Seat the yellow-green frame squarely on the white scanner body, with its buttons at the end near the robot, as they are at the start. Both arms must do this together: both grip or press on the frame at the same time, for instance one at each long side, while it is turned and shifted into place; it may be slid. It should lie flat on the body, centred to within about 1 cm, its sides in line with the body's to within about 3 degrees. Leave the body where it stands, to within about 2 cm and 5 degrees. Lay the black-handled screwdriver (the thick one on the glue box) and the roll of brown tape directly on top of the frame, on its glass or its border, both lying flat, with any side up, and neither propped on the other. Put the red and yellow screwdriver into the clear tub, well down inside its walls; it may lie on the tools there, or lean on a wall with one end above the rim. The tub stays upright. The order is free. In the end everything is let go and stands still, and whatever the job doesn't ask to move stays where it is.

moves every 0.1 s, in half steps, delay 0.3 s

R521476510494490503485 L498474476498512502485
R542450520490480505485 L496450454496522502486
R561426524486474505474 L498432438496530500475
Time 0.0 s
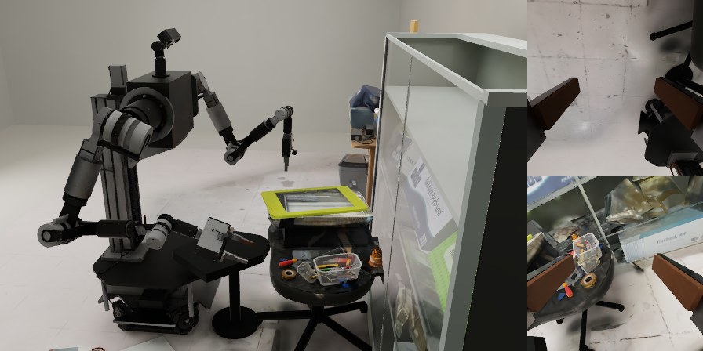C520 R492696597594535493481533408074e341681604 L532699826499600499490499401074e470675838

R571416527485468508478 L495420426496536502478
R575410527484468506472 L495418424494536503472
R575410527482468506477 L495416422494538503478
R573410527482466506471 L495416422494538503471
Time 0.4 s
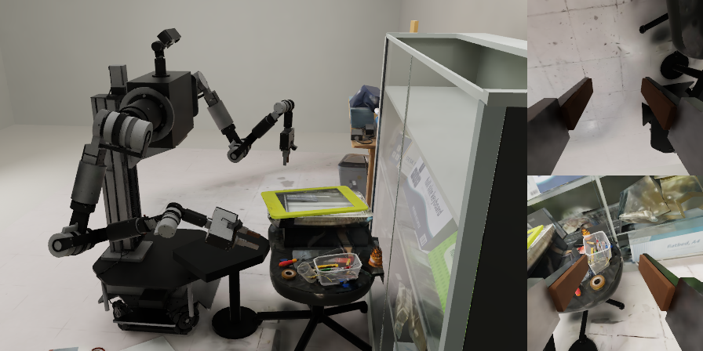C520 R503683603591541508498524403042e359686592 L530685813496600497468496405042e477669832

R575410529482466506477 L495416422494536503477
R546444514490482503500e612486473 L498450456498520500500
R514480501e530498501 L503486488
hold
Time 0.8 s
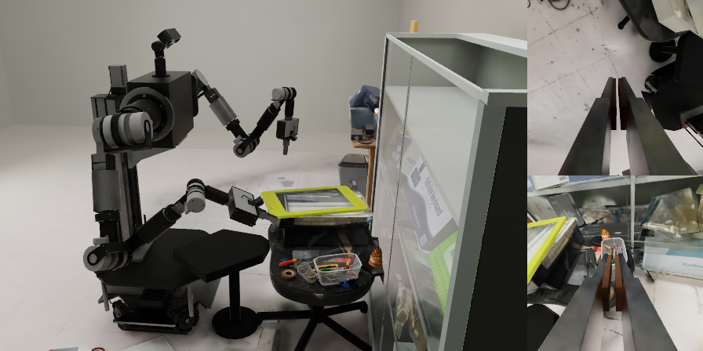C520 R518665610584549525522512403000e390688576 L528667796491599494443491419000e486661822

hold
hold
R505514514502500504500e509504513
R519552550504500518500e538510541
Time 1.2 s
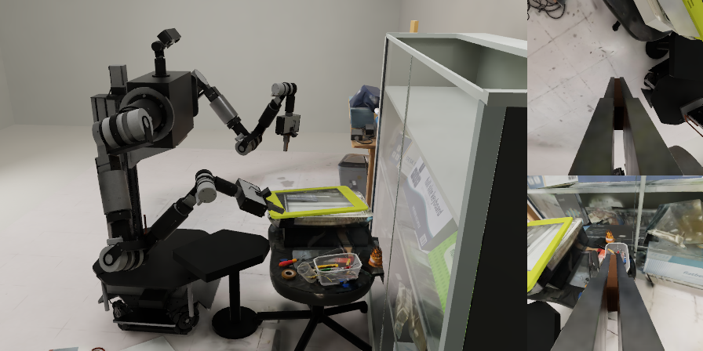C520 R520663610583549526523511403000e402687576 L529666795492600495441491420000e488657818

R530592602505498534500e577514573
R533608652502494546500e606508602
R522602685495492551500e624494623
R505580694484492546500e625480631
R491554678474492539500e615464626
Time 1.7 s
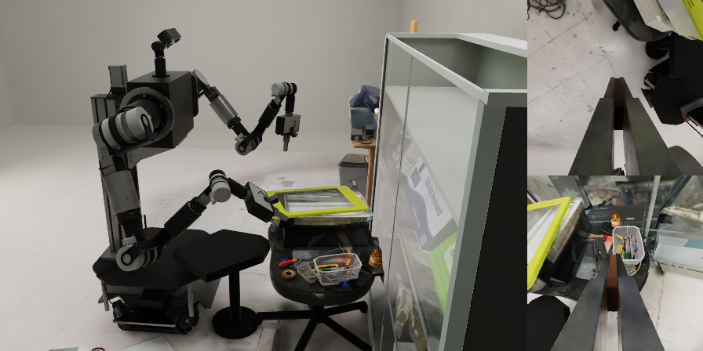C520 R525682630568567528521519404000e415687589 L529666795492600495441491420000e488657818

R484524644469494529500e599456613
R484504602470498519500e573458589
R491496557481498508500e543472554
R498496522494498501500e514490519
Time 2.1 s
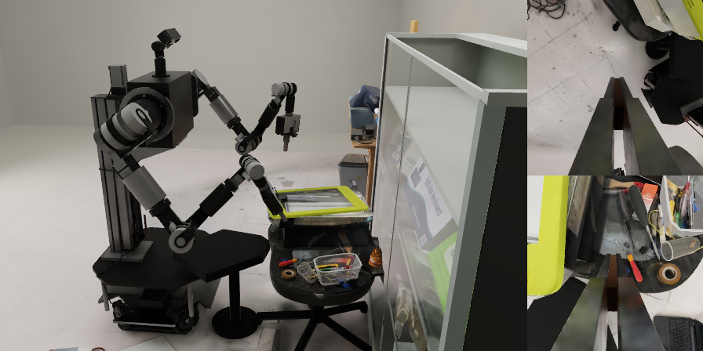C520 R523695666543589516520507402000e437683612 L529666795492600495441491420000e488657818

R498498504
hold
hold
hold
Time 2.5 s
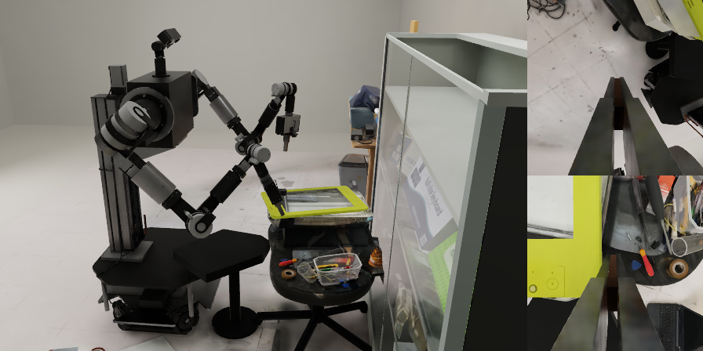C520 R522695673540591509521500402000e444678621 L529666795492600495441491420000e488657818

L494514478500510502500e493506495
L477552424498534504500e478522478
L449592364497558506500e458540460
L417614329493574509500e447546447
L391616324489576511500e441546445
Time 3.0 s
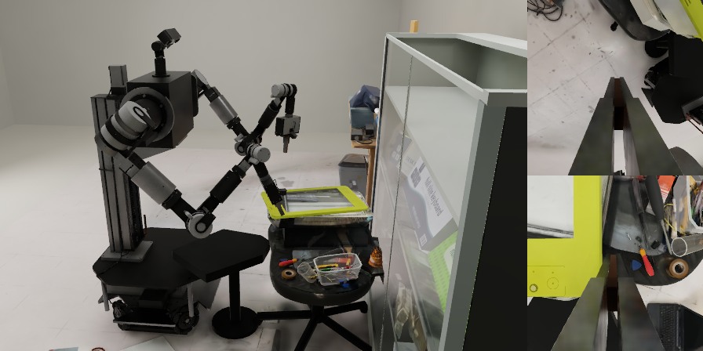C520 R522695673540591509521500402000e444678621 L527671787490599495432490428000e485660815

L388596356491564511500e447536453
L419560409493540507500e463522469
L467522467496514502500e485510489
L494504497
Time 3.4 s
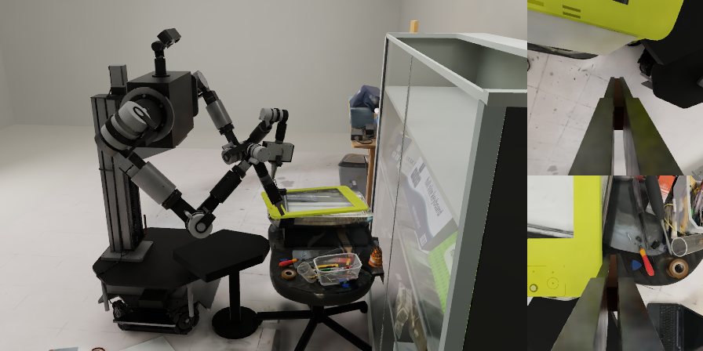C520 R522695673540591509521500402000e444678621 L506694751481598496405481474000e476668807

hold
hold
hold
R500502502
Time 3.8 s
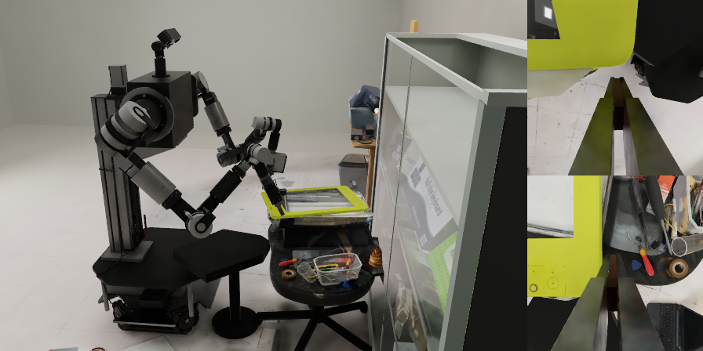C520 R522695673540591509521500402000e444678621 L502696747480598495404479480000e473670805

R500504502
R500504502
R500504504 L500502500e522490524
R500504504 Le527486530
L502500504
R500504500 L500502498
R500504500 L500506498
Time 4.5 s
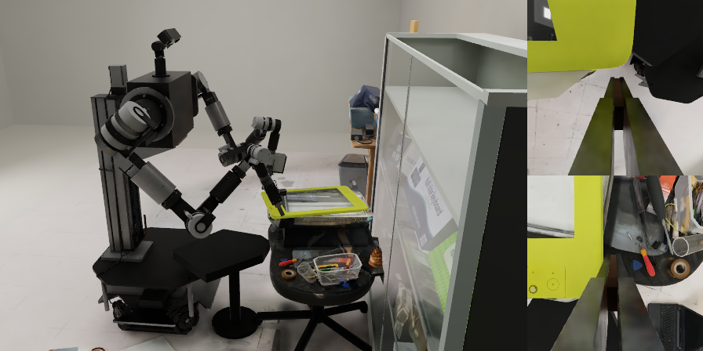C520 R522695674540591509521500402000e444679621 L502697747480598496404480480000e475669806

R498506502 L498506500e525486528
R500506502498500502500 L498504500e525486528
R500506500 L502506502
L500506500
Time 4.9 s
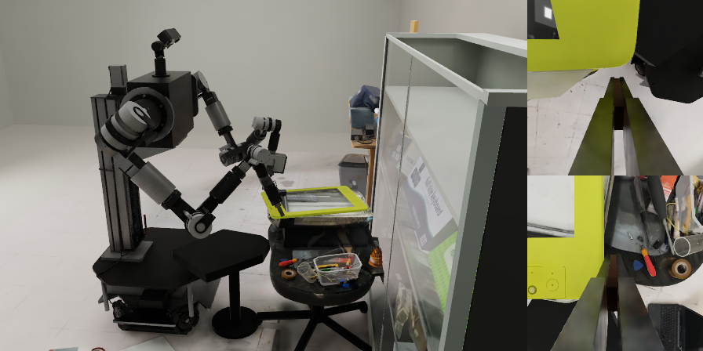C520 R522696674540591509521500402000e444679621 L502697747480598495404479480000e476668808

R500504500 L498504500
R500504500 L500504500e518488516
R500506500 L500506500e520488518
R500506502 L500506502
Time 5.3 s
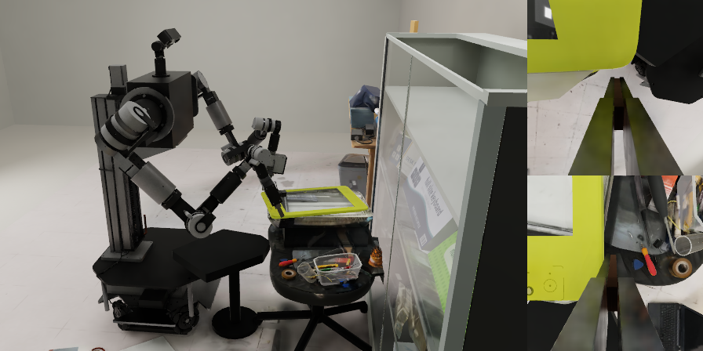C520 R522697674539592508521500402000e444679622 L502698747480598496404480480000e478667811

R500506502 L498506500
R500504500 L498504500
R500502502 L500502500
R498500504 L500502498
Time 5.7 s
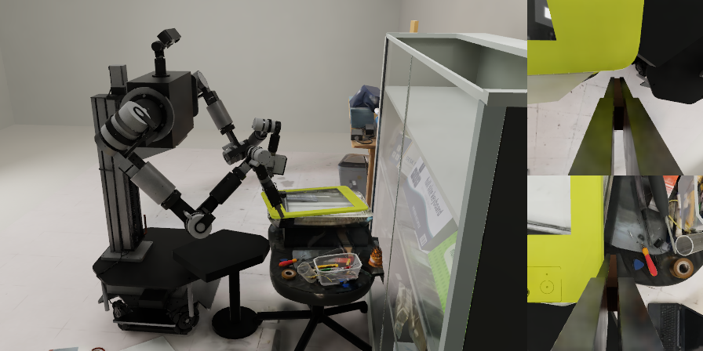C520 R522698674539592508521500402000e443679622 L502699747480598495404480480000e479667812

R498500504 L500502496
R500500504 L500500496e515488507
R500500504 L500500496e515488505
R498500504 L502500496
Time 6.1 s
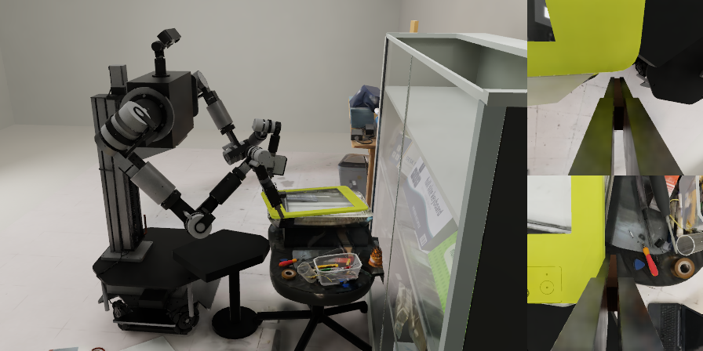C520 R522698675539592508521500402000e443679622 L502699746480598496404480480000e480666813

R500500500 L500500500
L500500500
hold
hold
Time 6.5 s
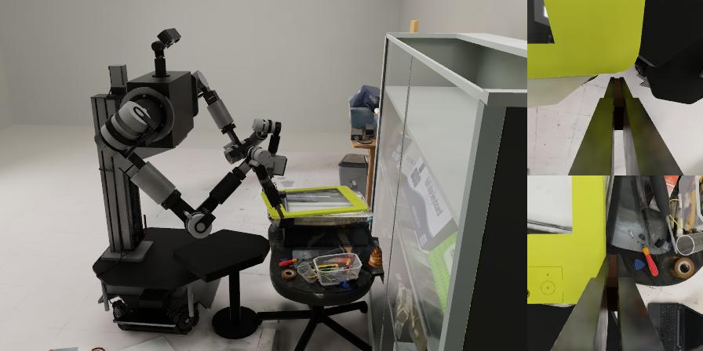C520 R522698675539592508520499402000e443679622 L502699746480598496404479480000e481666813

R498498502
R498494504 L500498498
R500494504 L500498496
R500494502 L502498496
R497496506500504500500 L510498503500504500500
R495498511500508500500 L517500510500508500500
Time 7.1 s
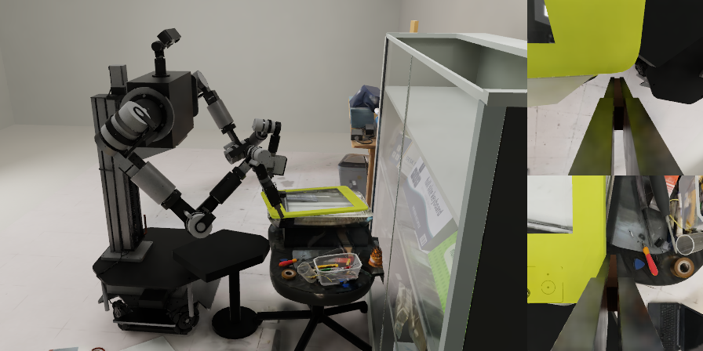C520 R522698675539592507520499402000e443679622 L502699746480598496404480480000e481665813

R495500511500508500500 L517500512500508500500
R495500511500506500500 L515500509500508500500
R495500509500506500500 L513500507500506500500
R495500509502506500500 L513500507498506500500
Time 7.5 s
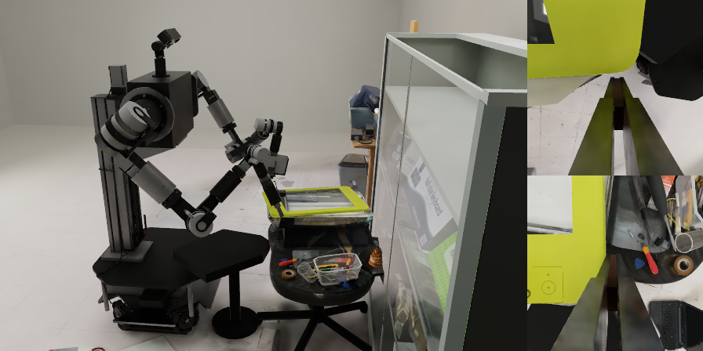C520 R521697676540592505516499401000e443679624 L505699748480598497403479485000e483664814

R495500509502506500500 L513500507
R497500508 L513500507500504500500
R497500508500504500500e510496497 L511500505
R497500506e510494495 L508500503500504500500
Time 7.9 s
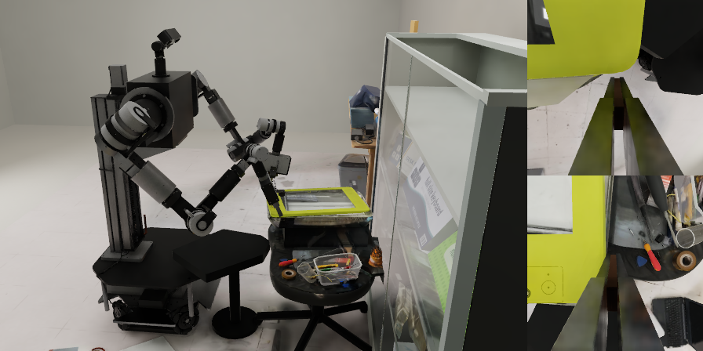C520 R521697677540592504511499401000e443679626 L507699750479598498403479489000e484662816

R498498504500502500500 L506500501
R498500504500504500500 L506498501500502500500
R499500506 L508500501500504500500
R499498506500502500500 L508500501
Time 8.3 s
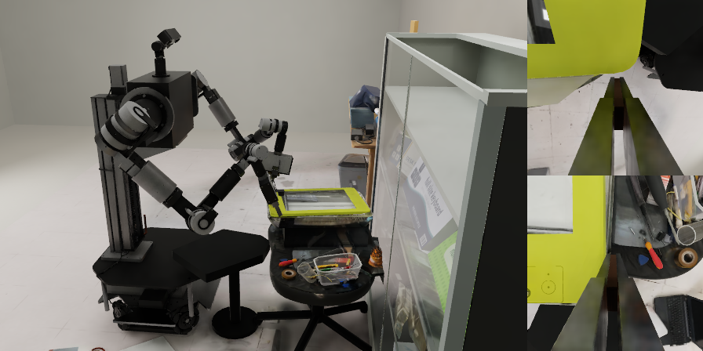C520 R520697678540592503508499400000e444678626 L509699751479598499402479492000e486661817

R499498506 L506500501
R499500506502502500500 L504500502498502500500
R498500504 L504500502
R496500504500502500500e511494493 L504500502500502500500
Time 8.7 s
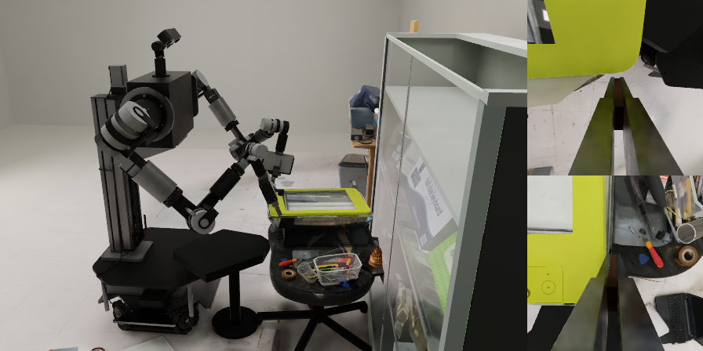C520 R520697678540592501506499400000e444678627 L511699752479598500402479494000e487660817

R498500504e513494491 L506500499
R500498504500502500500 L506500499498502500500
R498498504 L504498500
R498500504 L504498502500502500500
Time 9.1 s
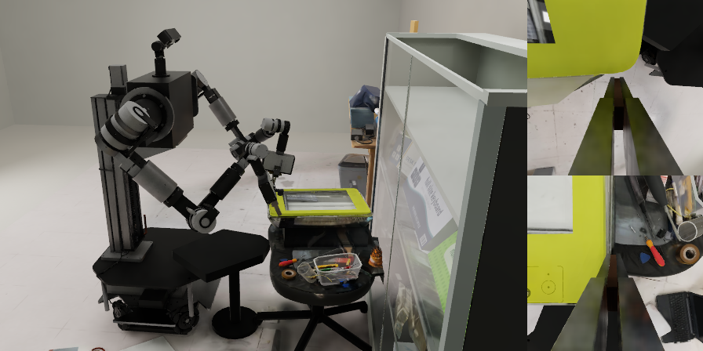C520 R520698679540592501505499400000e444678627 L512699753479598500402479495000e487660818

R498500504500502500500
R499500506 L504500500
R499500506500502500500 L504500502500502500500
R498498504e509496493 L504500502
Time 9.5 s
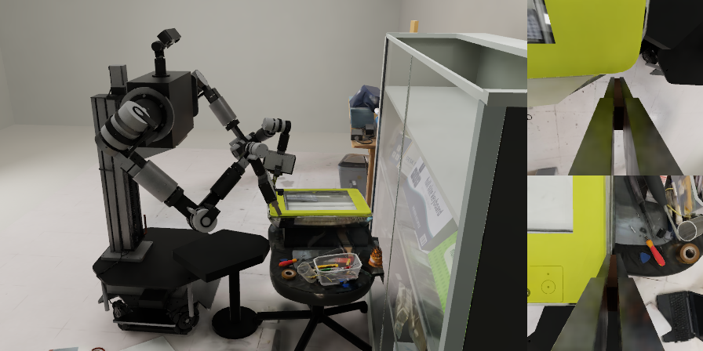C520 R520697679540592500503499400000e445677626 L512699753479598500402479497000e488659818

R498498504e509496491
hold
hold
hold
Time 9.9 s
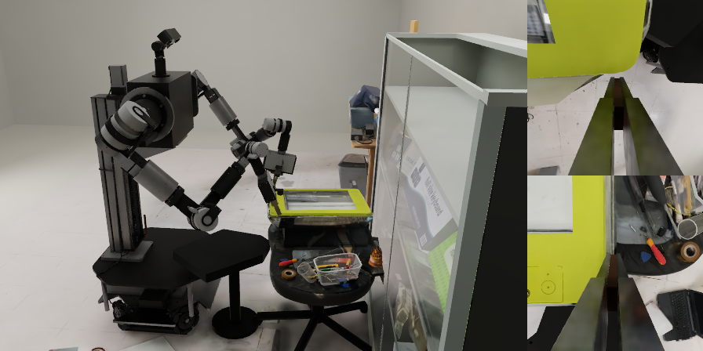C520 R519697680540592500502499400000e446677626 L513699754479598501402479498000e488659818

hold
R500500496 L502500504
R499500492 L501500510
R500476474 L499476528498502500522
R502452456 L498454544500502500522
R521448466502498498518 L502452544500500500531
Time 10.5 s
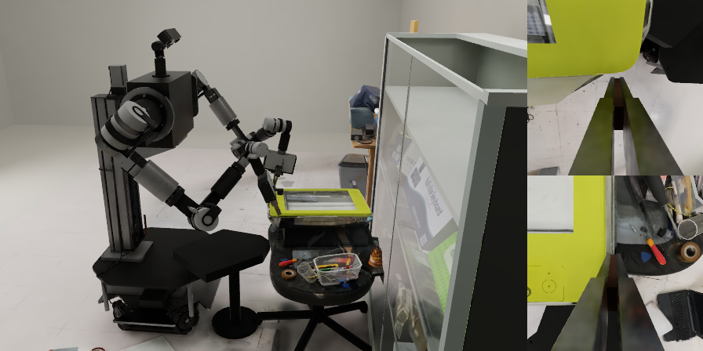C520 R519697680540592500503499400000e447676625 L513699754480598500402480498000e488659820

R536452480502492498518 L502454542500498500523
R550442481502488498535 L499444550500498500507
R560432476502486496527 L500434558
R535460485500492496508 L501462534
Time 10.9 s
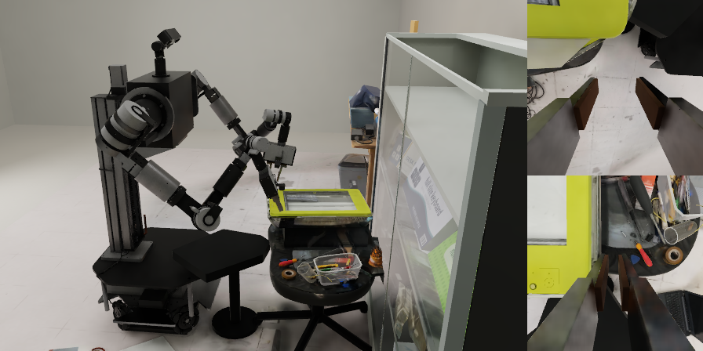C520 R523687673540591502506500400018e452673622 L513689764479598500402479498044e490657825

R510490495 L501492508
hold
hold
hold
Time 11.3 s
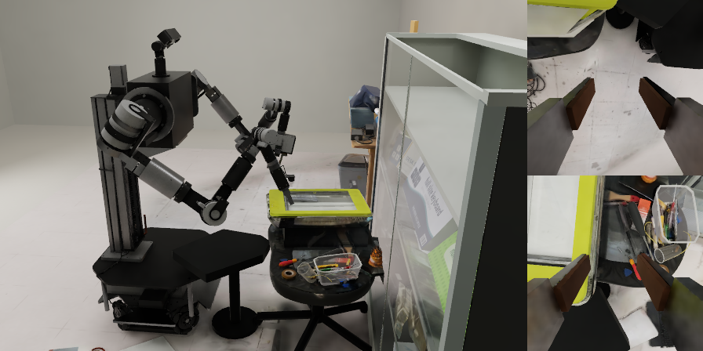C520 R530679670542591505512500401044e458668619 L513680771479598500402479498044e491655829

R506506501500496500500e500500498
R524522504500490500500e501500490
R546544502500482502500e502500482
R566564498500476500500e503500474
R577580491500474500500e503500468
R580590480502474500500e503498466
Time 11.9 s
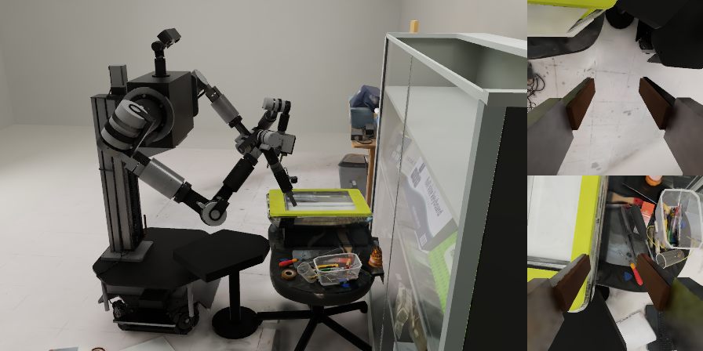C520 R536684671541591509520501402044e458668617 L513680772479598500402479498044e492655829

R579592468504478496500e500500462
R578594456503482494500e500498462
R569588447501486494500e501498466
R559574444501492494500e501496472
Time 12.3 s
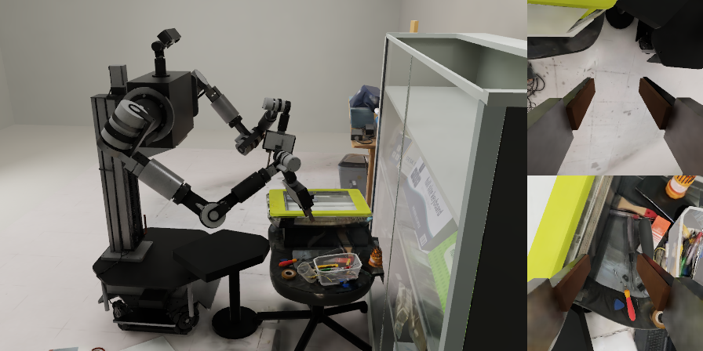C520 R554702667541589519539502408044e459668610 L513680772479598500402479498044e492655829

R542554452501496494500e500498478
R523532470e501498486
R507514487e502498496
hold
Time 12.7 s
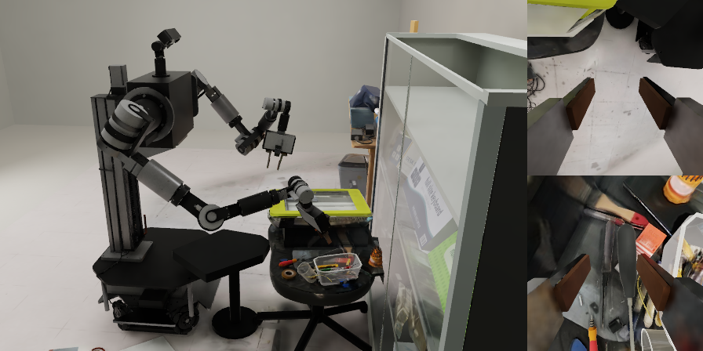C520 R567718657544586523546500411044e459667604 L513680772479598500402479498044e492655829

hold
hold
hold
R504510502498496500500
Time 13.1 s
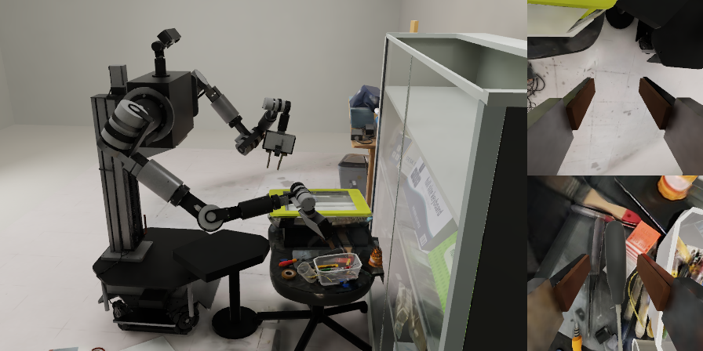C520 R568719655544587523546500411044e459667603 L513680772479598500402479498044e492655829

R508520503498494500500
R509522505500494500500
R507524505500494500500
R506524503
R504522504
R504522504
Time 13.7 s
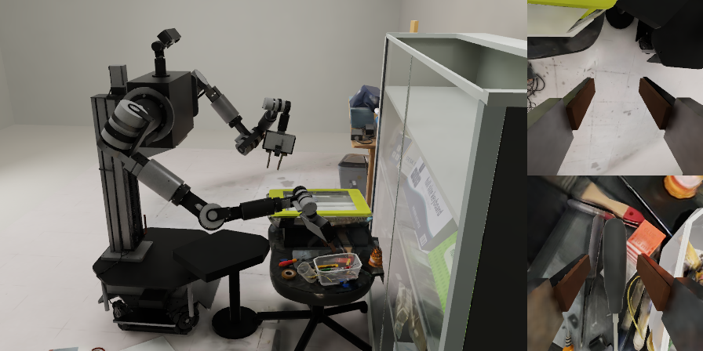C520 R570724656543587525550500414044e460667604 L513680772479598500402479498044e492655829

R504522504
R500518502
R500514500
R500508500500498500460
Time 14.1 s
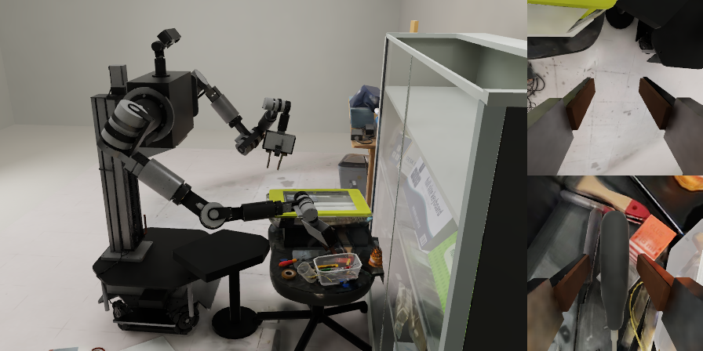C520 R571729656543587525550500414044e460666606 L513680772479598500402479498044e492655829

R498502502500498500460
R500500500500500500470
R500500500500500500470
R500500500500500500470
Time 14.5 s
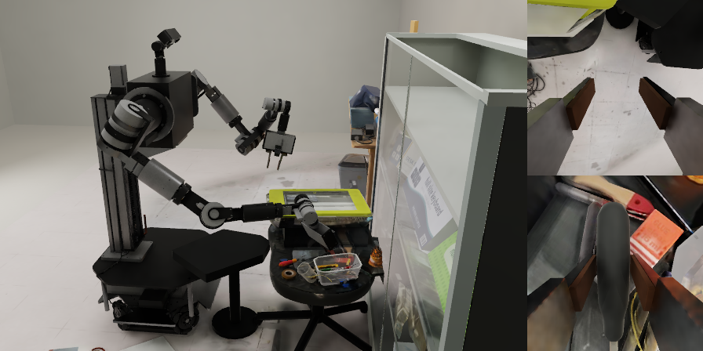C520 R571731657543587525551500414031e460666606 L513680772479598500402479498044e492655829

R500466500
R500434500
R503410510500504498490
R504398522500508498490e515484515
R503398536500512500490e519480532
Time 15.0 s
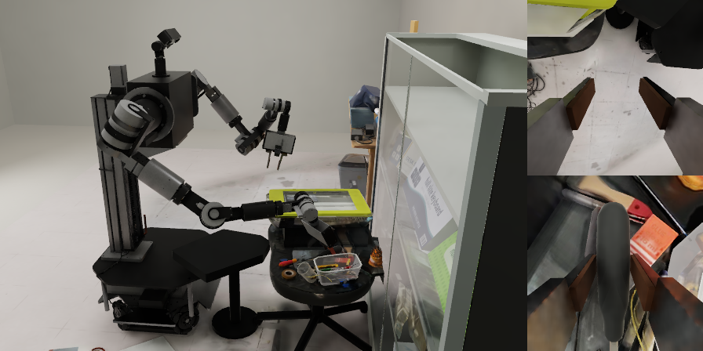C520 R570724657543587525551500414031e461665606 L513680772479598500402479498044e492655829

R503404548502516500490
R503402554502516498490
R503402554500516498490
R503444532500508498490
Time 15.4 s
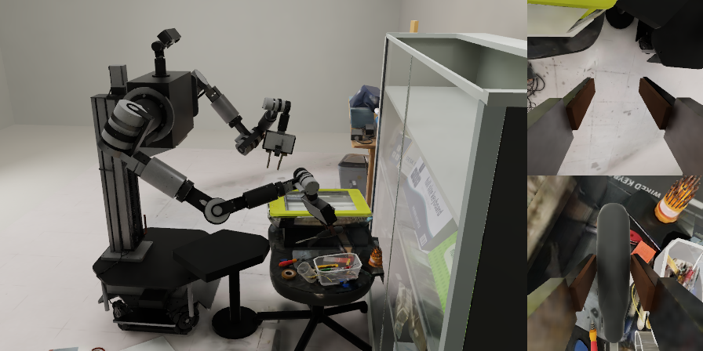C520 R570703664545587521543500410031e465661610 L513680772479598500402479498044e492655829

R503484510
hold
hold
hold
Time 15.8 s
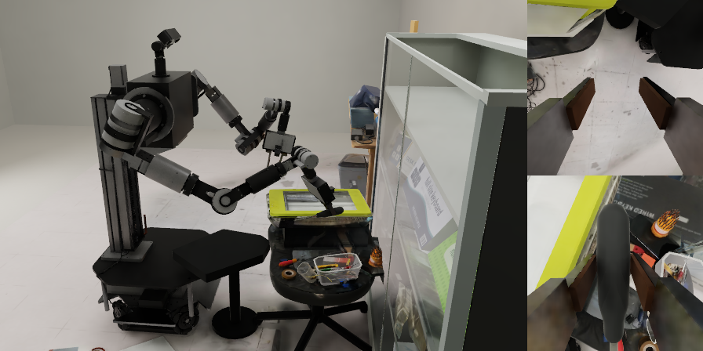C520 R571691670547586518536500407031e469656617 L513680772479598500402479498044e492655829

R503500514500506502490e504494516
R511500547500518504490e511480551
R512498585502530504490e513468591
R505494610502536500490e507458614
R495492617500534498490e501454616
R489490599498526498490e495456599
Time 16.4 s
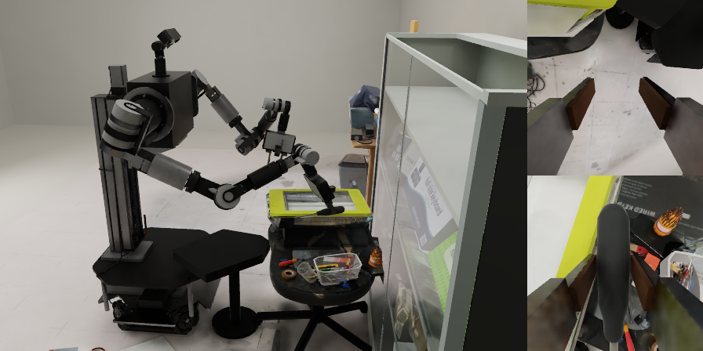C520 R573691679547587512523501403031e470652626 L513680772479598500402479498044e492655829

R488490567498516498490e494470567
R495496529e496490524
R498500504
hold
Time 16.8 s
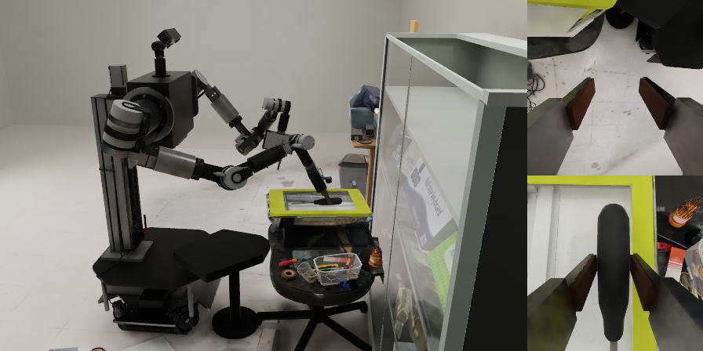C520 R571690699550587501502500400031e470645645 L513680772479598500402479498044e492655829

hold
hold
hold
R500510502
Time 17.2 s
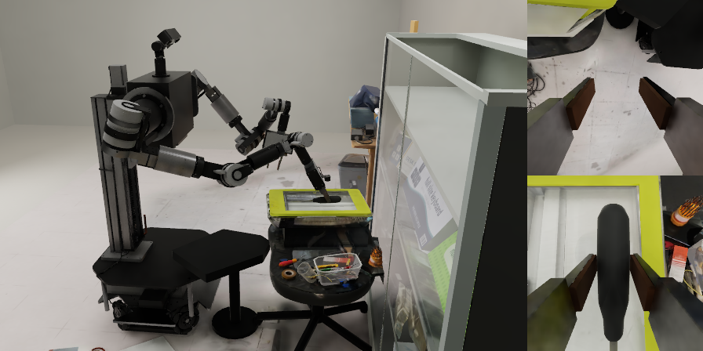C520 R571690700550587501502500400031e470644647 L513680772479598500402479498044e492655829

R500522502
R500520500
R500514498
R500508500500500498520
R500502500500500498520
R500500500500500500513
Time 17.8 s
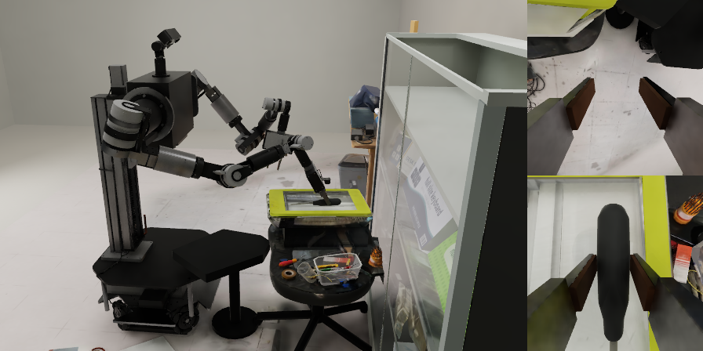C520 R571693700550587501502500400031e470645647 L513680772479598500402479498044e492655829

hold
hold
hold
R498480498
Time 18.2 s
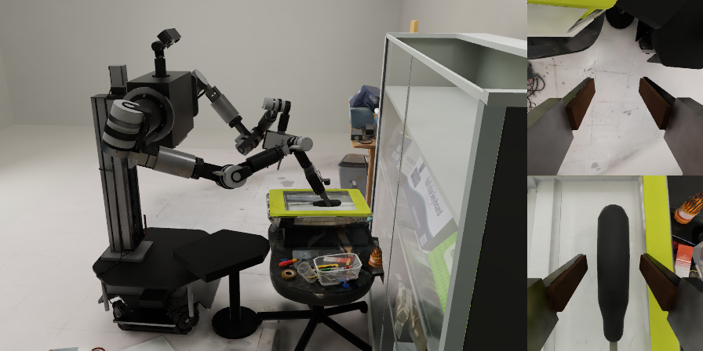C520 R571694700550586501502500400050e469646647 L513680772479598500402479498044e492655829

R498460496
R495444488500498500509
R488432479500498500509
R481436466500496500518
R478442460500496502515
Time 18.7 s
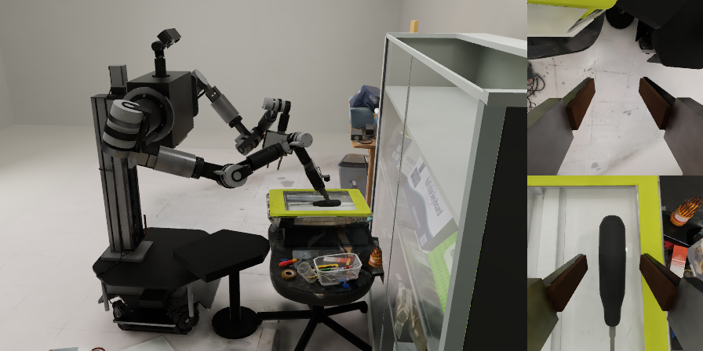C520 R570686699550587501503500400055e470645645 L513680772479598500402479498044e492655829

R488468475500498502505
R499492494
hold
hold
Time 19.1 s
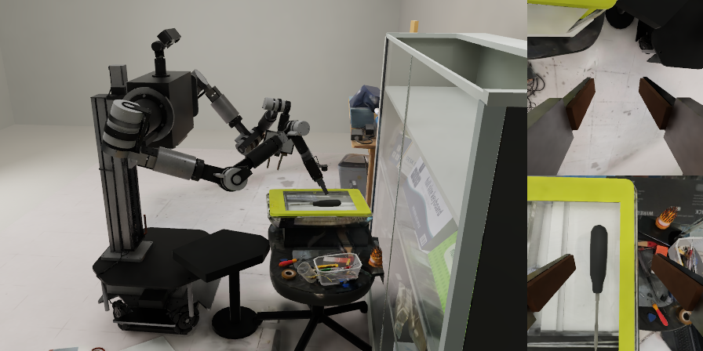C520 R566675692549587502505500400073e472646641 L513680772479598500402479498044e492655829

R499514486e495516486
R491548447504498504500e481548454
R476592396509494507500e459588411
R454626352507492507500e430616378
R421646325505490506500e398626357
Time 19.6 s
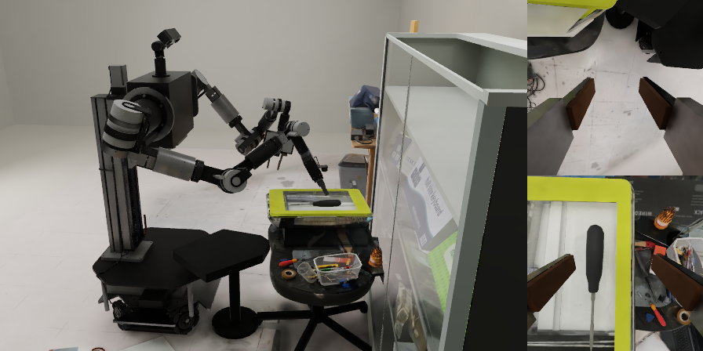C520 R566678689549587503506501400073e470649637 L513680772479598500402479498044e492655829

R392646315499488506500e369618350
R370630322495486507500e353596355
R367602350492484503500e355568371
R383572387490486503500e378542399
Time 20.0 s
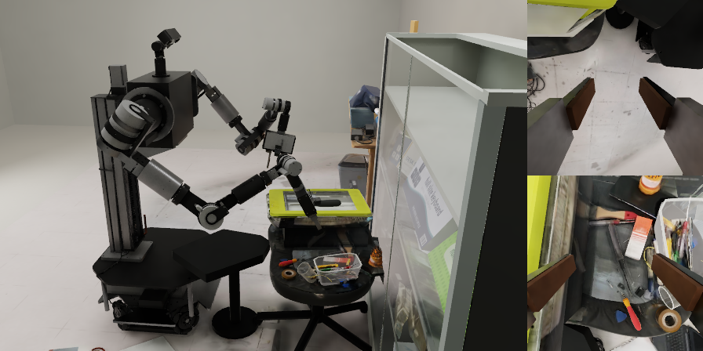C520 R553703658545589511514505401073e454671612 L513680772479598500402479498044e492655829

R423540433494492503500e424518441
R471516475e472506477
R495504494
hold
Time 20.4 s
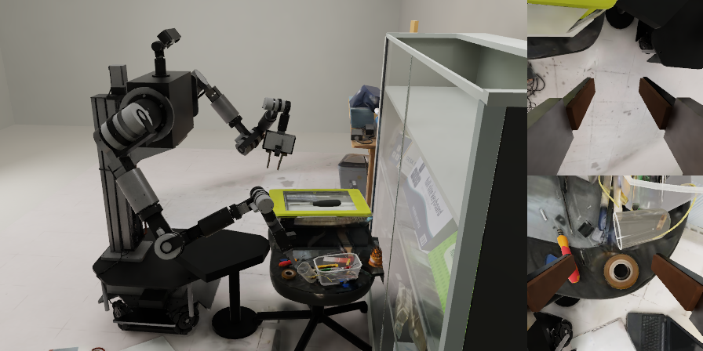C520 R527723629541590511525500403073e427684588 L513680772479598500402479498044e492655829

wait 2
R504512502
R506522503
R506526503498498500500
R506526501
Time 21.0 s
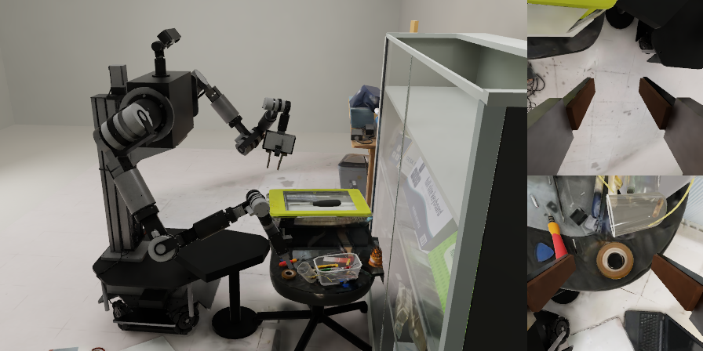C520 R527724628541590511524500403073e425685586 L513680772479598500402479498044e492655829

R506524501
R504524502
R504524502
R504524502
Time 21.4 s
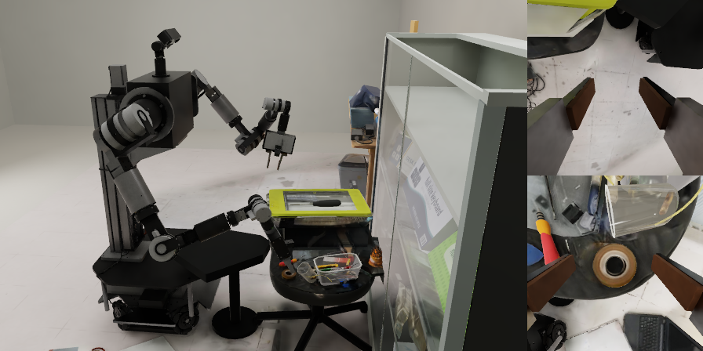C520 R529729629541590510525499403073e424685587 L513680772479598500402479498044e492655829

R500520500
R498516500
R500508500500500502460
R500502500500500502460
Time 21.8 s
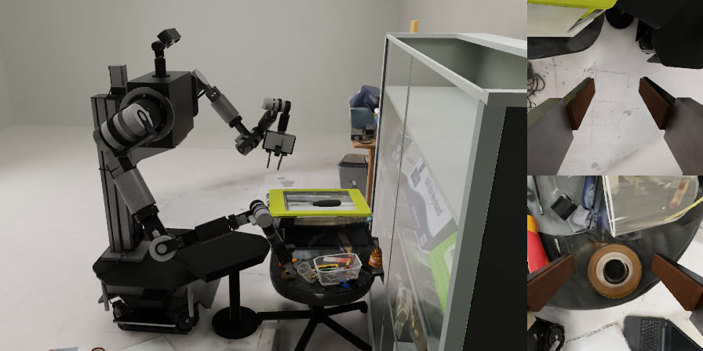C520 R529734629541590510525500403073e424686588 L513680772479598500402479498044e492655829

R500498500500500500460
R500500500500500500460
R500500500500500500460
R500468502
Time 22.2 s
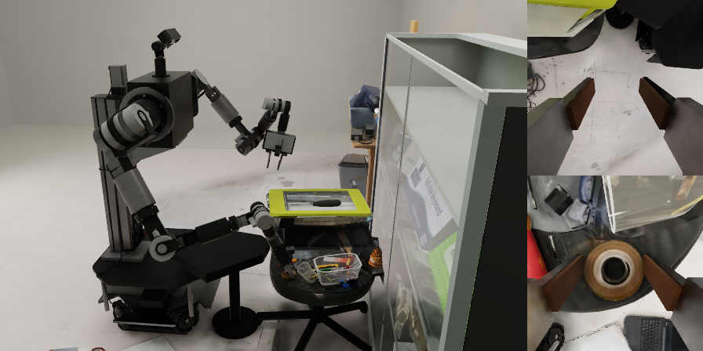C520 R529735629541591510525500403054e424686588 L513680772479598500402479498044e492655829

R501436506
R505416528
R507408548
R508410564
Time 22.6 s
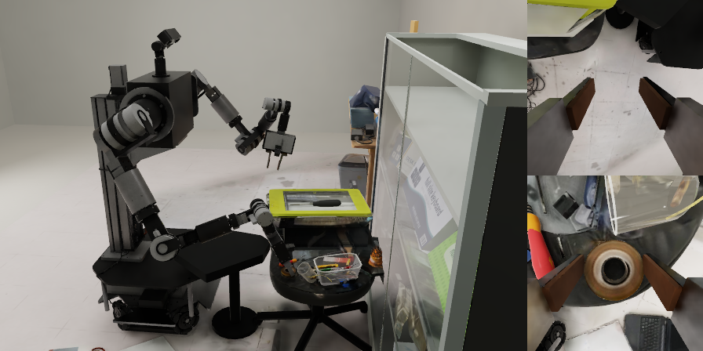C520 R529731629540591510525500403054e426685588 L513680772479598500402479498044e492655829

R507416572
R507418576502498498490
R507418576
R507420574
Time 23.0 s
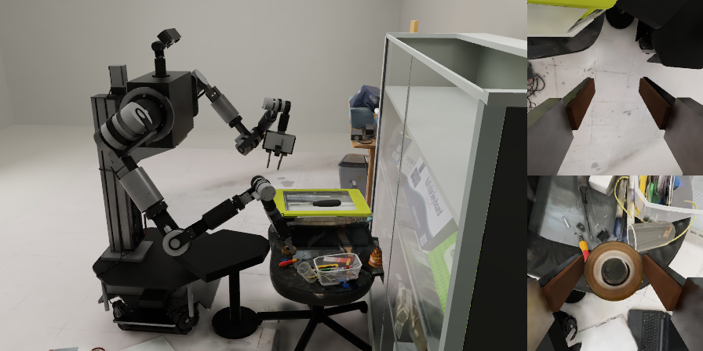C520 R530710642540591510525500403054e437682596 L513680772479598500402479498044e492655829

R507418576
R507418576500498498490
R507418576
R504454542
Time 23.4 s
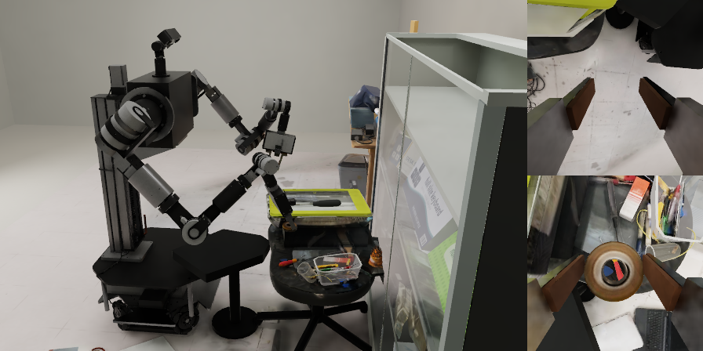C520 R531693658540591511526500403054e448676607 L513680772479598500402479498044e492655829

R503488510
hold
hold
hold
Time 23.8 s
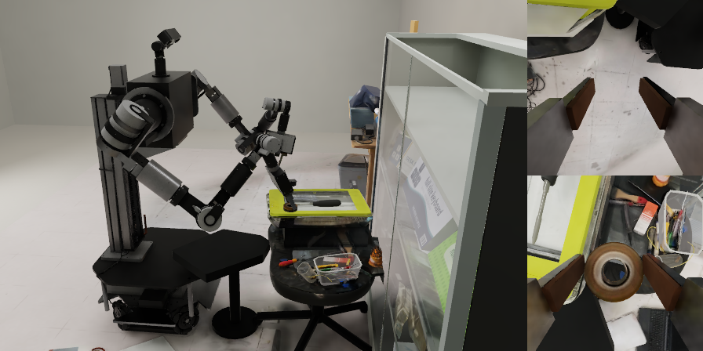C520 R532683667541591511527500404054e456670616 L513680772479598500402479498044e492655829

R504502526500498502490e509492513
R513504591502498504490e525474546
R517504659504496502490e538454583
R515506695e542440602
R506508688e536432607
R498506647496500498490e525440590
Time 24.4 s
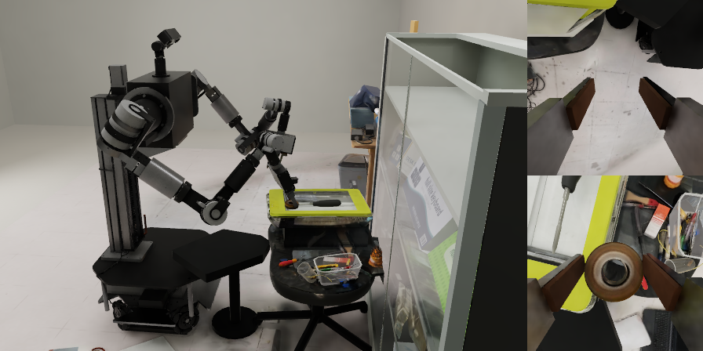C520 R534684686540591513528502404054e460665625 L513680772479598500402479498044e492655829

R495502591e514460559
R497502530e504484522
R499500506
hold
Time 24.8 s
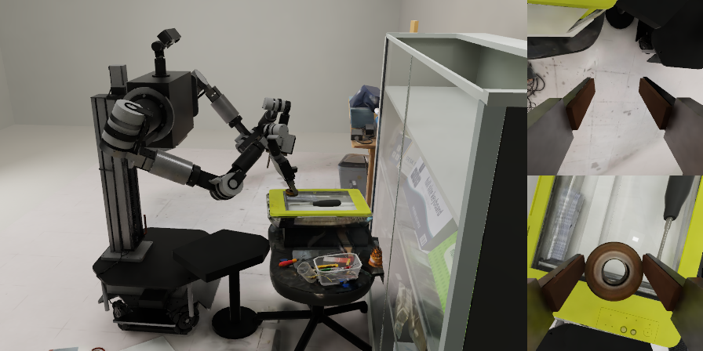C520 R535685717540591512528501404054e465655641 L513680772479598500402479498044e492655829

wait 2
R500510500
R502520500
R500524500498500498490
R500522500
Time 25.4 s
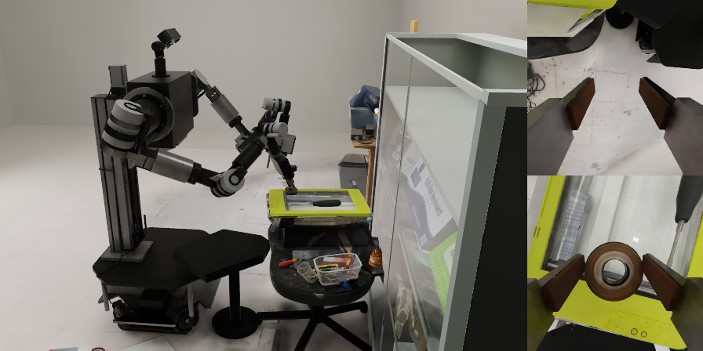C520 R535686718540591512528501404054e466654643 L513680772479598500402479498044e492655829

R500522500
R498522500
R498518500
R500514498
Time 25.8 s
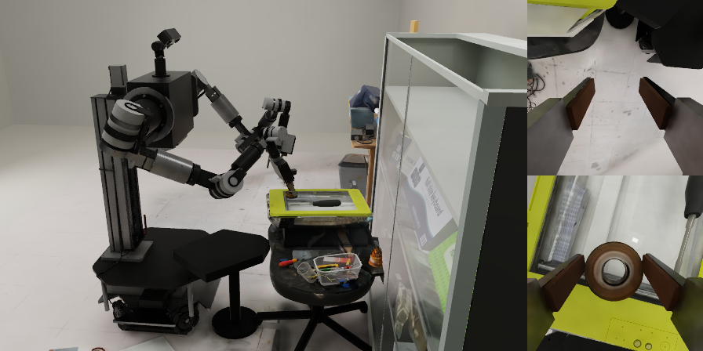C520 R535691718541590512528500404054e464655643 L513680772479598500402479498044e492655829

R500506498500502500521
R500502500500502500521
R500500500500500500513
hold
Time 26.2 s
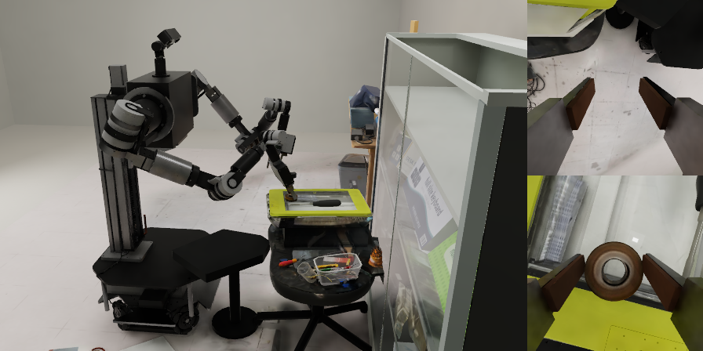C520 R535694718541590511528499404060e463657643 L513680772479598500402479498044e492655829

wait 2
R500474496
R497448490
R495432468500494500489
R493426448500492502489
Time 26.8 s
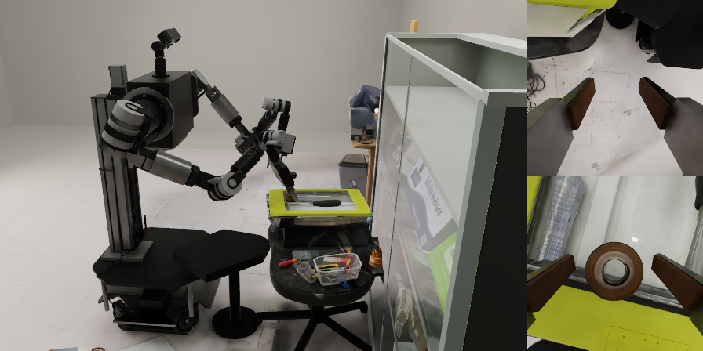C520 R535692718541591511528499404074e464656642 L513680772479598500402479498044e492655829

R494428440500492502486e515494470
R494428436500492500489e513494471
R492432436500492500485
R492430436498492502488
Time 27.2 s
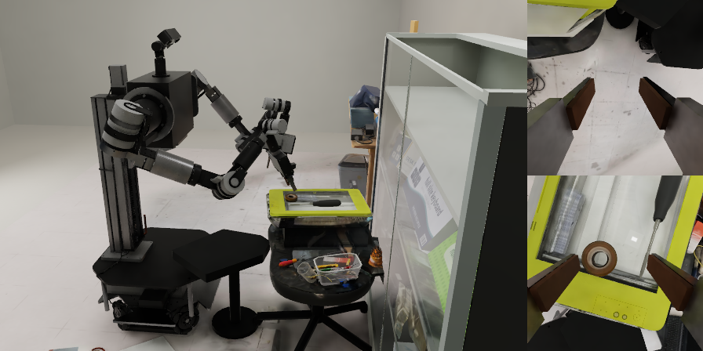C520 R533678710539591513532499405061e468653637 L513680772479598500402479498044e492655829

R492428436498492502485
R492428438500492500489
R497460464500496500495e505492491
R501490492e495504509
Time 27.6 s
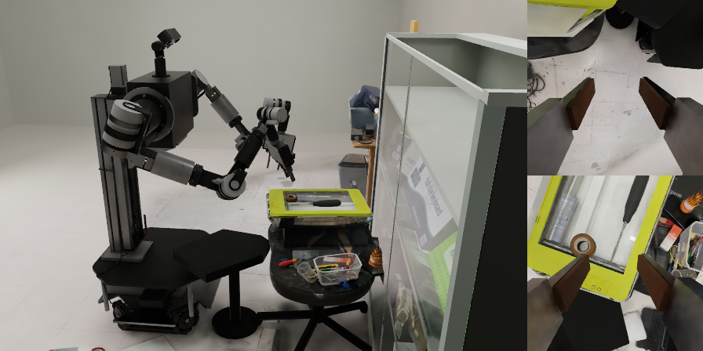C520 R530661694536592514539499408038e472650630 L513680772479598500402479498044e492655829

hold
hold
hold
R508528483500498500500e490518481
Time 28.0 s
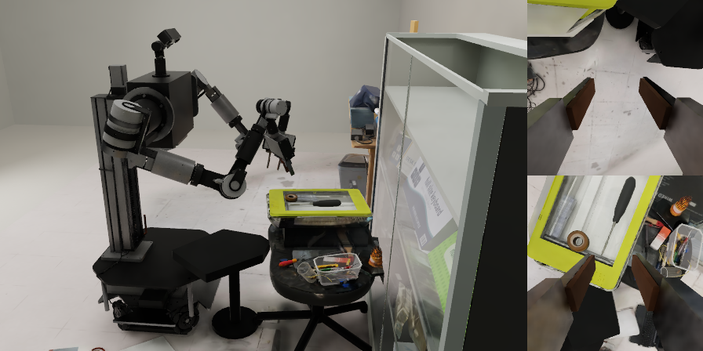C520 R530656690536592515541499409034e473650626 L513680772479598500402479498044e492655829

R523604442502490502500e463564429
R519692388501484506500e424610375
R491748346497482508500e380626343
R453760330497480508500e352614335
R427716348495484509500e356580363
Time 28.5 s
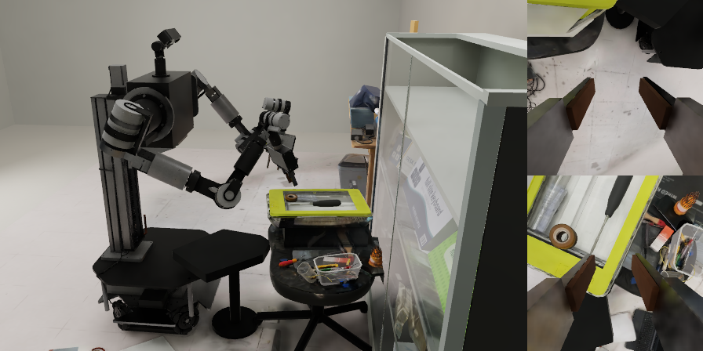C520 R534678678534592519548500412034e463660613 L513680772479598500402479498044e492655829

R438638393495492507500e403540411
R472554458e458514464
R493510491
hold
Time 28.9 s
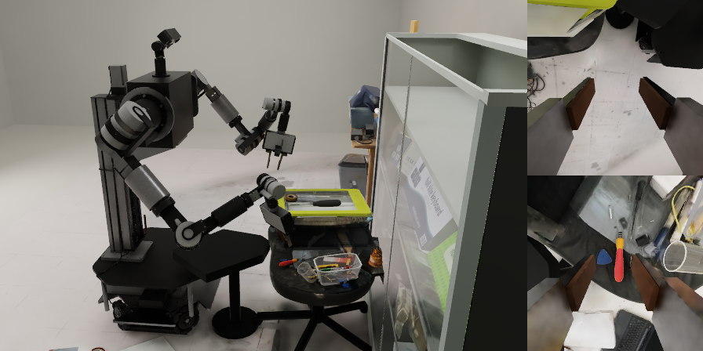C520 R523722648528594521558501419034e441678588 L513680772479598500402479498044e492655829

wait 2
R502512502498502498500
R505522506498504498500
R505526508500506500500
R505526506
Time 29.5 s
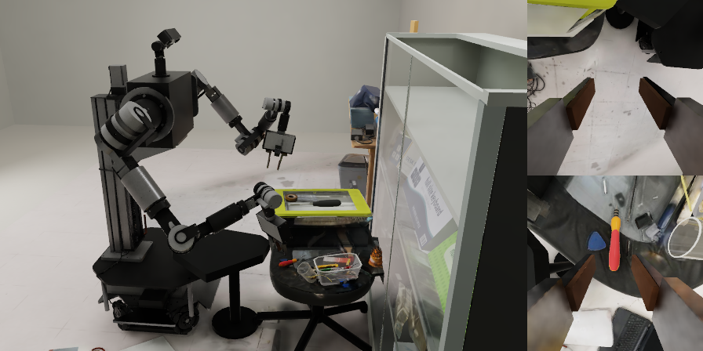C520 R522723647528594520558500418034e437679585 L513680772479598500402479498044e492655829

R504526504
R504524504500502500500
R502524504
R502524502
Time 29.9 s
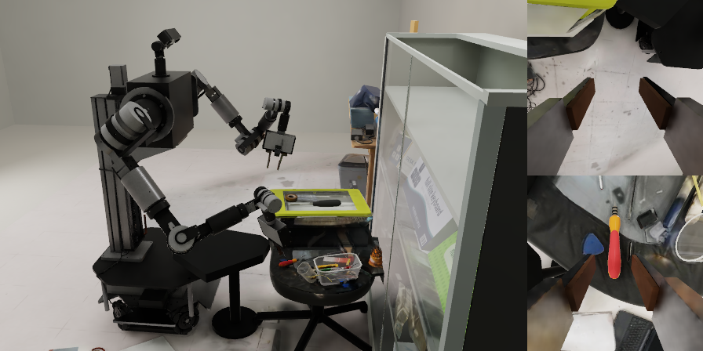C520 R524729648529594519555499417034e436681587 L513680772479598500402479498044e492655829

R500518500
R500514500
R500508500500500502466
R498504500500500502466
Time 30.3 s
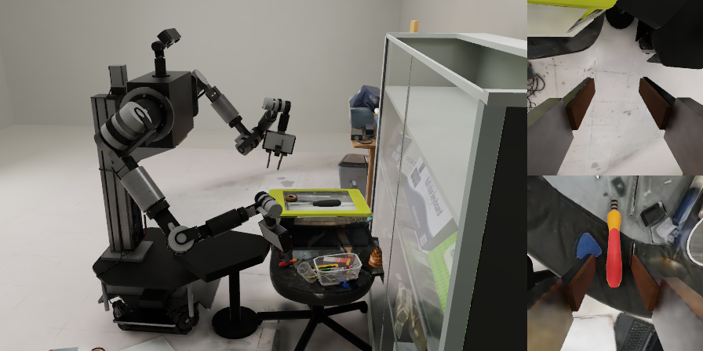C520 R524734649529594519555500416034e435681588 L513680772479598500402479498044e492655829

R500500502500500500485
R500500500500500500485
R500500500500500500485
R502472500
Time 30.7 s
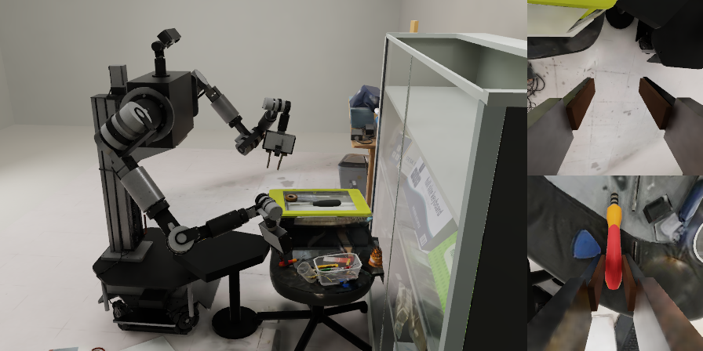C520 R524735649529594519555500416015e436681588 L513680772479598500402479498044e492655829

R504444498
R521424490500502498490
R534414481500504498490
R548418473500508498490
R557424468500508500490
R536458482
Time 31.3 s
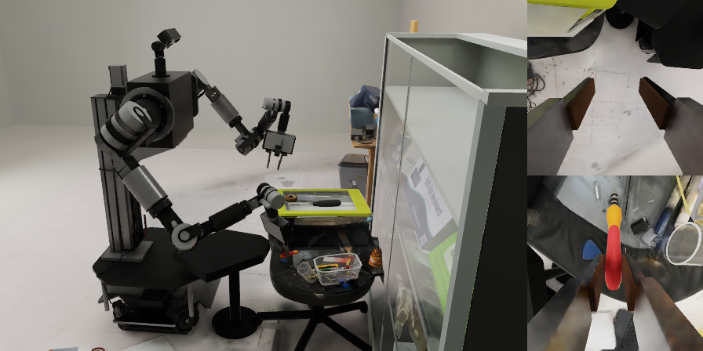C520 R528720647529594518554500416015e441677587 L513680772479598500402479498044e492655829

R512488497
hold
hold
R510500495500502500490e502498500
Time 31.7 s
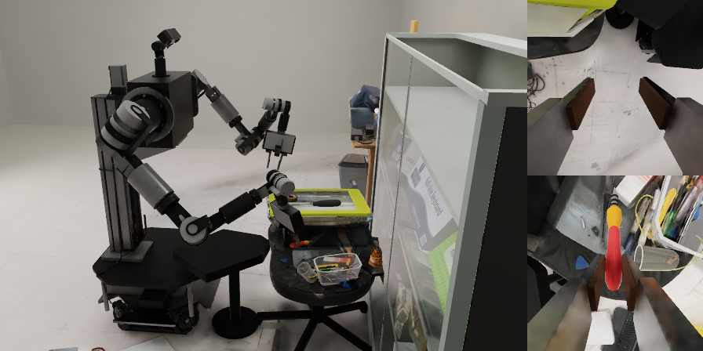C520 R535711643530594517550500414015e449672587 L513680772479598500402479498044e492655829

R534504483500506500490e514490503
R565508470500508500490e528478503
R586508456500510500490e539470506
R595508447500512500490e543464508
R591508445502514500490e543462508
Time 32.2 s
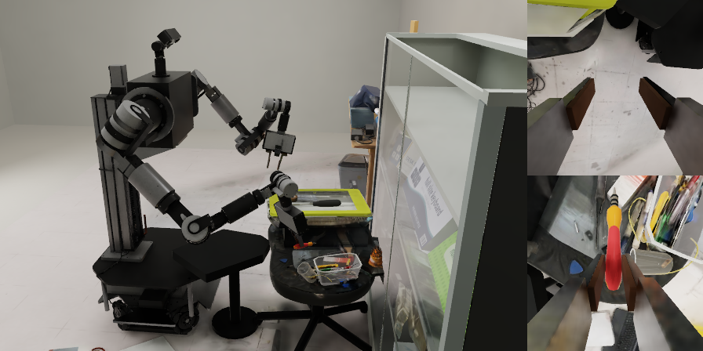C520 R543712639530594516547500412015e452670588 L513680772479598500402479498044e492655829

R575508449500512500490e537464507
R558506456500510500490e531470505
R534502475e518482502
R513500491e506492501
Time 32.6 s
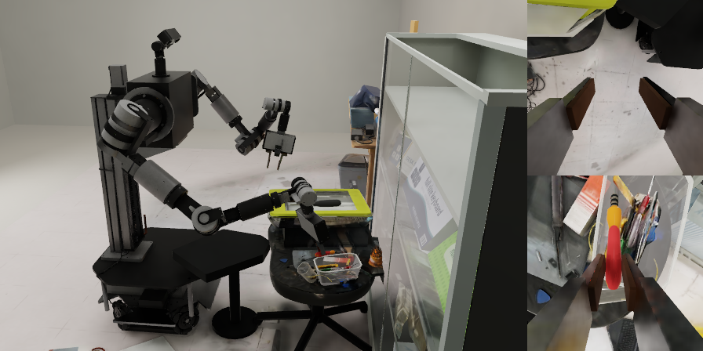C520 R562714627531594513539500408015e460663589 L513680772479598500402479498044e492655829

hold
hold
hold
hold
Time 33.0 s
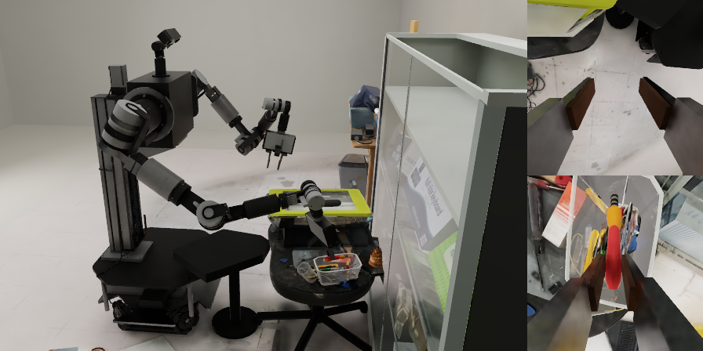C520 R566715624532594513537500407015e463660590 L513680772479598500402479498044e492655829

R500510500
R500522500
R498526500
R498526500
R500526500
R500526500
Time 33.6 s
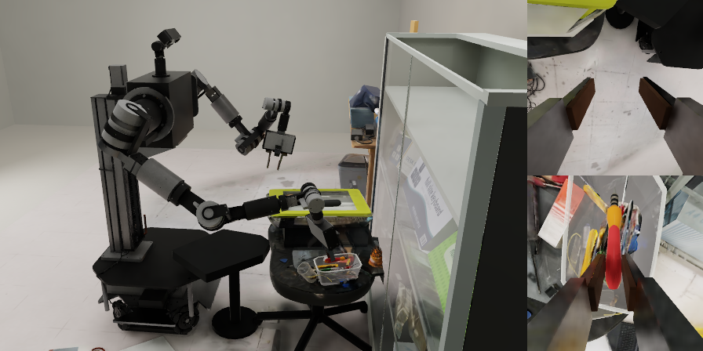C520 R566718624532594513537500407015e463661590 L513680772479598500402479498044e492655829

R498526500
R498526500e494512517
R498522500e494510519
R498516504
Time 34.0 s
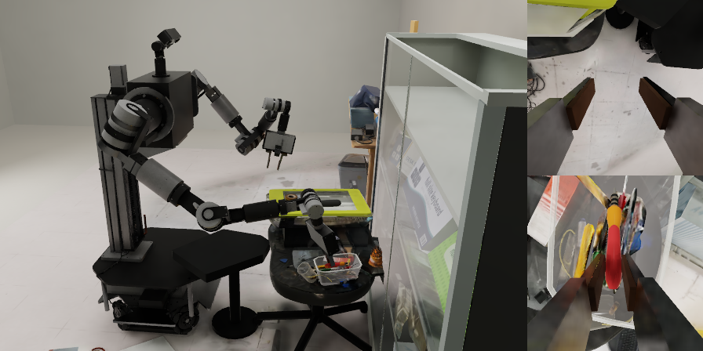C520 R566723624532594513537500407015e462662591 L513680772479598500402479498044e492655829

R500508500498498500518
R500502500498498500517
R500500500500500500509
hold
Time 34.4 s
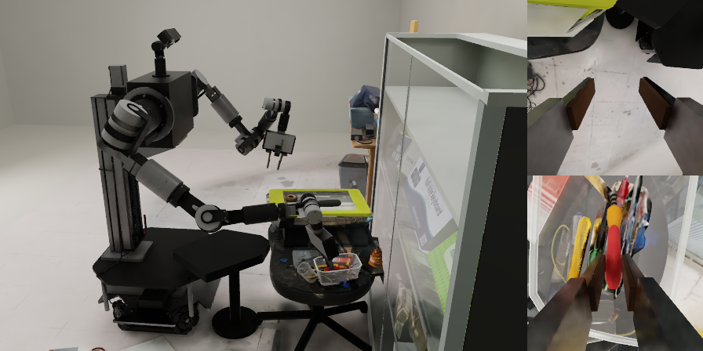C520 R566726624532594513537500407019e461663593 L513680772479598500402479498044e492655829

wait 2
R498476500
R498452500
R494434497500500500506
R485420493500500500506
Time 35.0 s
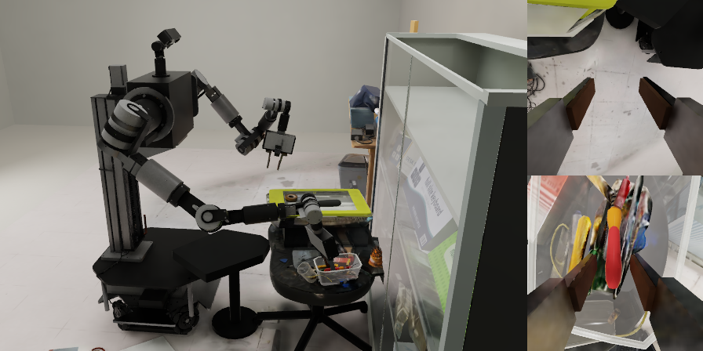C520 R566725624531594512537500407032e461663593 L513680772479598500402479498044e492655829

R471422487500500498520
R458428480500500498519
R452432479500500500524
R452432479500500500518e484508479
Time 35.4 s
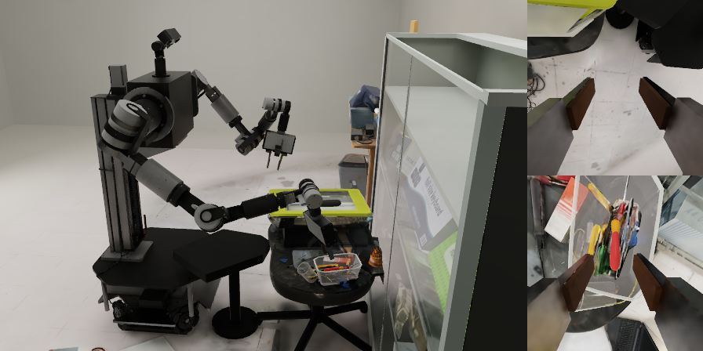C520 R562709623532594512538500407050e461662589 L513680772479598500402479498044e492655829

R475462486500500498505e489508493
R498492498
hold
hold
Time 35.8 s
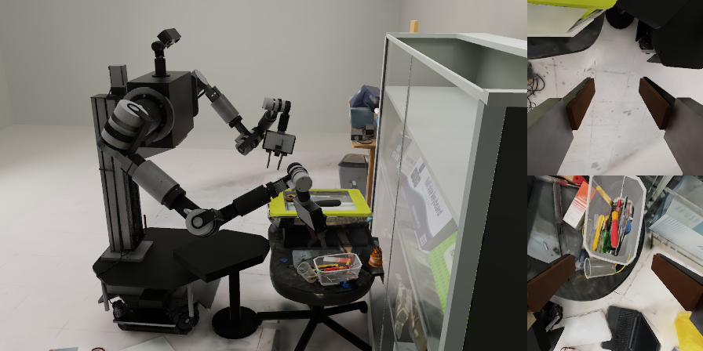C520 R553697619532594512538500407073e458663584 L513680772479598500402479498044e492655829

hold
hold
hold
hold
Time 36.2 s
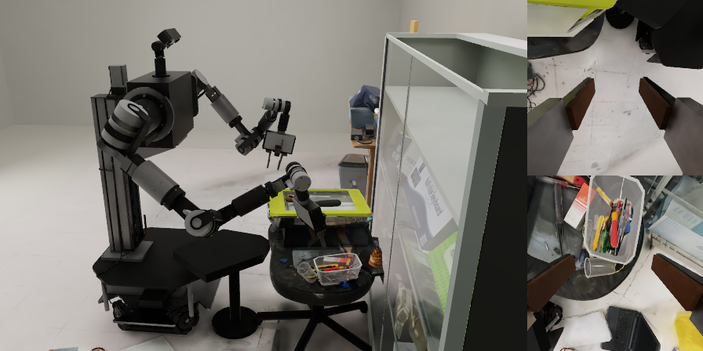C520 R553697619532594512538499407073e458663584 L513680772479598500402479498044e492655829

hold
hold
hold
hold
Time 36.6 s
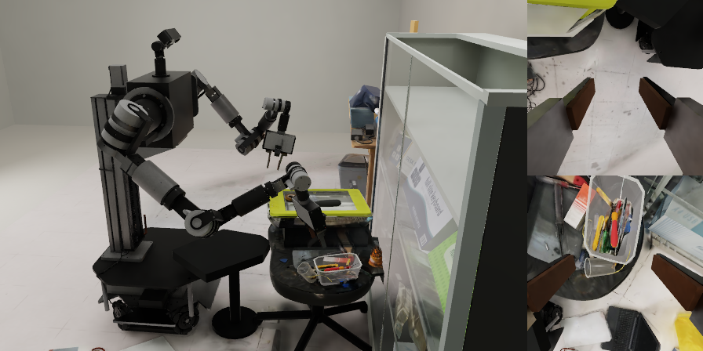C520 R553697619532594512538499407073e458663584 L513680772479598500402479498044e492655829

hold
hold
hold
hold
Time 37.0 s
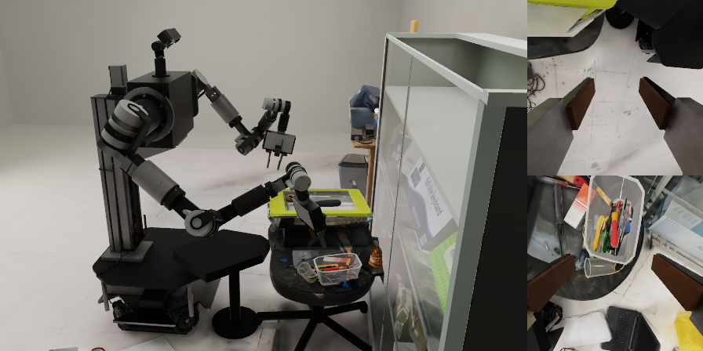C520 R553697619532594512538499407073e458663584 L513680772479598500402479498044e492655829

done
